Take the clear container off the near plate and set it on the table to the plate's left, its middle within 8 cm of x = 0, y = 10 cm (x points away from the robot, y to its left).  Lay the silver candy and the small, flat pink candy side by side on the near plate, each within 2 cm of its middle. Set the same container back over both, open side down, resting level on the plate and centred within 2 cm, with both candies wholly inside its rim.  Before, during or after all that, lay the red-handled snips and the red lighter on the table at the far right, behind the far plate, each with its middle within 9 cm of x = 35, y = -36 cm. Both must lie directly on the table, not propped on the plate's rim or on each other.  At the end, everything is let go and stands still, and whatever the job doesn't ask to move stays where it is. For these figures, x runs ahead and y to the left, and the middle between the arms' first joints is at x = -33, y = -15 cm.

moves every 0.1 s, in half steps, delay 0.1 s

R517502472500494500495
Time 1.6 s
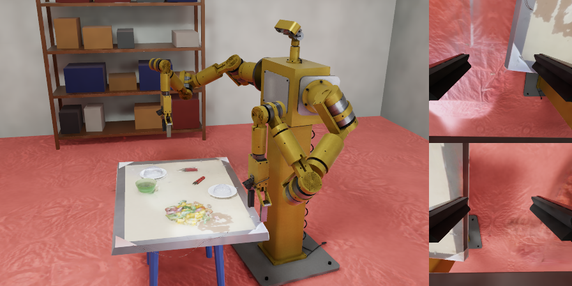C520 R433689797498600499468501595091e457638841 L535692584501600501468499595092e571645555

R530502445500490500495
R545502416499482502487
R556502399497478501490e492492440
R561504390498474499485e493484436
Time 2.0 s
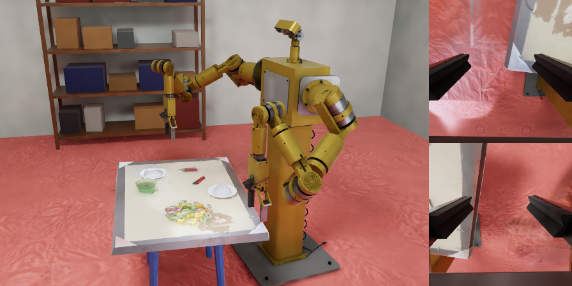C520 R440690785498600499460500591081e457639832 L535692584501600502468499595092e571645555

R557502395499472502491
R562502388499470502486
R564502387500468500491
R564502387498468499486e509478416
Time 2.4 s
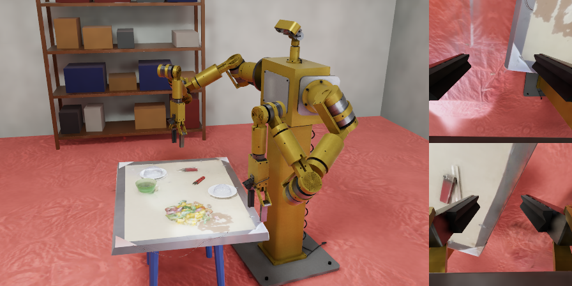C520 R452691763498600499442500582064e457638816 L535692584501600502468499595092e571645555

R564502387497468501491e511474421
R560502394499470502486
R564502389500470500491
R567504390500470500494
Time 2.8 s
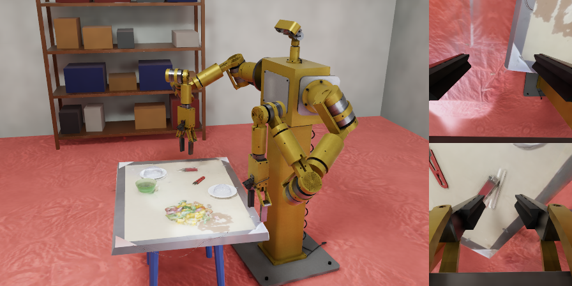C520 R464692741498600498425500567047e461634797 L535692584501600502468499595092e571645555

R567502390497472501500
R563510395498476499500
R561518403500478500500
R548526426500484500500
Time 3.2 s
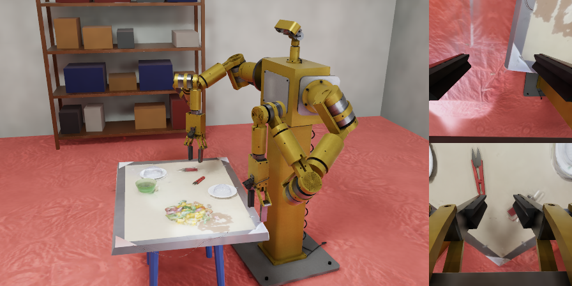C520 R477694719498600497414500551044e470631780 L535692584501600502468499595092e571645555

R537532443498488499500
R520522473500494500500
R509506493
hold
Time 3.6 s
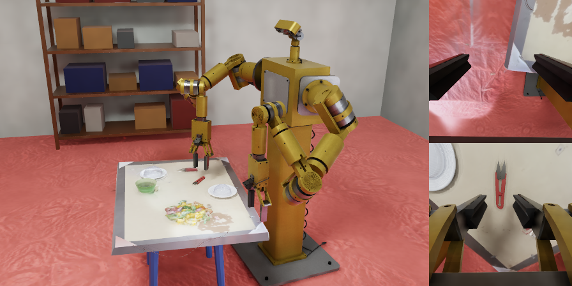C520 R482698709497600497410499545044e476631773 L535692584501600502468499595092e571645555

hold
hold
R499522502499502497495
R501546504501504498495
R500556506
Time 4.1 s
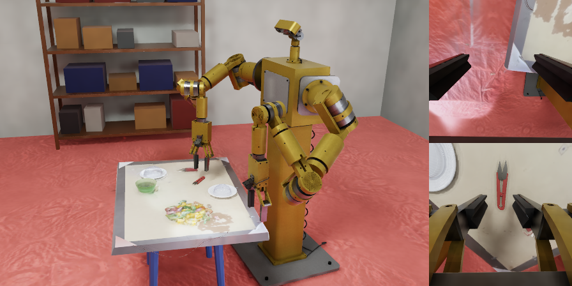C520 R482701709498600496411500545041e476632773 L535692584501600502468499595092e571645555

R501556504
R501544504
R503530503
R502514501500502500472
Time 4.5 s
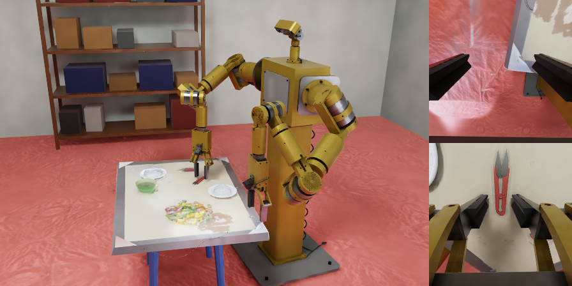C520 R482710709498600497411500546040e477637775 L535692584501600502468499595092e571645555

R501506503500502500472
R500502500498500499482
R500500500500500500493
R499500502500500500493
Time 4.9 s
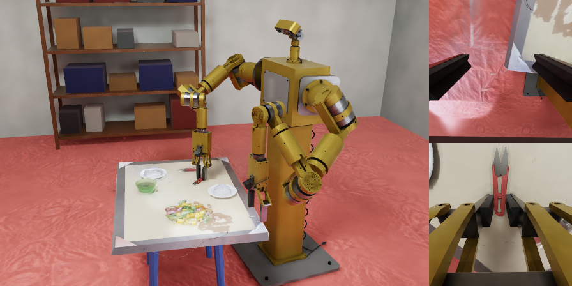C520 R483711710498600497411500546020e477637776 L535692584501600502468499595092e571645555

R500500500500500500492
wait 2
R500480500
R500460500
R489434500
R480418501
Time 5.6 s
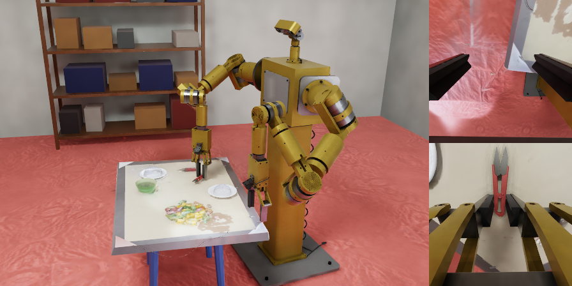C520 R482705711498600498411499546020e475634776 L535692584501600502468499595092e571645555

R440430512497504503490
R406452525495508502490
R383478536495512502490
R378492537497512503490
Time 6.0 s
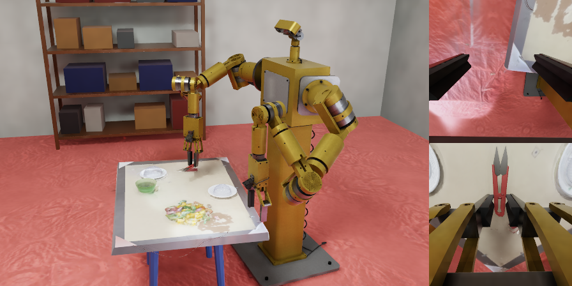C520 R470695714497600496413500549015e470628779 L535692584501600502468499595092e571645555

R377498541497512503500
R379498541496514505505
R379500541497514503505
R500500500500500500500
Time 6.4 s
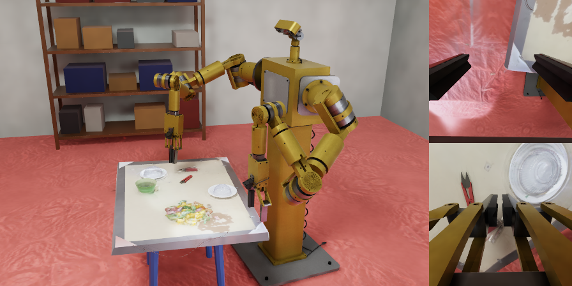C520 R442695722495600493417500556010e462626788 L535692584501600502468499595092e571645555

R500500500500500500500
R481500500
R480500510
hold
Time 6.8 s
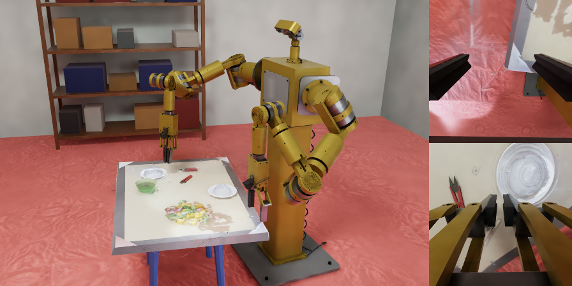C520 R442695723494600493417499556010e461625790 L535692584501600502468499595092e571645555

hold
hold
R534500489503496499515
R569500480503492499515
R596508469503486497528
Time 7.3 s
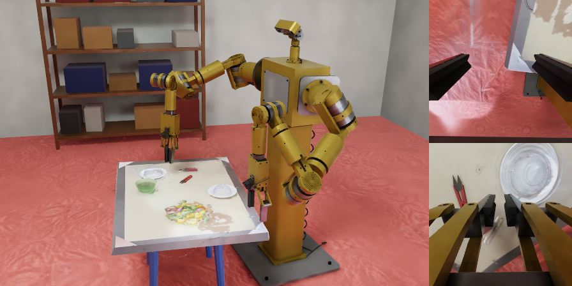C520 R446694721495600493416499555018e462625788 L535692584501600502468499595092e571645555

R608516467506482496521
R591528471506484496513
R570536476503488497500
R538524490
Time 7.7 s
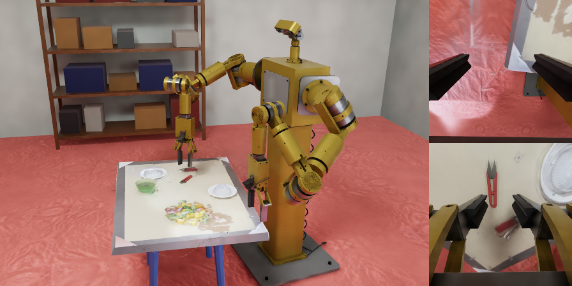C520 R464698715498600496411500546042e468628781 L535692584501600502468499595092e571645555

R516508497
hold
hold
R497520497
R496540494
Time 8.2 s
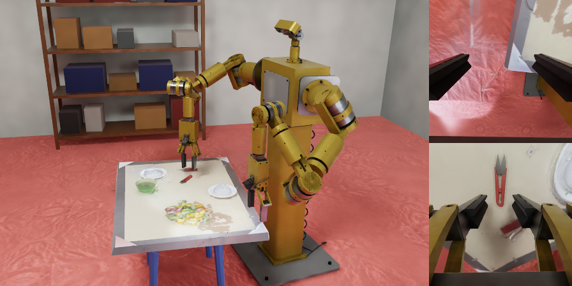C520 R467700714498600497410500544042e469630780 L535692584501600502468499595092e571645555

R499548497
R501548498
R503538499
R504526501
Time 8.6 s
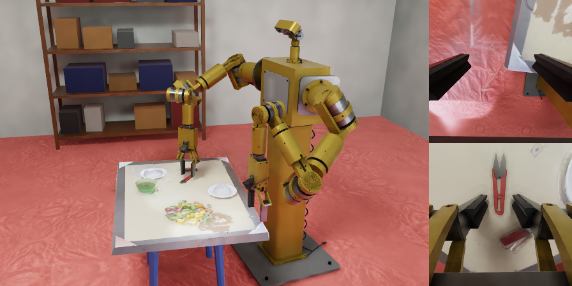C520 R466709713498600496411500545042e471634780 L535692584501600502468499595092e571645555

R502512501500500500470
R502504501500500500470
R500502500500500500479
R500502500500500500493
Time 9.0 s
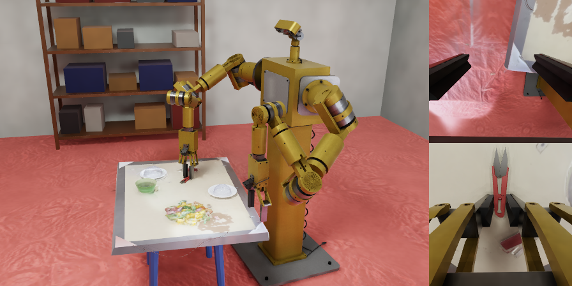C520 R467711713498600497410500545020e471635781 L535692584501600502468499595092e571645555

R499500502502500501492
R500500500500500500492
hold
hold
hold
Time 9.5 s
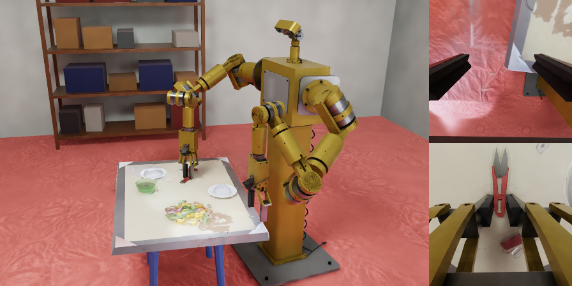C520 R467711713498600497410499544020e471635781 L535692584501600502468499595092e571645555

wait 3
R500480500
R500460500
R494436500
R489416500499502502490
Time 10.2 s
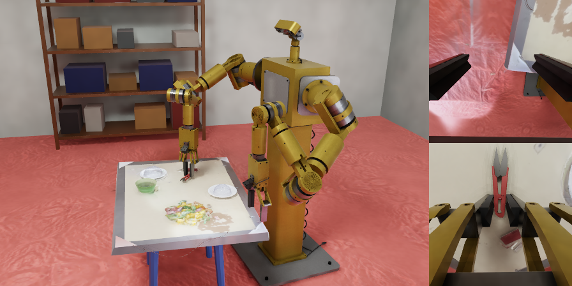C520 R467707714498600497410500544020e470633780 L535692584501600502468499595092e571645555

R449428511497506503490
R411450523495510502490
R387476536497514503490
R382492538496514505490
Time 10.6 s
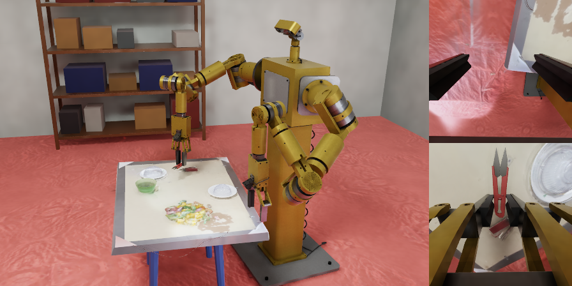C520 R456695717497600496412500548020e465626783 L535692584501600502468499595092e571645555

R383498541494516504490
R383498543495516502490
R383498543495514502490
R383498543495514502490
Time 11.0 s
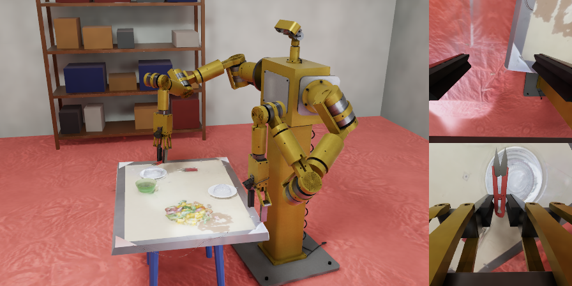C520 R432695725494600492417500556020e460622791 L535692584501600502468499595092e571645555

R383498543497514503490
R385496541497514503490
R400506534497508501490
R413518530
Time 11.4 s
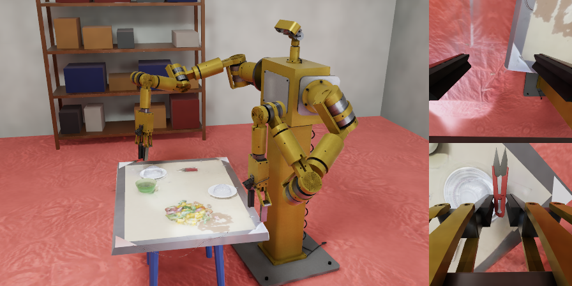C520 R408696733491599490422499563020e457615794 L535692584501600502468499595092e571645555

R452534515
R492542499e505510493
R501528498e501524503
R505514498
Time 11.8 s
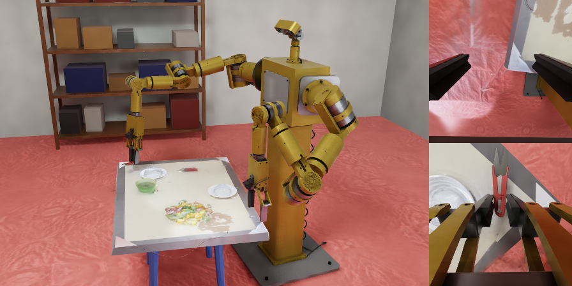C520 R398702737491599490423499564020e458609790 L535692584501600502468499595092e571645555

hold
hold
hold
hold
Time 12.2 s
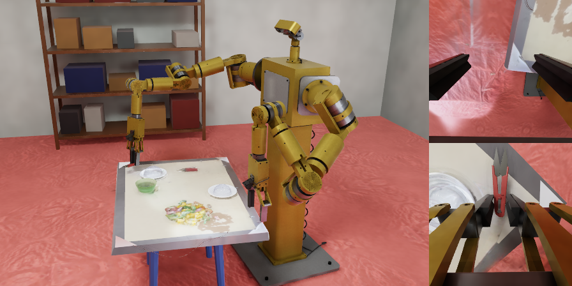C520 R399703737492599490423500564020e458611789 L535692584501600502468499595092e571645555

R501518498e500518506
R501536498e501526504
R505540498
R504532499
R502516501500502500514
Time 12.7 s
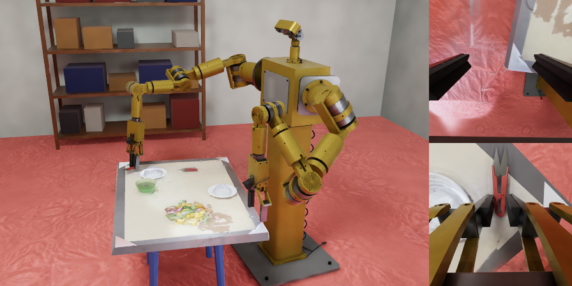C520 R398708736491599490423500564020e458614789 L535692584501600502468499595092e571645555

R502506501500502500514
R499502502500500500511
hold
hold
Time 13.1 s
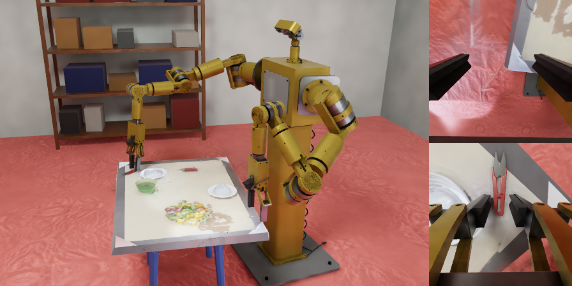C520 R399710735491599490423500564031e458615789 L535692584501600502468499595092e571645555

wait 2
R503474503
R504448506
R527432508499508504500
R555422507498518506500
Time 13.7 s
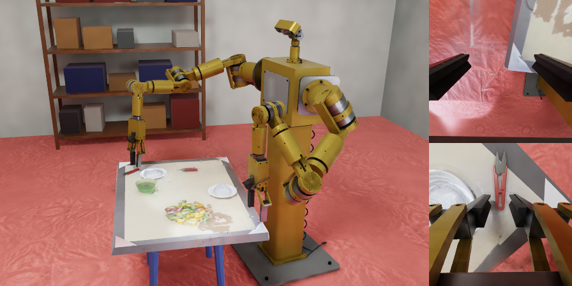C520 R401702736491599489424500565031e458617792 L535692584501600502468499595092e571645555

R586460514499524508500
R611486506497528509500
R626506505498530510500
R628508499497532509500
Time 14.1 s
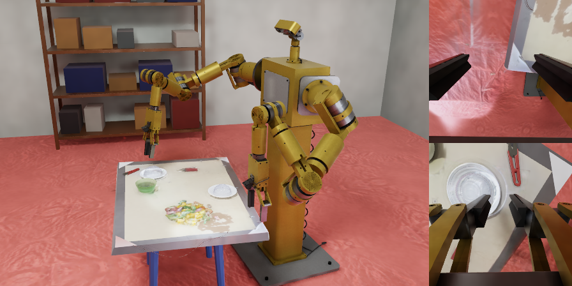C520 R420693737483598490441499581031e458631801 L535692584501600502468499595092e571645555

R629506496495532509505
R632504494497532508505
R633504491497530508505
R636502488495530509500
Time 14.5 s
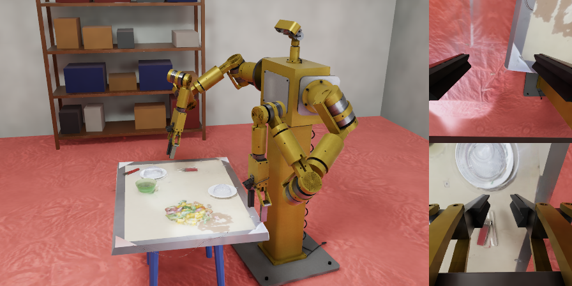C520 R446694738474596494466497594035e465642797 L535692584501600502468499595092e571645555

R632510488495528507500
R628516487496524505500e557522442
R601528490497516503500e541516464
R570534494499508504500
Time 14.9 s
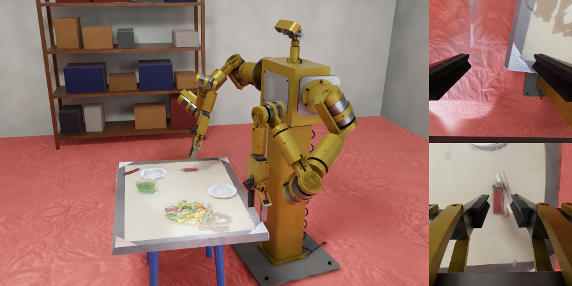C520 R471696736468595497488499599036e477649785 L535692584501600502468499595092e571645555

R537524498
R517508500
hold
hold
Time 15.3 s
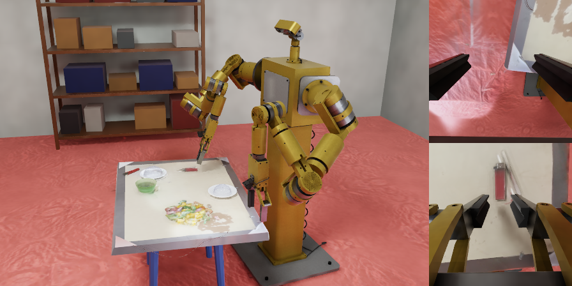C520 R478700736467594498491499600036e481652784 L535692584501600502468499595092e571645555

hold
R490516498500498500495
R480532497500494500495
R480536501
R485532505e478496526
R494516504e480490514
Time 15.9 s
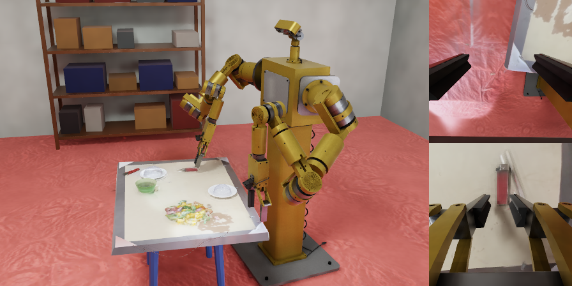C520 R476706735468595496488500599032e480653787 L535692584501600502468499595092e571645555

R492502504
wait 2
R498500499
R496502501
R497504501
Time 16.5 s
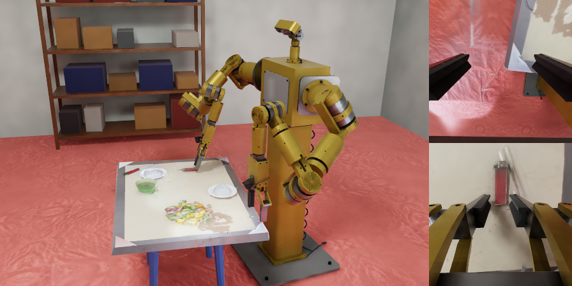C520 R475707736468595497488500599032e478652789 L535692584501600502468499595092e571645555

R497504501e483484507
R496502501e478480507
R489500502
R494502500
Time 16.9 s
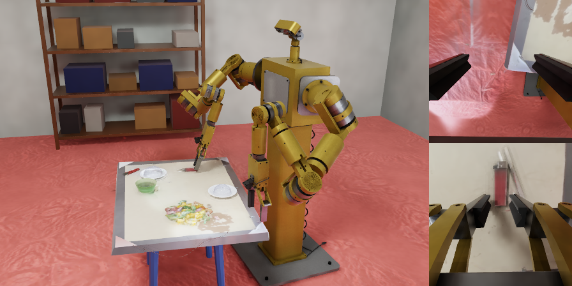C520 R474708736468595497488499599032e475650790 L535692584501600502468499595092e571645555

R498504499
R498504499
R497504501e483484505
R497504501e481480506
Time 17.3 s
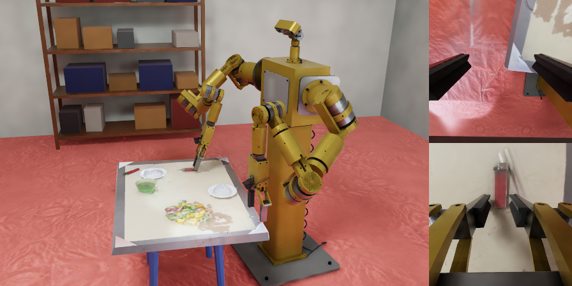C520 R474709736468595496488500599032e475650790 L535692584501600502468499595092e571645555

R492502499
R496504499
R498504499
R497504501
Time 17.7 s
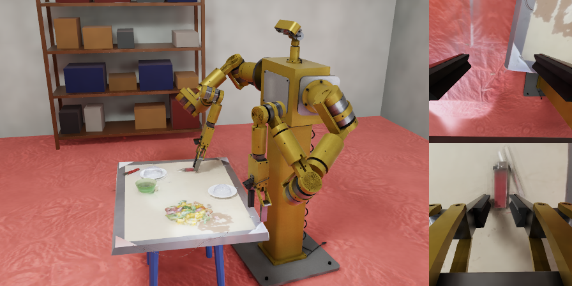C520 R474710736468595497488499599032e473648791 L535692584501600502468499595092e571645555

R497506501e490488505
R497506501e488486504
R494502500
R498500499500502500483
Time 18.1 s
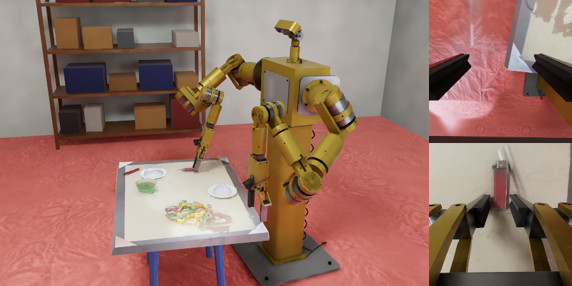C520 R473711736468595497488499599032e471647792 L535692584501600502468499595092e571645555

R498500499500502500483
R498500499500500500489
R500500500500500500494
R500500500500500500494
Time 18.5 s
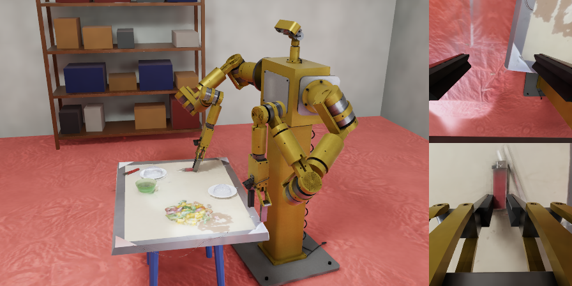C520 R473711736468595497489499599021e471646791 L535692584501600502468499595092e571645555

R500500500500500500494
R500500500500500500504
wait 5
R500480500
R500460500
R490434492
R481418487497496501500
R443430469497488501500e462430499
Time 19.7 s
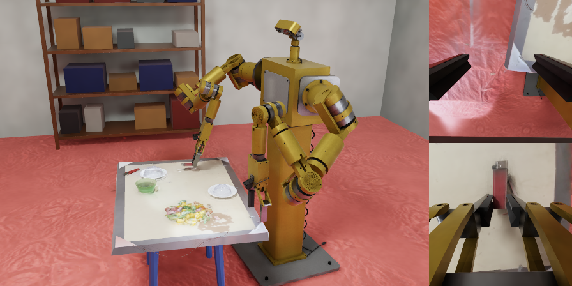C520 R472702736468595497488499599021e469641790 L535692584501600502468499595092e571645555

R410450455499484502500e456430516
R384472456499484502500
R385490452499482502500
R384498456500484500500
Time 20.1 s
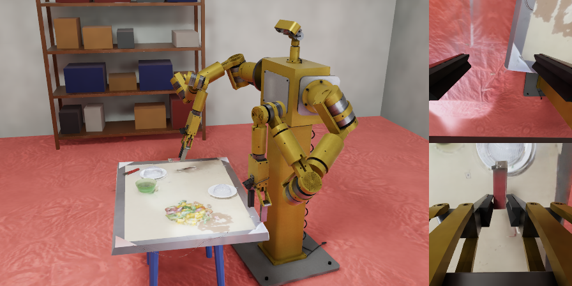C520 R455694726468595492474499596021e463630791 L535692584501600502468499595092e571645555

R387498453500482500500
R387498453500482500500
R389496454500482500500
R390496452498484499500
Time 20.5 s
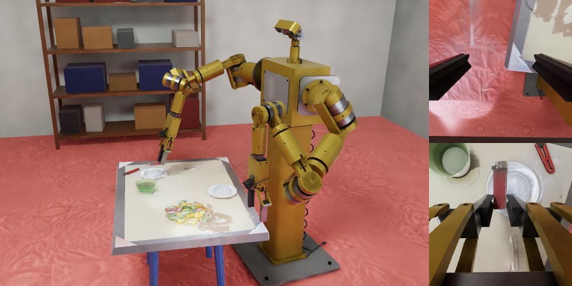C520 R431694716470595488458499591021e460623791 L535692584501600502468499595092e571645555

R392498450498484499500
R406512455500492500500
R419524458
R460538471
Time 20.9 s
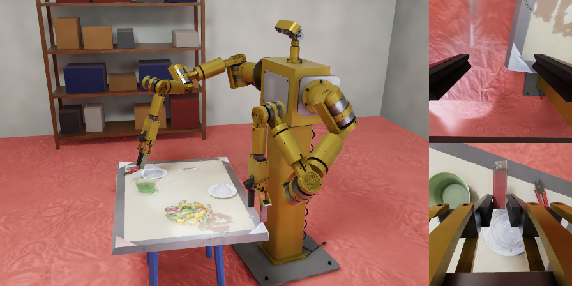C520 R408696707471594485450499587021e463616784 L535692584501600502468499595092e571645555

R497546486
R502532494
R504514501
hold
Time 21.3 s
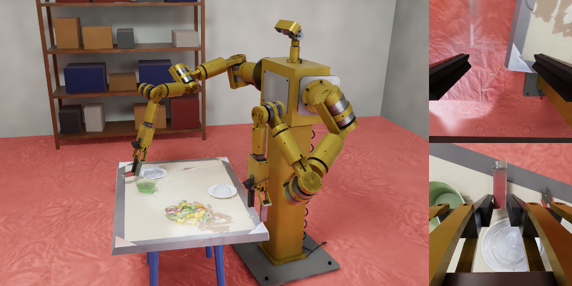C520 R405702704471594484450499587021e466613777 L535692584501600502468499595092e571645555

hold
hold
hold
R500518500
R500538500
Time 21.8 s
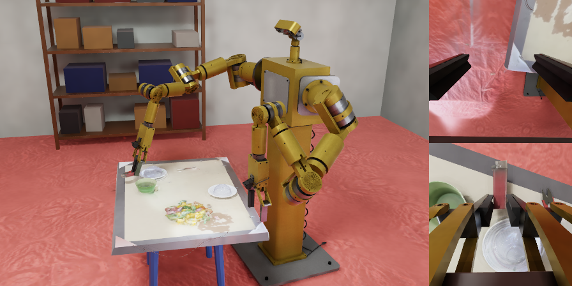C520 R405702703471594484450499587021e467614777 L535692584501600502468499595092e571645555

R502540501
R504534501
R503516499501498498514
R502506501501498498514
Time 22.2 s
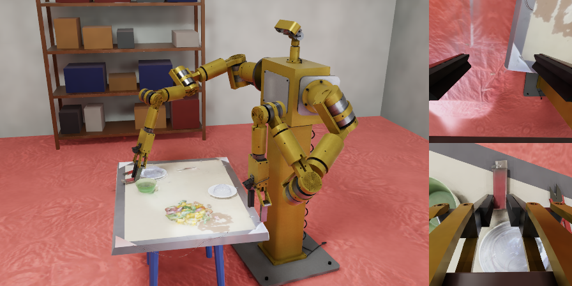C520 R405709704471595484450499587022e467616776 L535692584501600502468499595092e571645555

R504502499500500500511e499506504
hold
hold
hold
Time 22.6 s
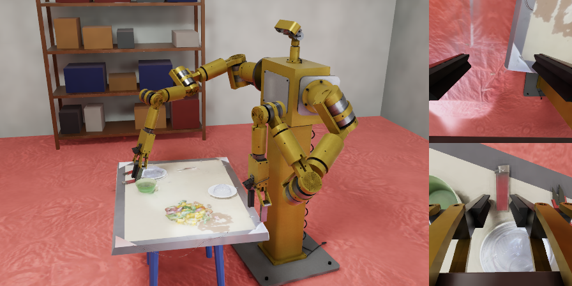C520 R405709703471594484449499586033e468616776 L535692584501600502468499595092e571645556

hold
hold
R505478504 L490502533
R512458509 L481506565
R514436520 L469508597e441484534
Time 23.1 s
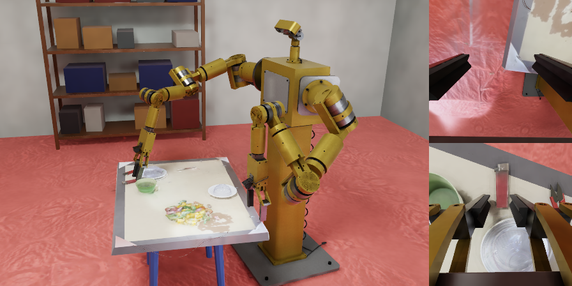C520 R407706704472595484449499586033e466616778 L534693588502600501467499594092e568645558

R517422530 L462508616e432476541
R510436565501500498500 L462506616497502501500
R506452596501500496500 L460506624
R493478621506502494500 L460508628499502502500
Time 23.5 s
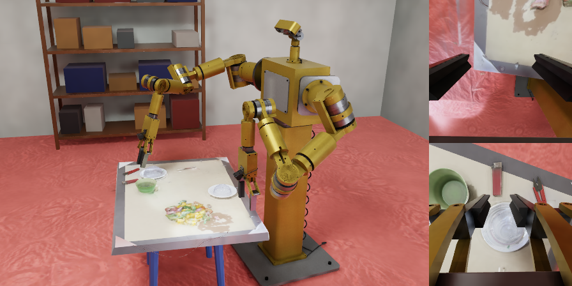C520 R411693713474595484449500586033e460617789 L527695611502600501467500594092e554642568

R490494626509502488500 L462508629e431482586
R493498625509502486500 L464508629e438476588
R494496623509502486500 L462508622
R494498621509502486500 L463508627498500499500
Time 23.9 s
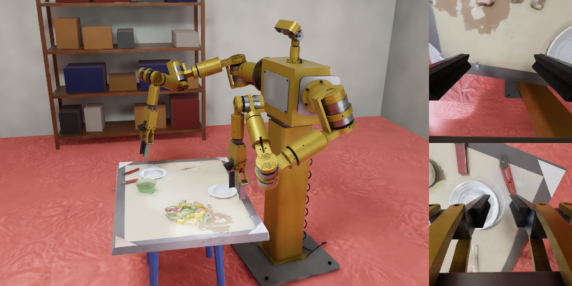C520 R411691737482598490449499586033e453617806 L519697637501600501466500594092e541640587

R493498619507502486500 L463508627
R494498600506502489500 L464510623
R495498583505502493500e496506547 L468512618
R498500546e500508523 L476516596
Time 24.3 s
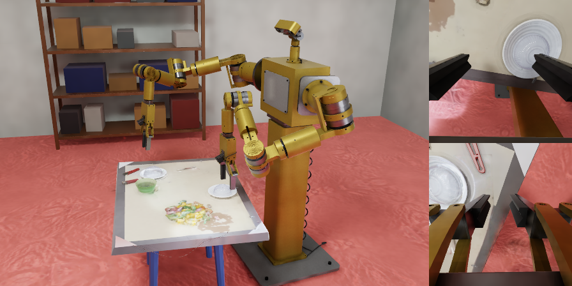C520 R411690759491599495449500586033e451616819 L511699662502600500465500594092e533636607

R499502515 L482518574499500502500
L490512539
L498502512
hold
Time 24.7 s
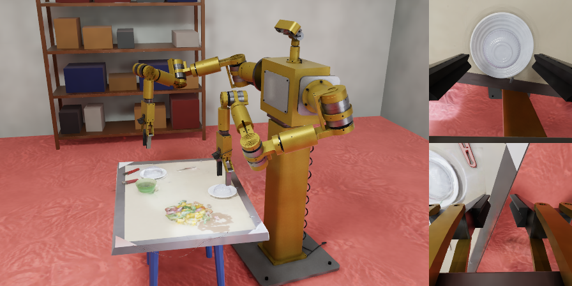C520 R411690763492600496450500587033e450617822 L508702675501600501466500594092e532635619

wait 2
L494528498
L489554496
L496554494
L501544496
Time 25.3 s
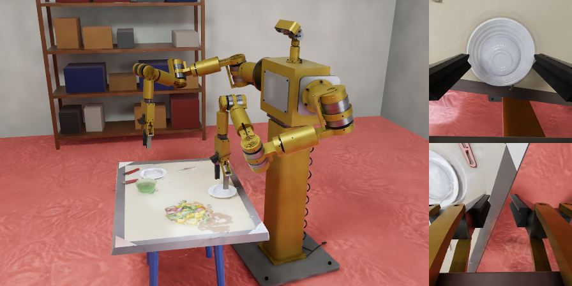C520 R411690763492600496450500587033e450617822 L505707675499600500466500594092e532636618

L503524499498500499472
L503508499498500499472
L502500501500500500479
L502500501500500500494e495490492
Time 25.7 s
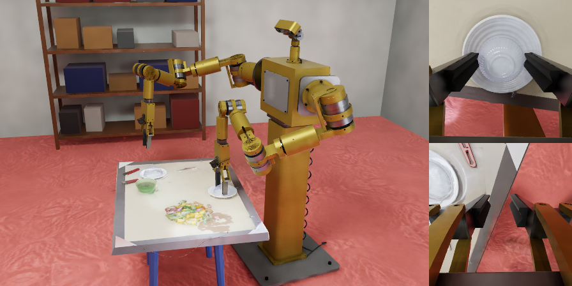C520 R411690763492600496450500587033e450617822 L505712674500600500466500594070e533638618

L500502500500500500494e495490492
L497500497500500500494
L499500497500500500504
hold
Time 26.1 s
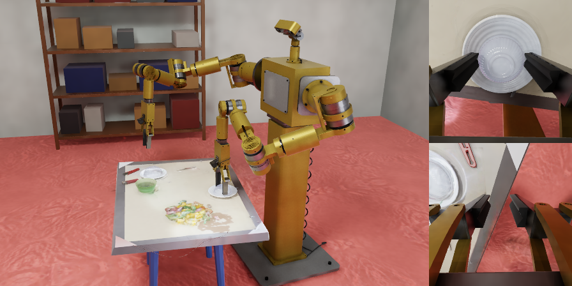C520 R411690763492600496450500587033e450617822 L505712675500600500466500594070e533637617

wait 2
L500478500
L501456498
L510446472
L519444443
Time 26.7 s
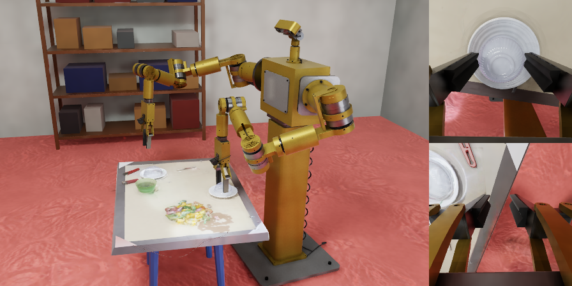C520 R411690763492600496450500587033e450617822 L507705672501600500466501594070e533636613

L530468406
L538490384
L541502375
L543508375
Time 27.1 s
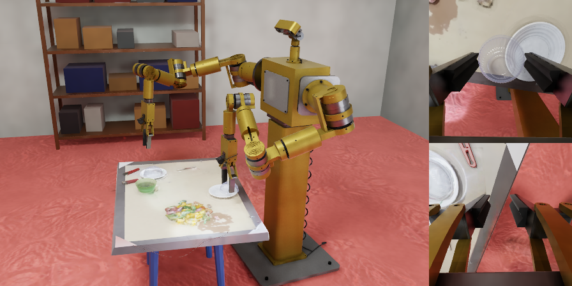C520 R411690763492600496450500587033e450617822 L513700654499600500467500594070e535637600

L529536415
L515562452
L511558481
L508546490
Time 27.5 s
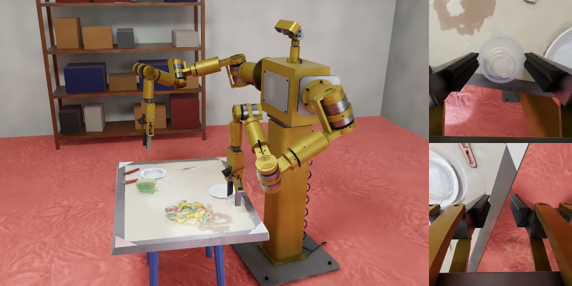C520 R411690763492600496450500587033e450617822 L517708639499600500466500594070e543643586

L505524498501500498517
L504508499501500498517e508516507
L500500500500500500514e503512510
L502502505
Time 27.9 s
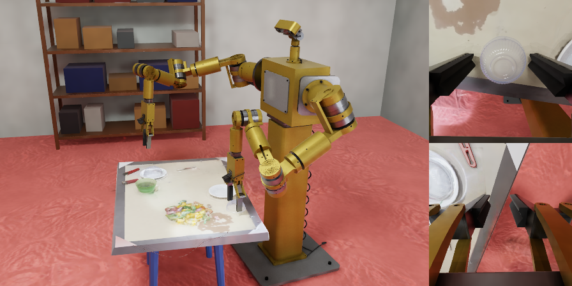C520 R411690763492600496450500587033e450617822 L518712638500600500466500594084e546647585

hold
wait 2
L500478500
L500456500
L492438493500520500500
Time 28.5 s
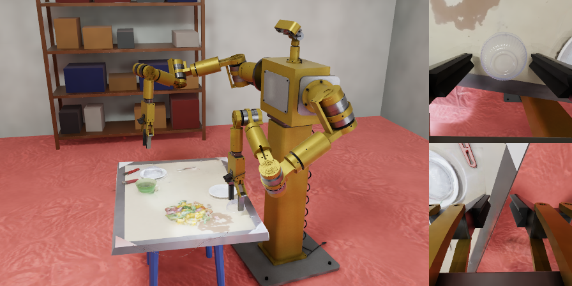C520 R411690763492600496450500587033e450617822 L519710638501600500466501594085e545646586

L485430484499538502500
L472446466501548503482
L466466454501556503482
L467484445499556502472
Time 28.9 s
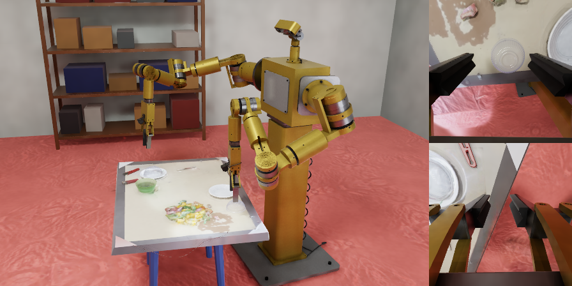C520 R411690763492600496450500587033e450617822 L516699634501600500498500600075e542639583

L467496443500556500485e512490468
L466506441500554500477e516494468
L467512443500554500485
L471518445498548499490
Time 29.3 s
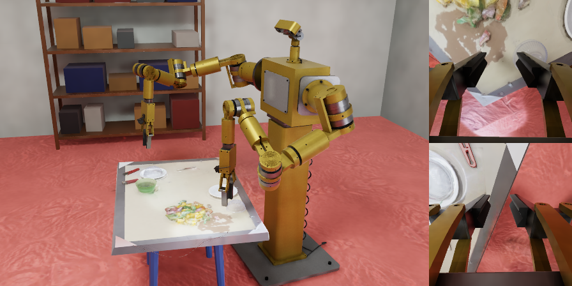C520 R411690763492600496450500587033e450617822 L509699622500600500547500588039e544636576

L474524448498540499500
L486516469500520500500
L498506489
hold
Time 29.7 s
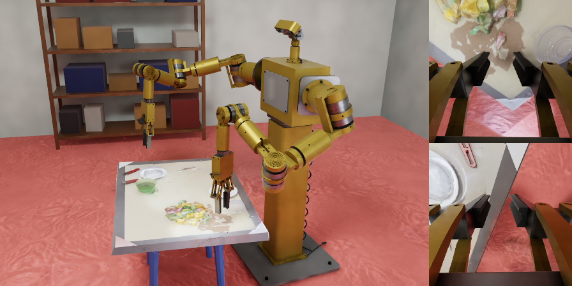C520 R411690763492600496450500587033e450617822 L505702616500600500562500578038e547635572

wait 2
L484524509500506500500
L470546519500512500500
L483550513500508500500
L498544506
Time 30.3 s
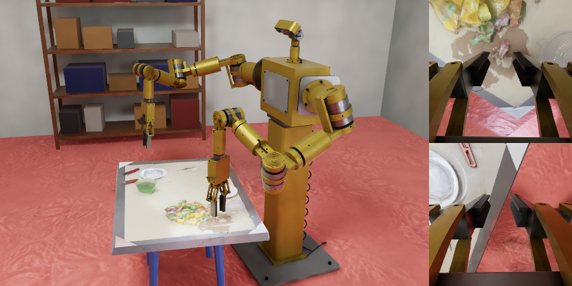C520 R411690763492600496450500587033e450617822 L500707617499600500565501576038e546636573

L504524501499500497495
L504508499499500497495
L500500500500500500492
L500500500500500500492
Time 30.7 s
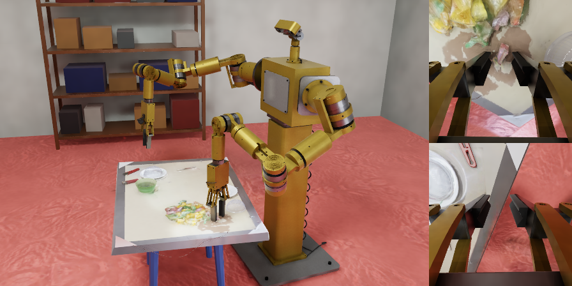C520 R411690763492600496450500587033e450617822 L501711617500600500566500576033e547638574

L500500500500500500492
L500500500500500500492
L499500502500500500492
L500500500500500500492
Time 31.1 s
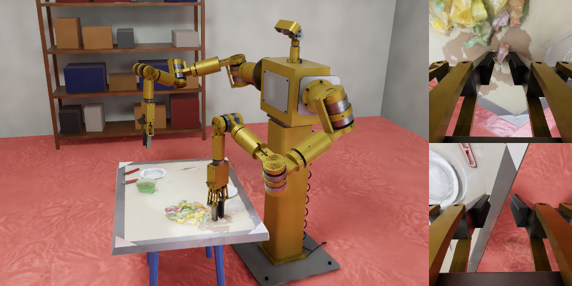C520 R411690763492600496450500587033e450617822 L501711617500600500566500576023e547638574

L500500500500500500492
L500500500500500500492
L500500500500500500493
L500500500500500500494
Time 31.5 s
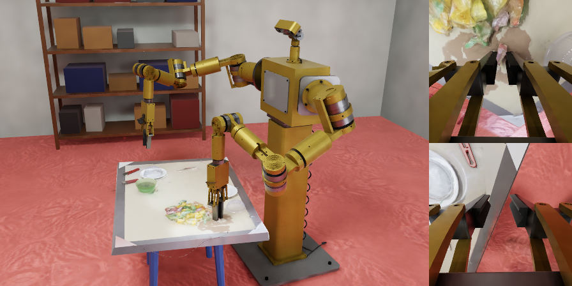C520 R411690763492600496450500587033e450617822 L501711618500600500566500576014e547638574

L500500500500500500495
L500480500500500500495
L500460500500500500506
L498436516
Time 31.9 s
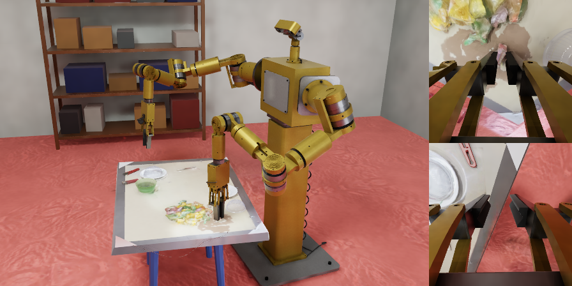C520 R411690763492600496450500587033e450617822 L502710617501600499566500576013e546637575

L499422533
L497446578
L500474613
L507492628502502501500
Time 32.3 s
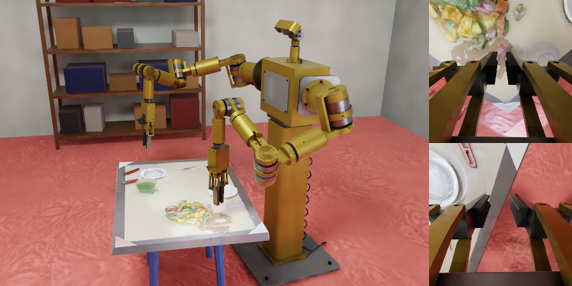C520 R411690763492600496450500587033e450617822 L502698628500600500564500577013e540632582

L507498628
L509500629500500500500
L508498631
L508506620
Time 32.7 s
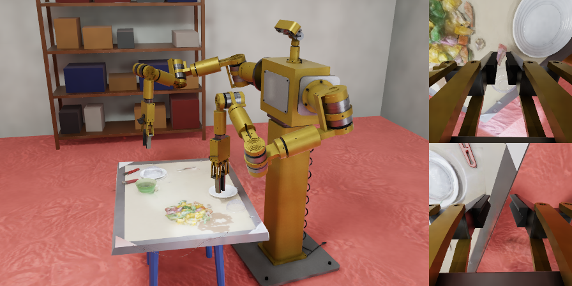C520 R411690763492600496450500587033e450617822 L504698653501600500563500577013e532631600

L508516607
L507534564
L507550528
L504534506
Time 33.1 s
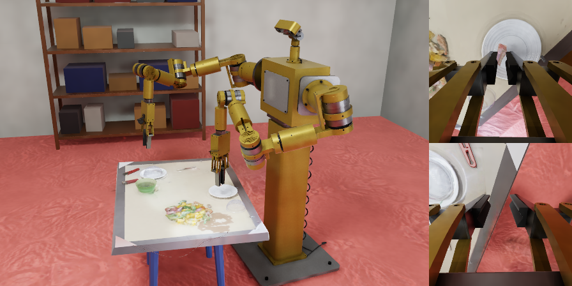C520 R411690763492600496450500587033e450617822 L504702671499600501564500577013e530631614

L504512501
hold
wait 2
L506516502
L509530505
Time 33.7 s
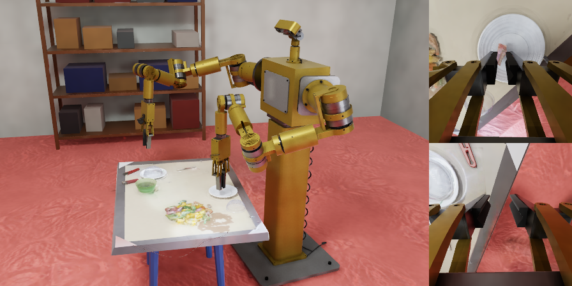C520 R411690763492600496450500587033e450617822 L504705672500600500564500577013e531633614

L509532503
L504526499
L503514499500500500514
L503504499500500500513
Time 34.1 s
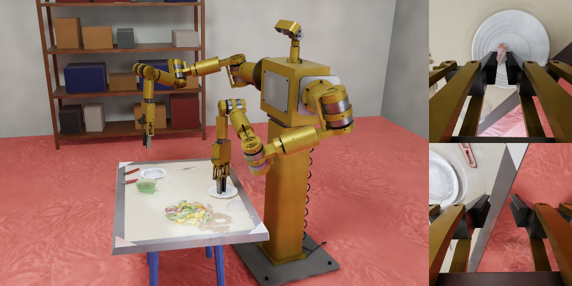C520 R411690763492600496450500587033e450617822 L505710672500600500564500577014e532636614

L500500500500500500510
hold
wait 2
L500474500
L500448500
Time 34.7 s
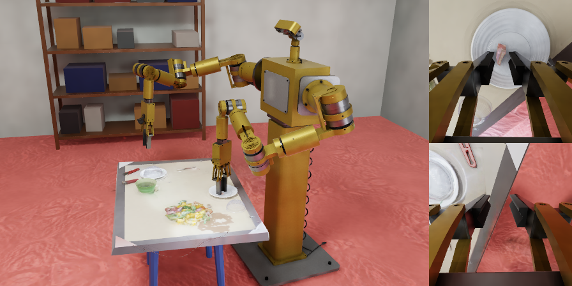C520 R411690763492600496450500587033e450617822 L506710672500600500564500577024e532636614

L493440491499472502500
L489444483499442502500
L488462474502434501507
L484476467502434501507
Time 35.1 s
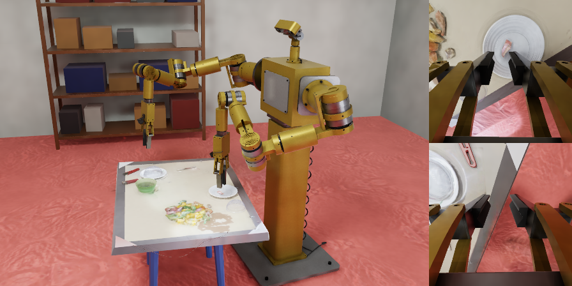C520 R411690763492600496450500587033e450617822 L505700669500600500540500592025e531632614

L485490460500434500510
L485496460500434500507
L487502459500432500509
L487504459500432500506
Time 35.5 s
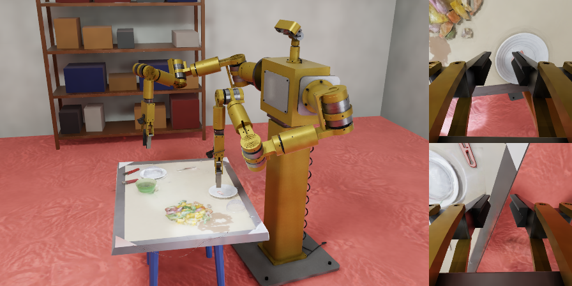C520 R411690763492600496450500587033e450617822 L501697661499600500490500599034e531633610

L487510459500434500509
L485512459500432500506
L486520457501434498505
L487526455503436499500
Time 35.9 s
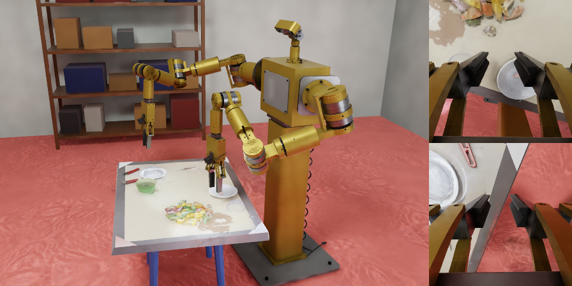C520 R411690763492600496450500587033e450617822 L498699653499600500442500581042e533636606

L493516472500464500500
L501506492500492500500
hold
hold
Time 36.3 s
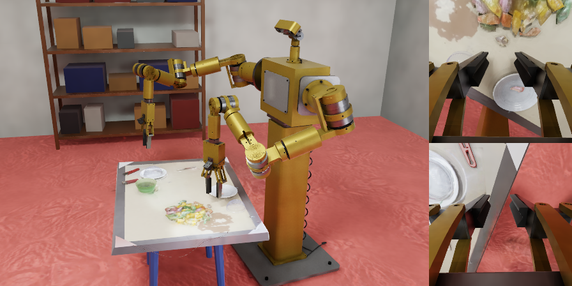C520 R411690763492600496450500587033e450617822 L497702647500600500425500566043e535639603

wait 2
L487512489500490500500
L476526479500482500500
L485530484499488497500
L495530492
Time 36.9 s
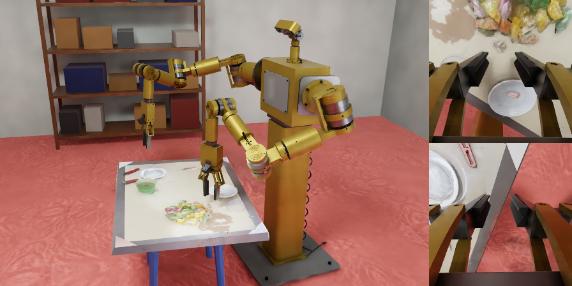C520 R411690763492600496450500587033e450617822 L494704646500600500421500561043e535640602

L499518497
L503506499
hold
hold
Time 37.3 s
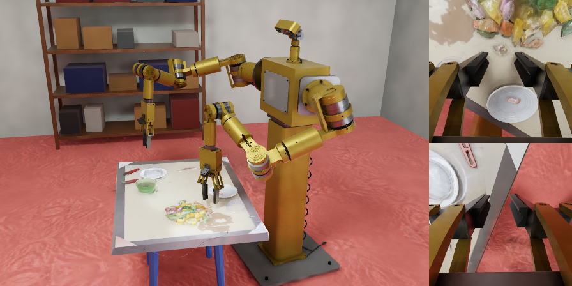C520 R411690763492600496450500587033e450617822 L493708645501600500420501560043e536641602

hold
L499502497
L499504497
L501504496
L501504496
L499504496
hold
L500502500
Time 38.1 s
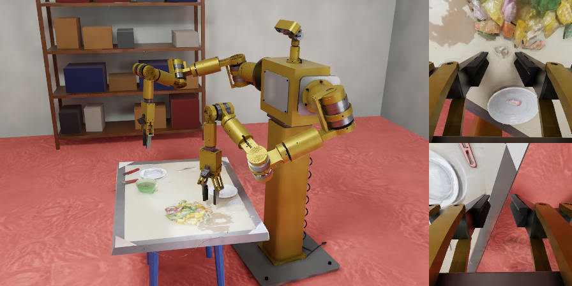C520 R411690763492600496450500587033e450617822 L493708644501600500420501560043e536641602

L500504500
L500506500
L500506500
L500506500
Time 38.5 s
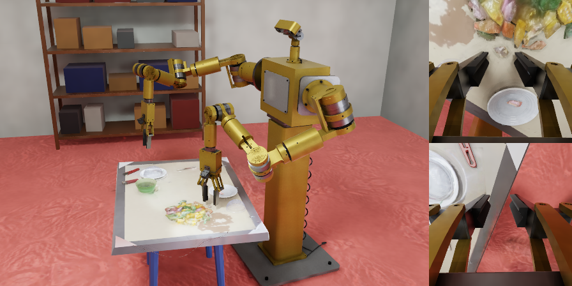C520 R411690763492600496450500587033e450617822 L493709644501600500420501560043e536642602

L500506500
L500506500
L501506498
L501504498
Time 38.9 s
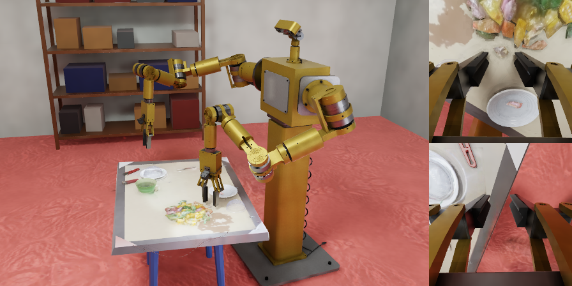C520 R411690763492600496450500587033e450617822 L493710644501600500420501560043e537642602

L500504500
L500506500
L500506500
hold
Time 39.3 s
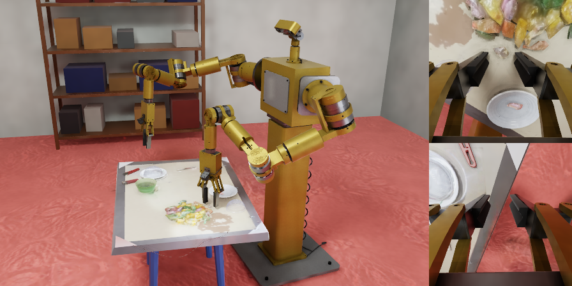C520 R411690763492600496450500587033e450617822 L493711644501600500420501560043e537642601

L500502500500500500495
L500500500500500500495
L500500500500500500495
L500500500500500500492
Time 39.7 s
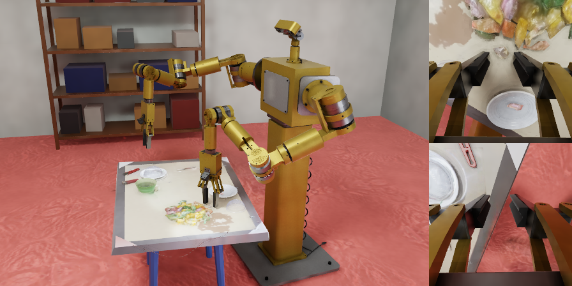C520 R411690763492600496450500587033e450617822 L493711644501600500420501560039e537643601

L500500500500500500495
L500500500500500500492
L500500500500500500492
L500500500500500500495
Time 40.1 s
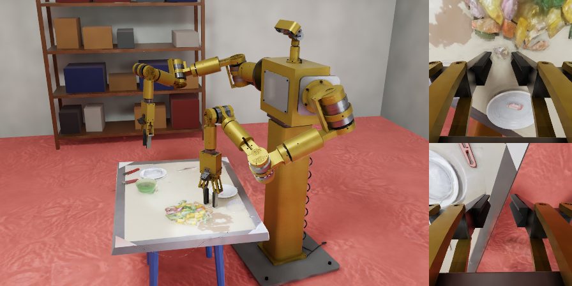C520 R411690763492600496450500587033e450617822 L493711644501600500420501560030e537643601

L500500500500500500492
L500500500500500500492
L500500500500500500492
L500500500500500500492
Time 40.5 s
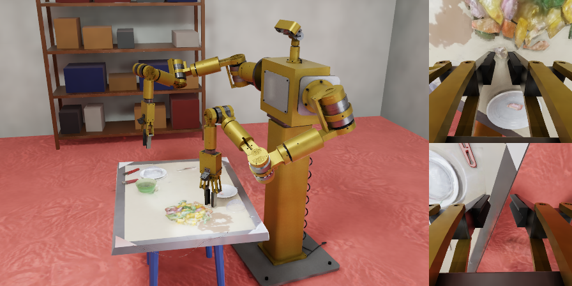C520 R411690763492600496450500587033e450617822 L493711644501600500420501560020e537643601

L500500500500500500495
L500500500500500500495
L500500500499500502506
hold
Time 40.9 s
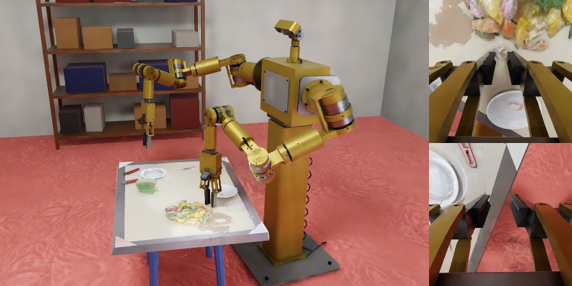C520 R411690763492600496450500587033e450617822 L493711644500600500420500560019e537643601

hold
hold
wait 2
L500480500
L500460500
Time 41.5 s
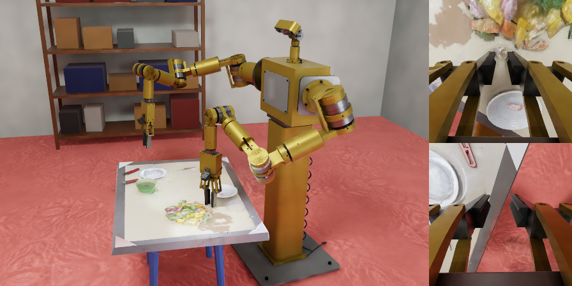C520 R411690763492600496450500587033e450617822 L494711644500600499420501560019e537642601

L504440512502502501500
L506424525
L524446564502504501500
L539472597500506500500
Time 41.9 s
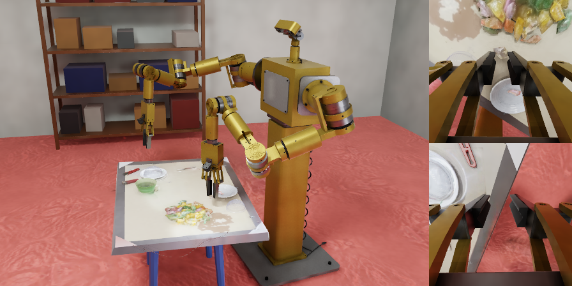C520 R411690763492600496450500587033e450617822 L496699649500600500420501560019e534638606

L550490614500508500500
L552496615500508500500
L547508604502508501500
L544518595502506501500
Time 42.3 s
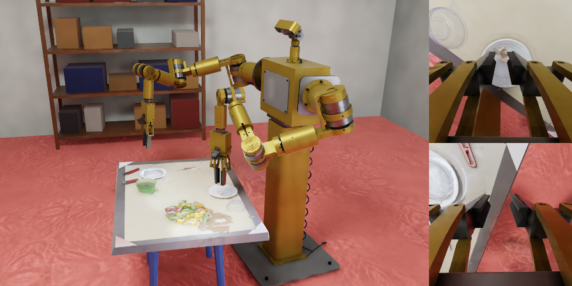C520 R411690763492600496450500587033e450617822 L505697669500600500422500563019e533637618

L529536555
L515550524e505510498
L505534504e499500485
L498510493
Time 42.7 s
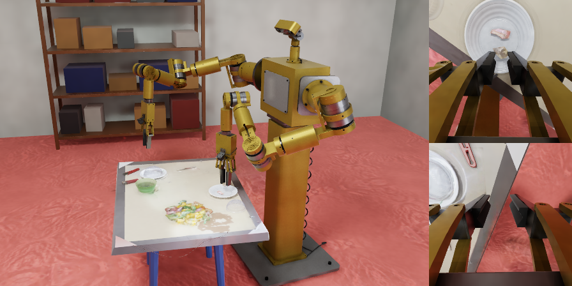C520 R411690763492600496450500587033e450617822 L510705680500600501423500564019e534640625

hold
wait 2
L501514498
L501530496
L502530494
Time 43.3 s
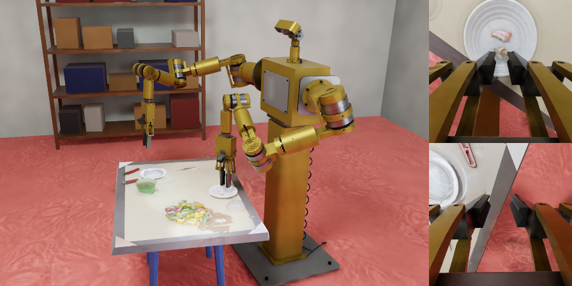C520 R411690763492600496450500587033e450617822 L510707679500600500423500564019e535640623

L501524496
L502512501500500500514e495492490
L502504501498500499513e493486491
L498500495497500501509
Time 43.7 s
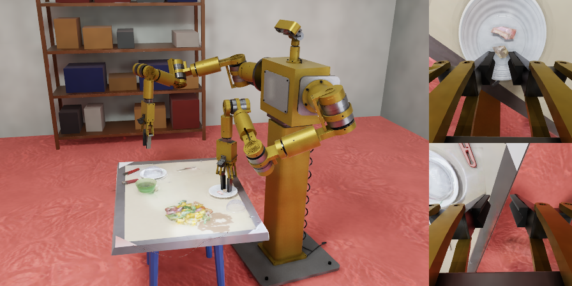C520 R411690763492600496450500587033e450617822 L511711679501600500423501564026e535642622

hold
hold
hold
hold
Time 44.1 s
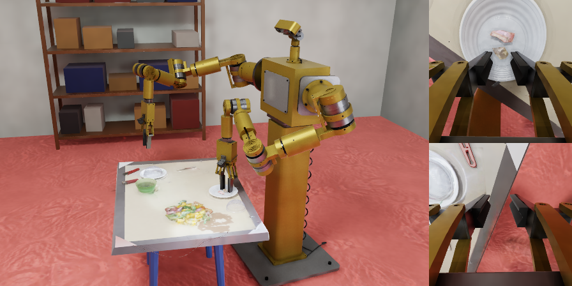C520 R411690763492600496450500587033e450617822 L511711679501600500423501564030e535641621

L500474500
L498450499
L505438470502514501513
L513436441502528501513
L518462404499536502535
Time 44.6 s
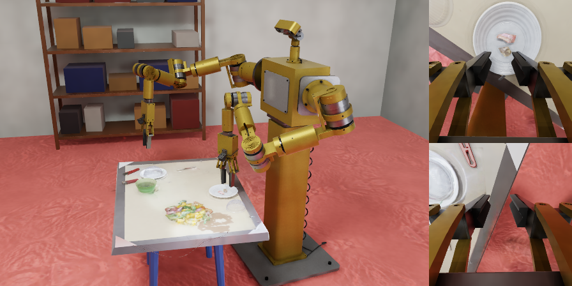C520 R411690763492600496450500587033e450617822 L513702674501600500429501570037e533638618

L523488385499542502528e514506390
L527504378500542500540e525514384
L525508379500538500525
L522516404500528500516
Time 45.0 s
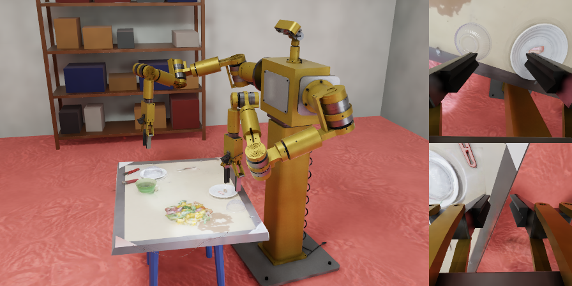C520 R411690763492600496450500587033e450617822 L517698652500600500455500589080e535638599

L517522423500518500500
L511514457500508500500
L504506484
hold
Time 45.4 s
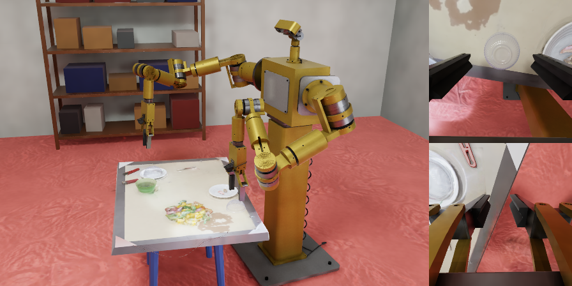C520 R411690763492600496450500587033e450617822 L520701639500600500466500594089e541641586

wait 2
L498528499
L496558499
L503560497
L505548498
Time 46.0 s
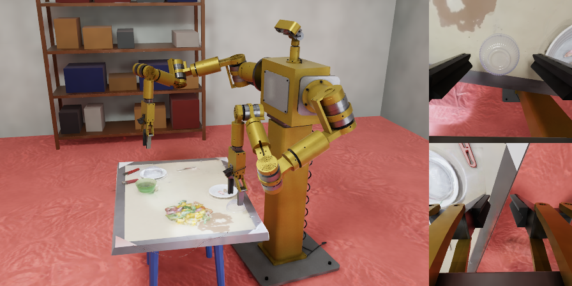C520 R411690763492600496450500587033e450617822 L519708640499600500466499594089e544644586

L503524497499500497474
L503508497499500497474
L500500500500500500481e504510508
L500500500500500500493e504510508
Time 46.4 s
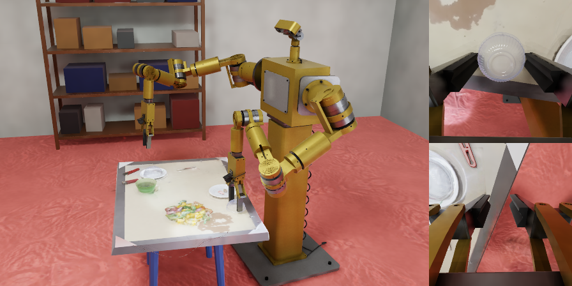C520 R411690763492600496450500587033e450617822 L519712639500600500466500594071e546647585

L503502503500500500493
L500500500500500500493
hold
hold
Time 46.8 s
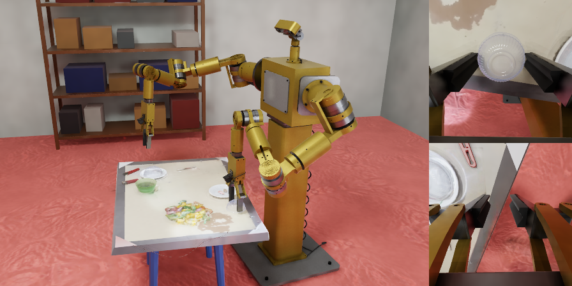C520 R411690763492600496450500587033e450617822 L519712639500600500466500594071e545647586

L500478500
L499456502
L486442533
L474436561
L463460597
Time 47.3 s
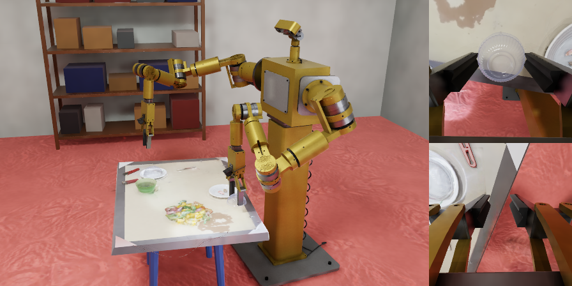C520 R411690763492600496450500587033e450617822 L519705643501600499465501594071e541644591

L455486620501502503504
L458498621
L461498614
L473514580500502500490
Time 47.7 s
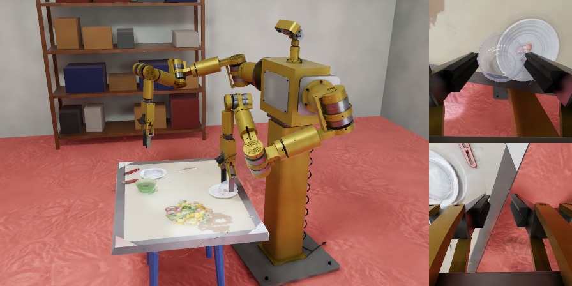C520 R411690763492600496450500587033e450617822 L510702665501600500465500594071e533637609

L486530550
L494524521498500499504
L502508507
hold
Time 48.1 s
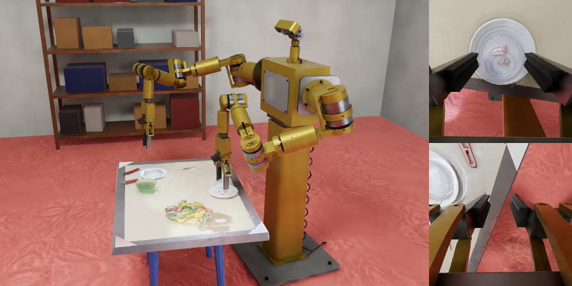C520 R411690763492600496450500587033e450617822 L506705674500600500465500594071e532636618

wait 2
L502518501
L506536502
L506538500
L504530499
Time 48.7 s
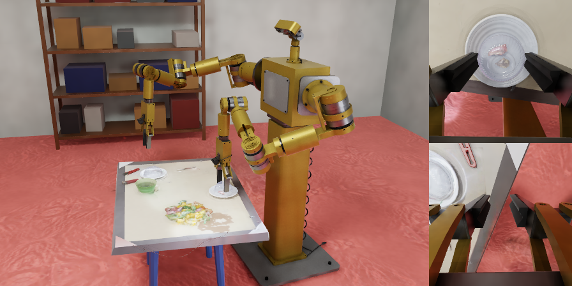C520 R411690763492600496450500587033e450617822 L507709675500600500466500594071e533637618

L503516499500500500518
L503506499500500500518
L501500498500500500514
Le496492492
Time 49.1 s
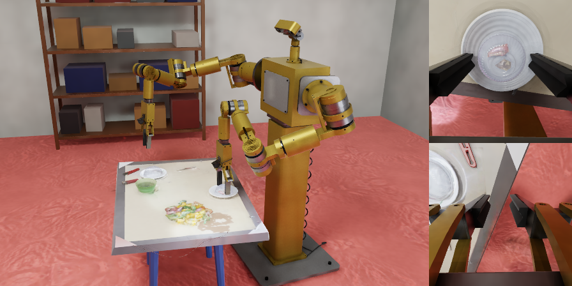C520 R411690763492600496450500587033e450617822 L507712675500600499466500594085e534639618

Le496492494
hold
hold
hold
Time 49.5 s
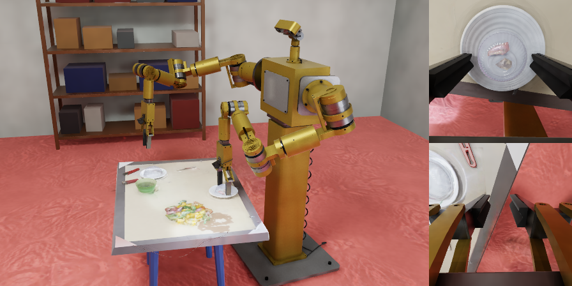C520 R411690763492600496450500587033e450617822 L508713675500600500466500594087e534639617

hold
L500474500
L500448500
L502420482
L507406462
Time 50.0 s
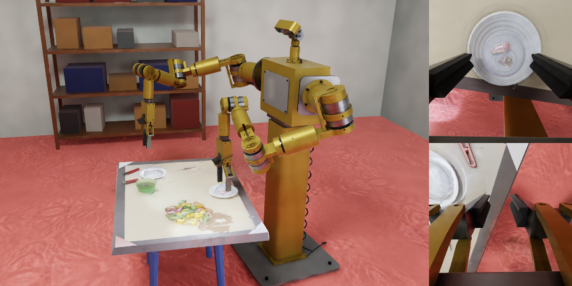C520 R411690763492600496450500587033e450617822 L509706674501600499466501594087e532636616

L513432422
L524464387
L528484370
L531490369
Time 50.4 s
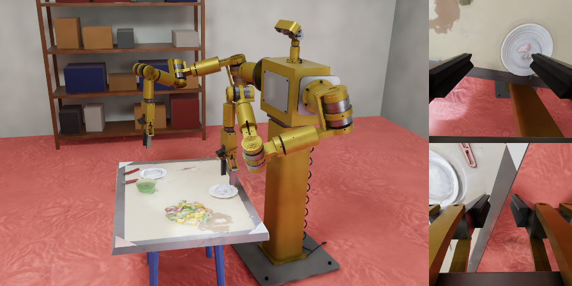C520 R411690763492600496450500587033e450617822 L512693656499600500467500594087e532633603

L532492369
L532492369
L527492389
L523494406
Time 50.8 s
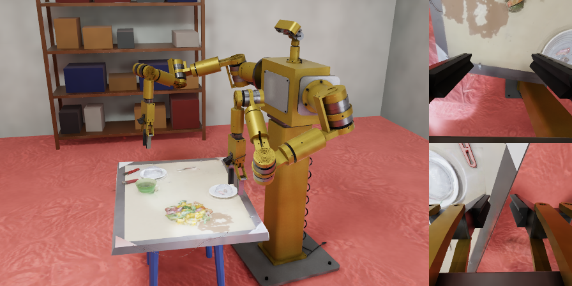C520 R411690763492600496450500587033e450617822 L519691628499600500466500594087e541635581

L513498447
L504500482e510490478
Le502490490
hold
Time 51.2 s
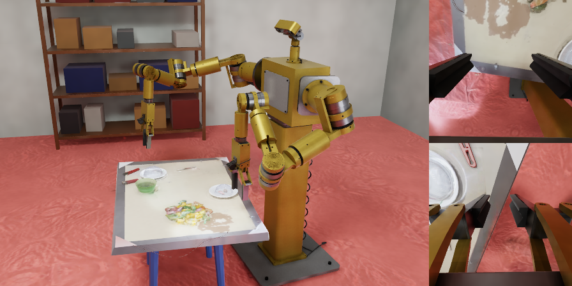C520 R411690763492600496450500587033e450617822 L522691621500600500466500594087e545636574

hold
hold
hold
hold
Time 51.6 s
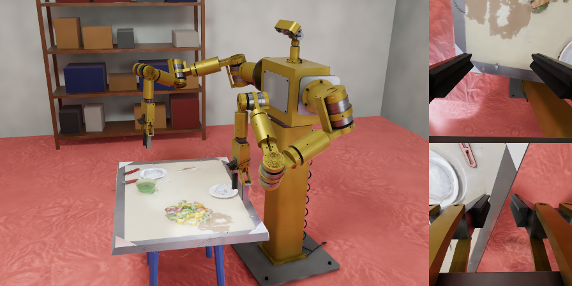C520 R411690763492600496450500587033e450617822 L522691621500600499466501594087e546635574

hold
hold
hold
hold
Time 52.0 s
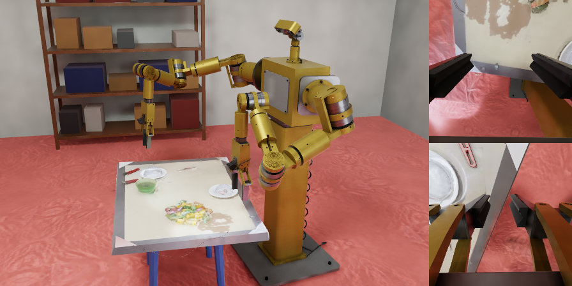C520 R411690763492600496450500587033e450617822 L522691621500600499466501594087e546635574

hold
hold
hold
hold
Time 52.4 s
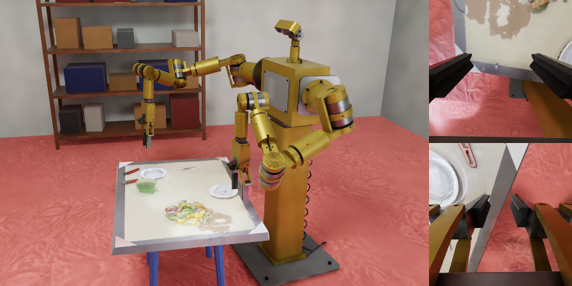C520 R411690763492600496450500587033e450617822 L522691621500600500466501594087e546635574

done
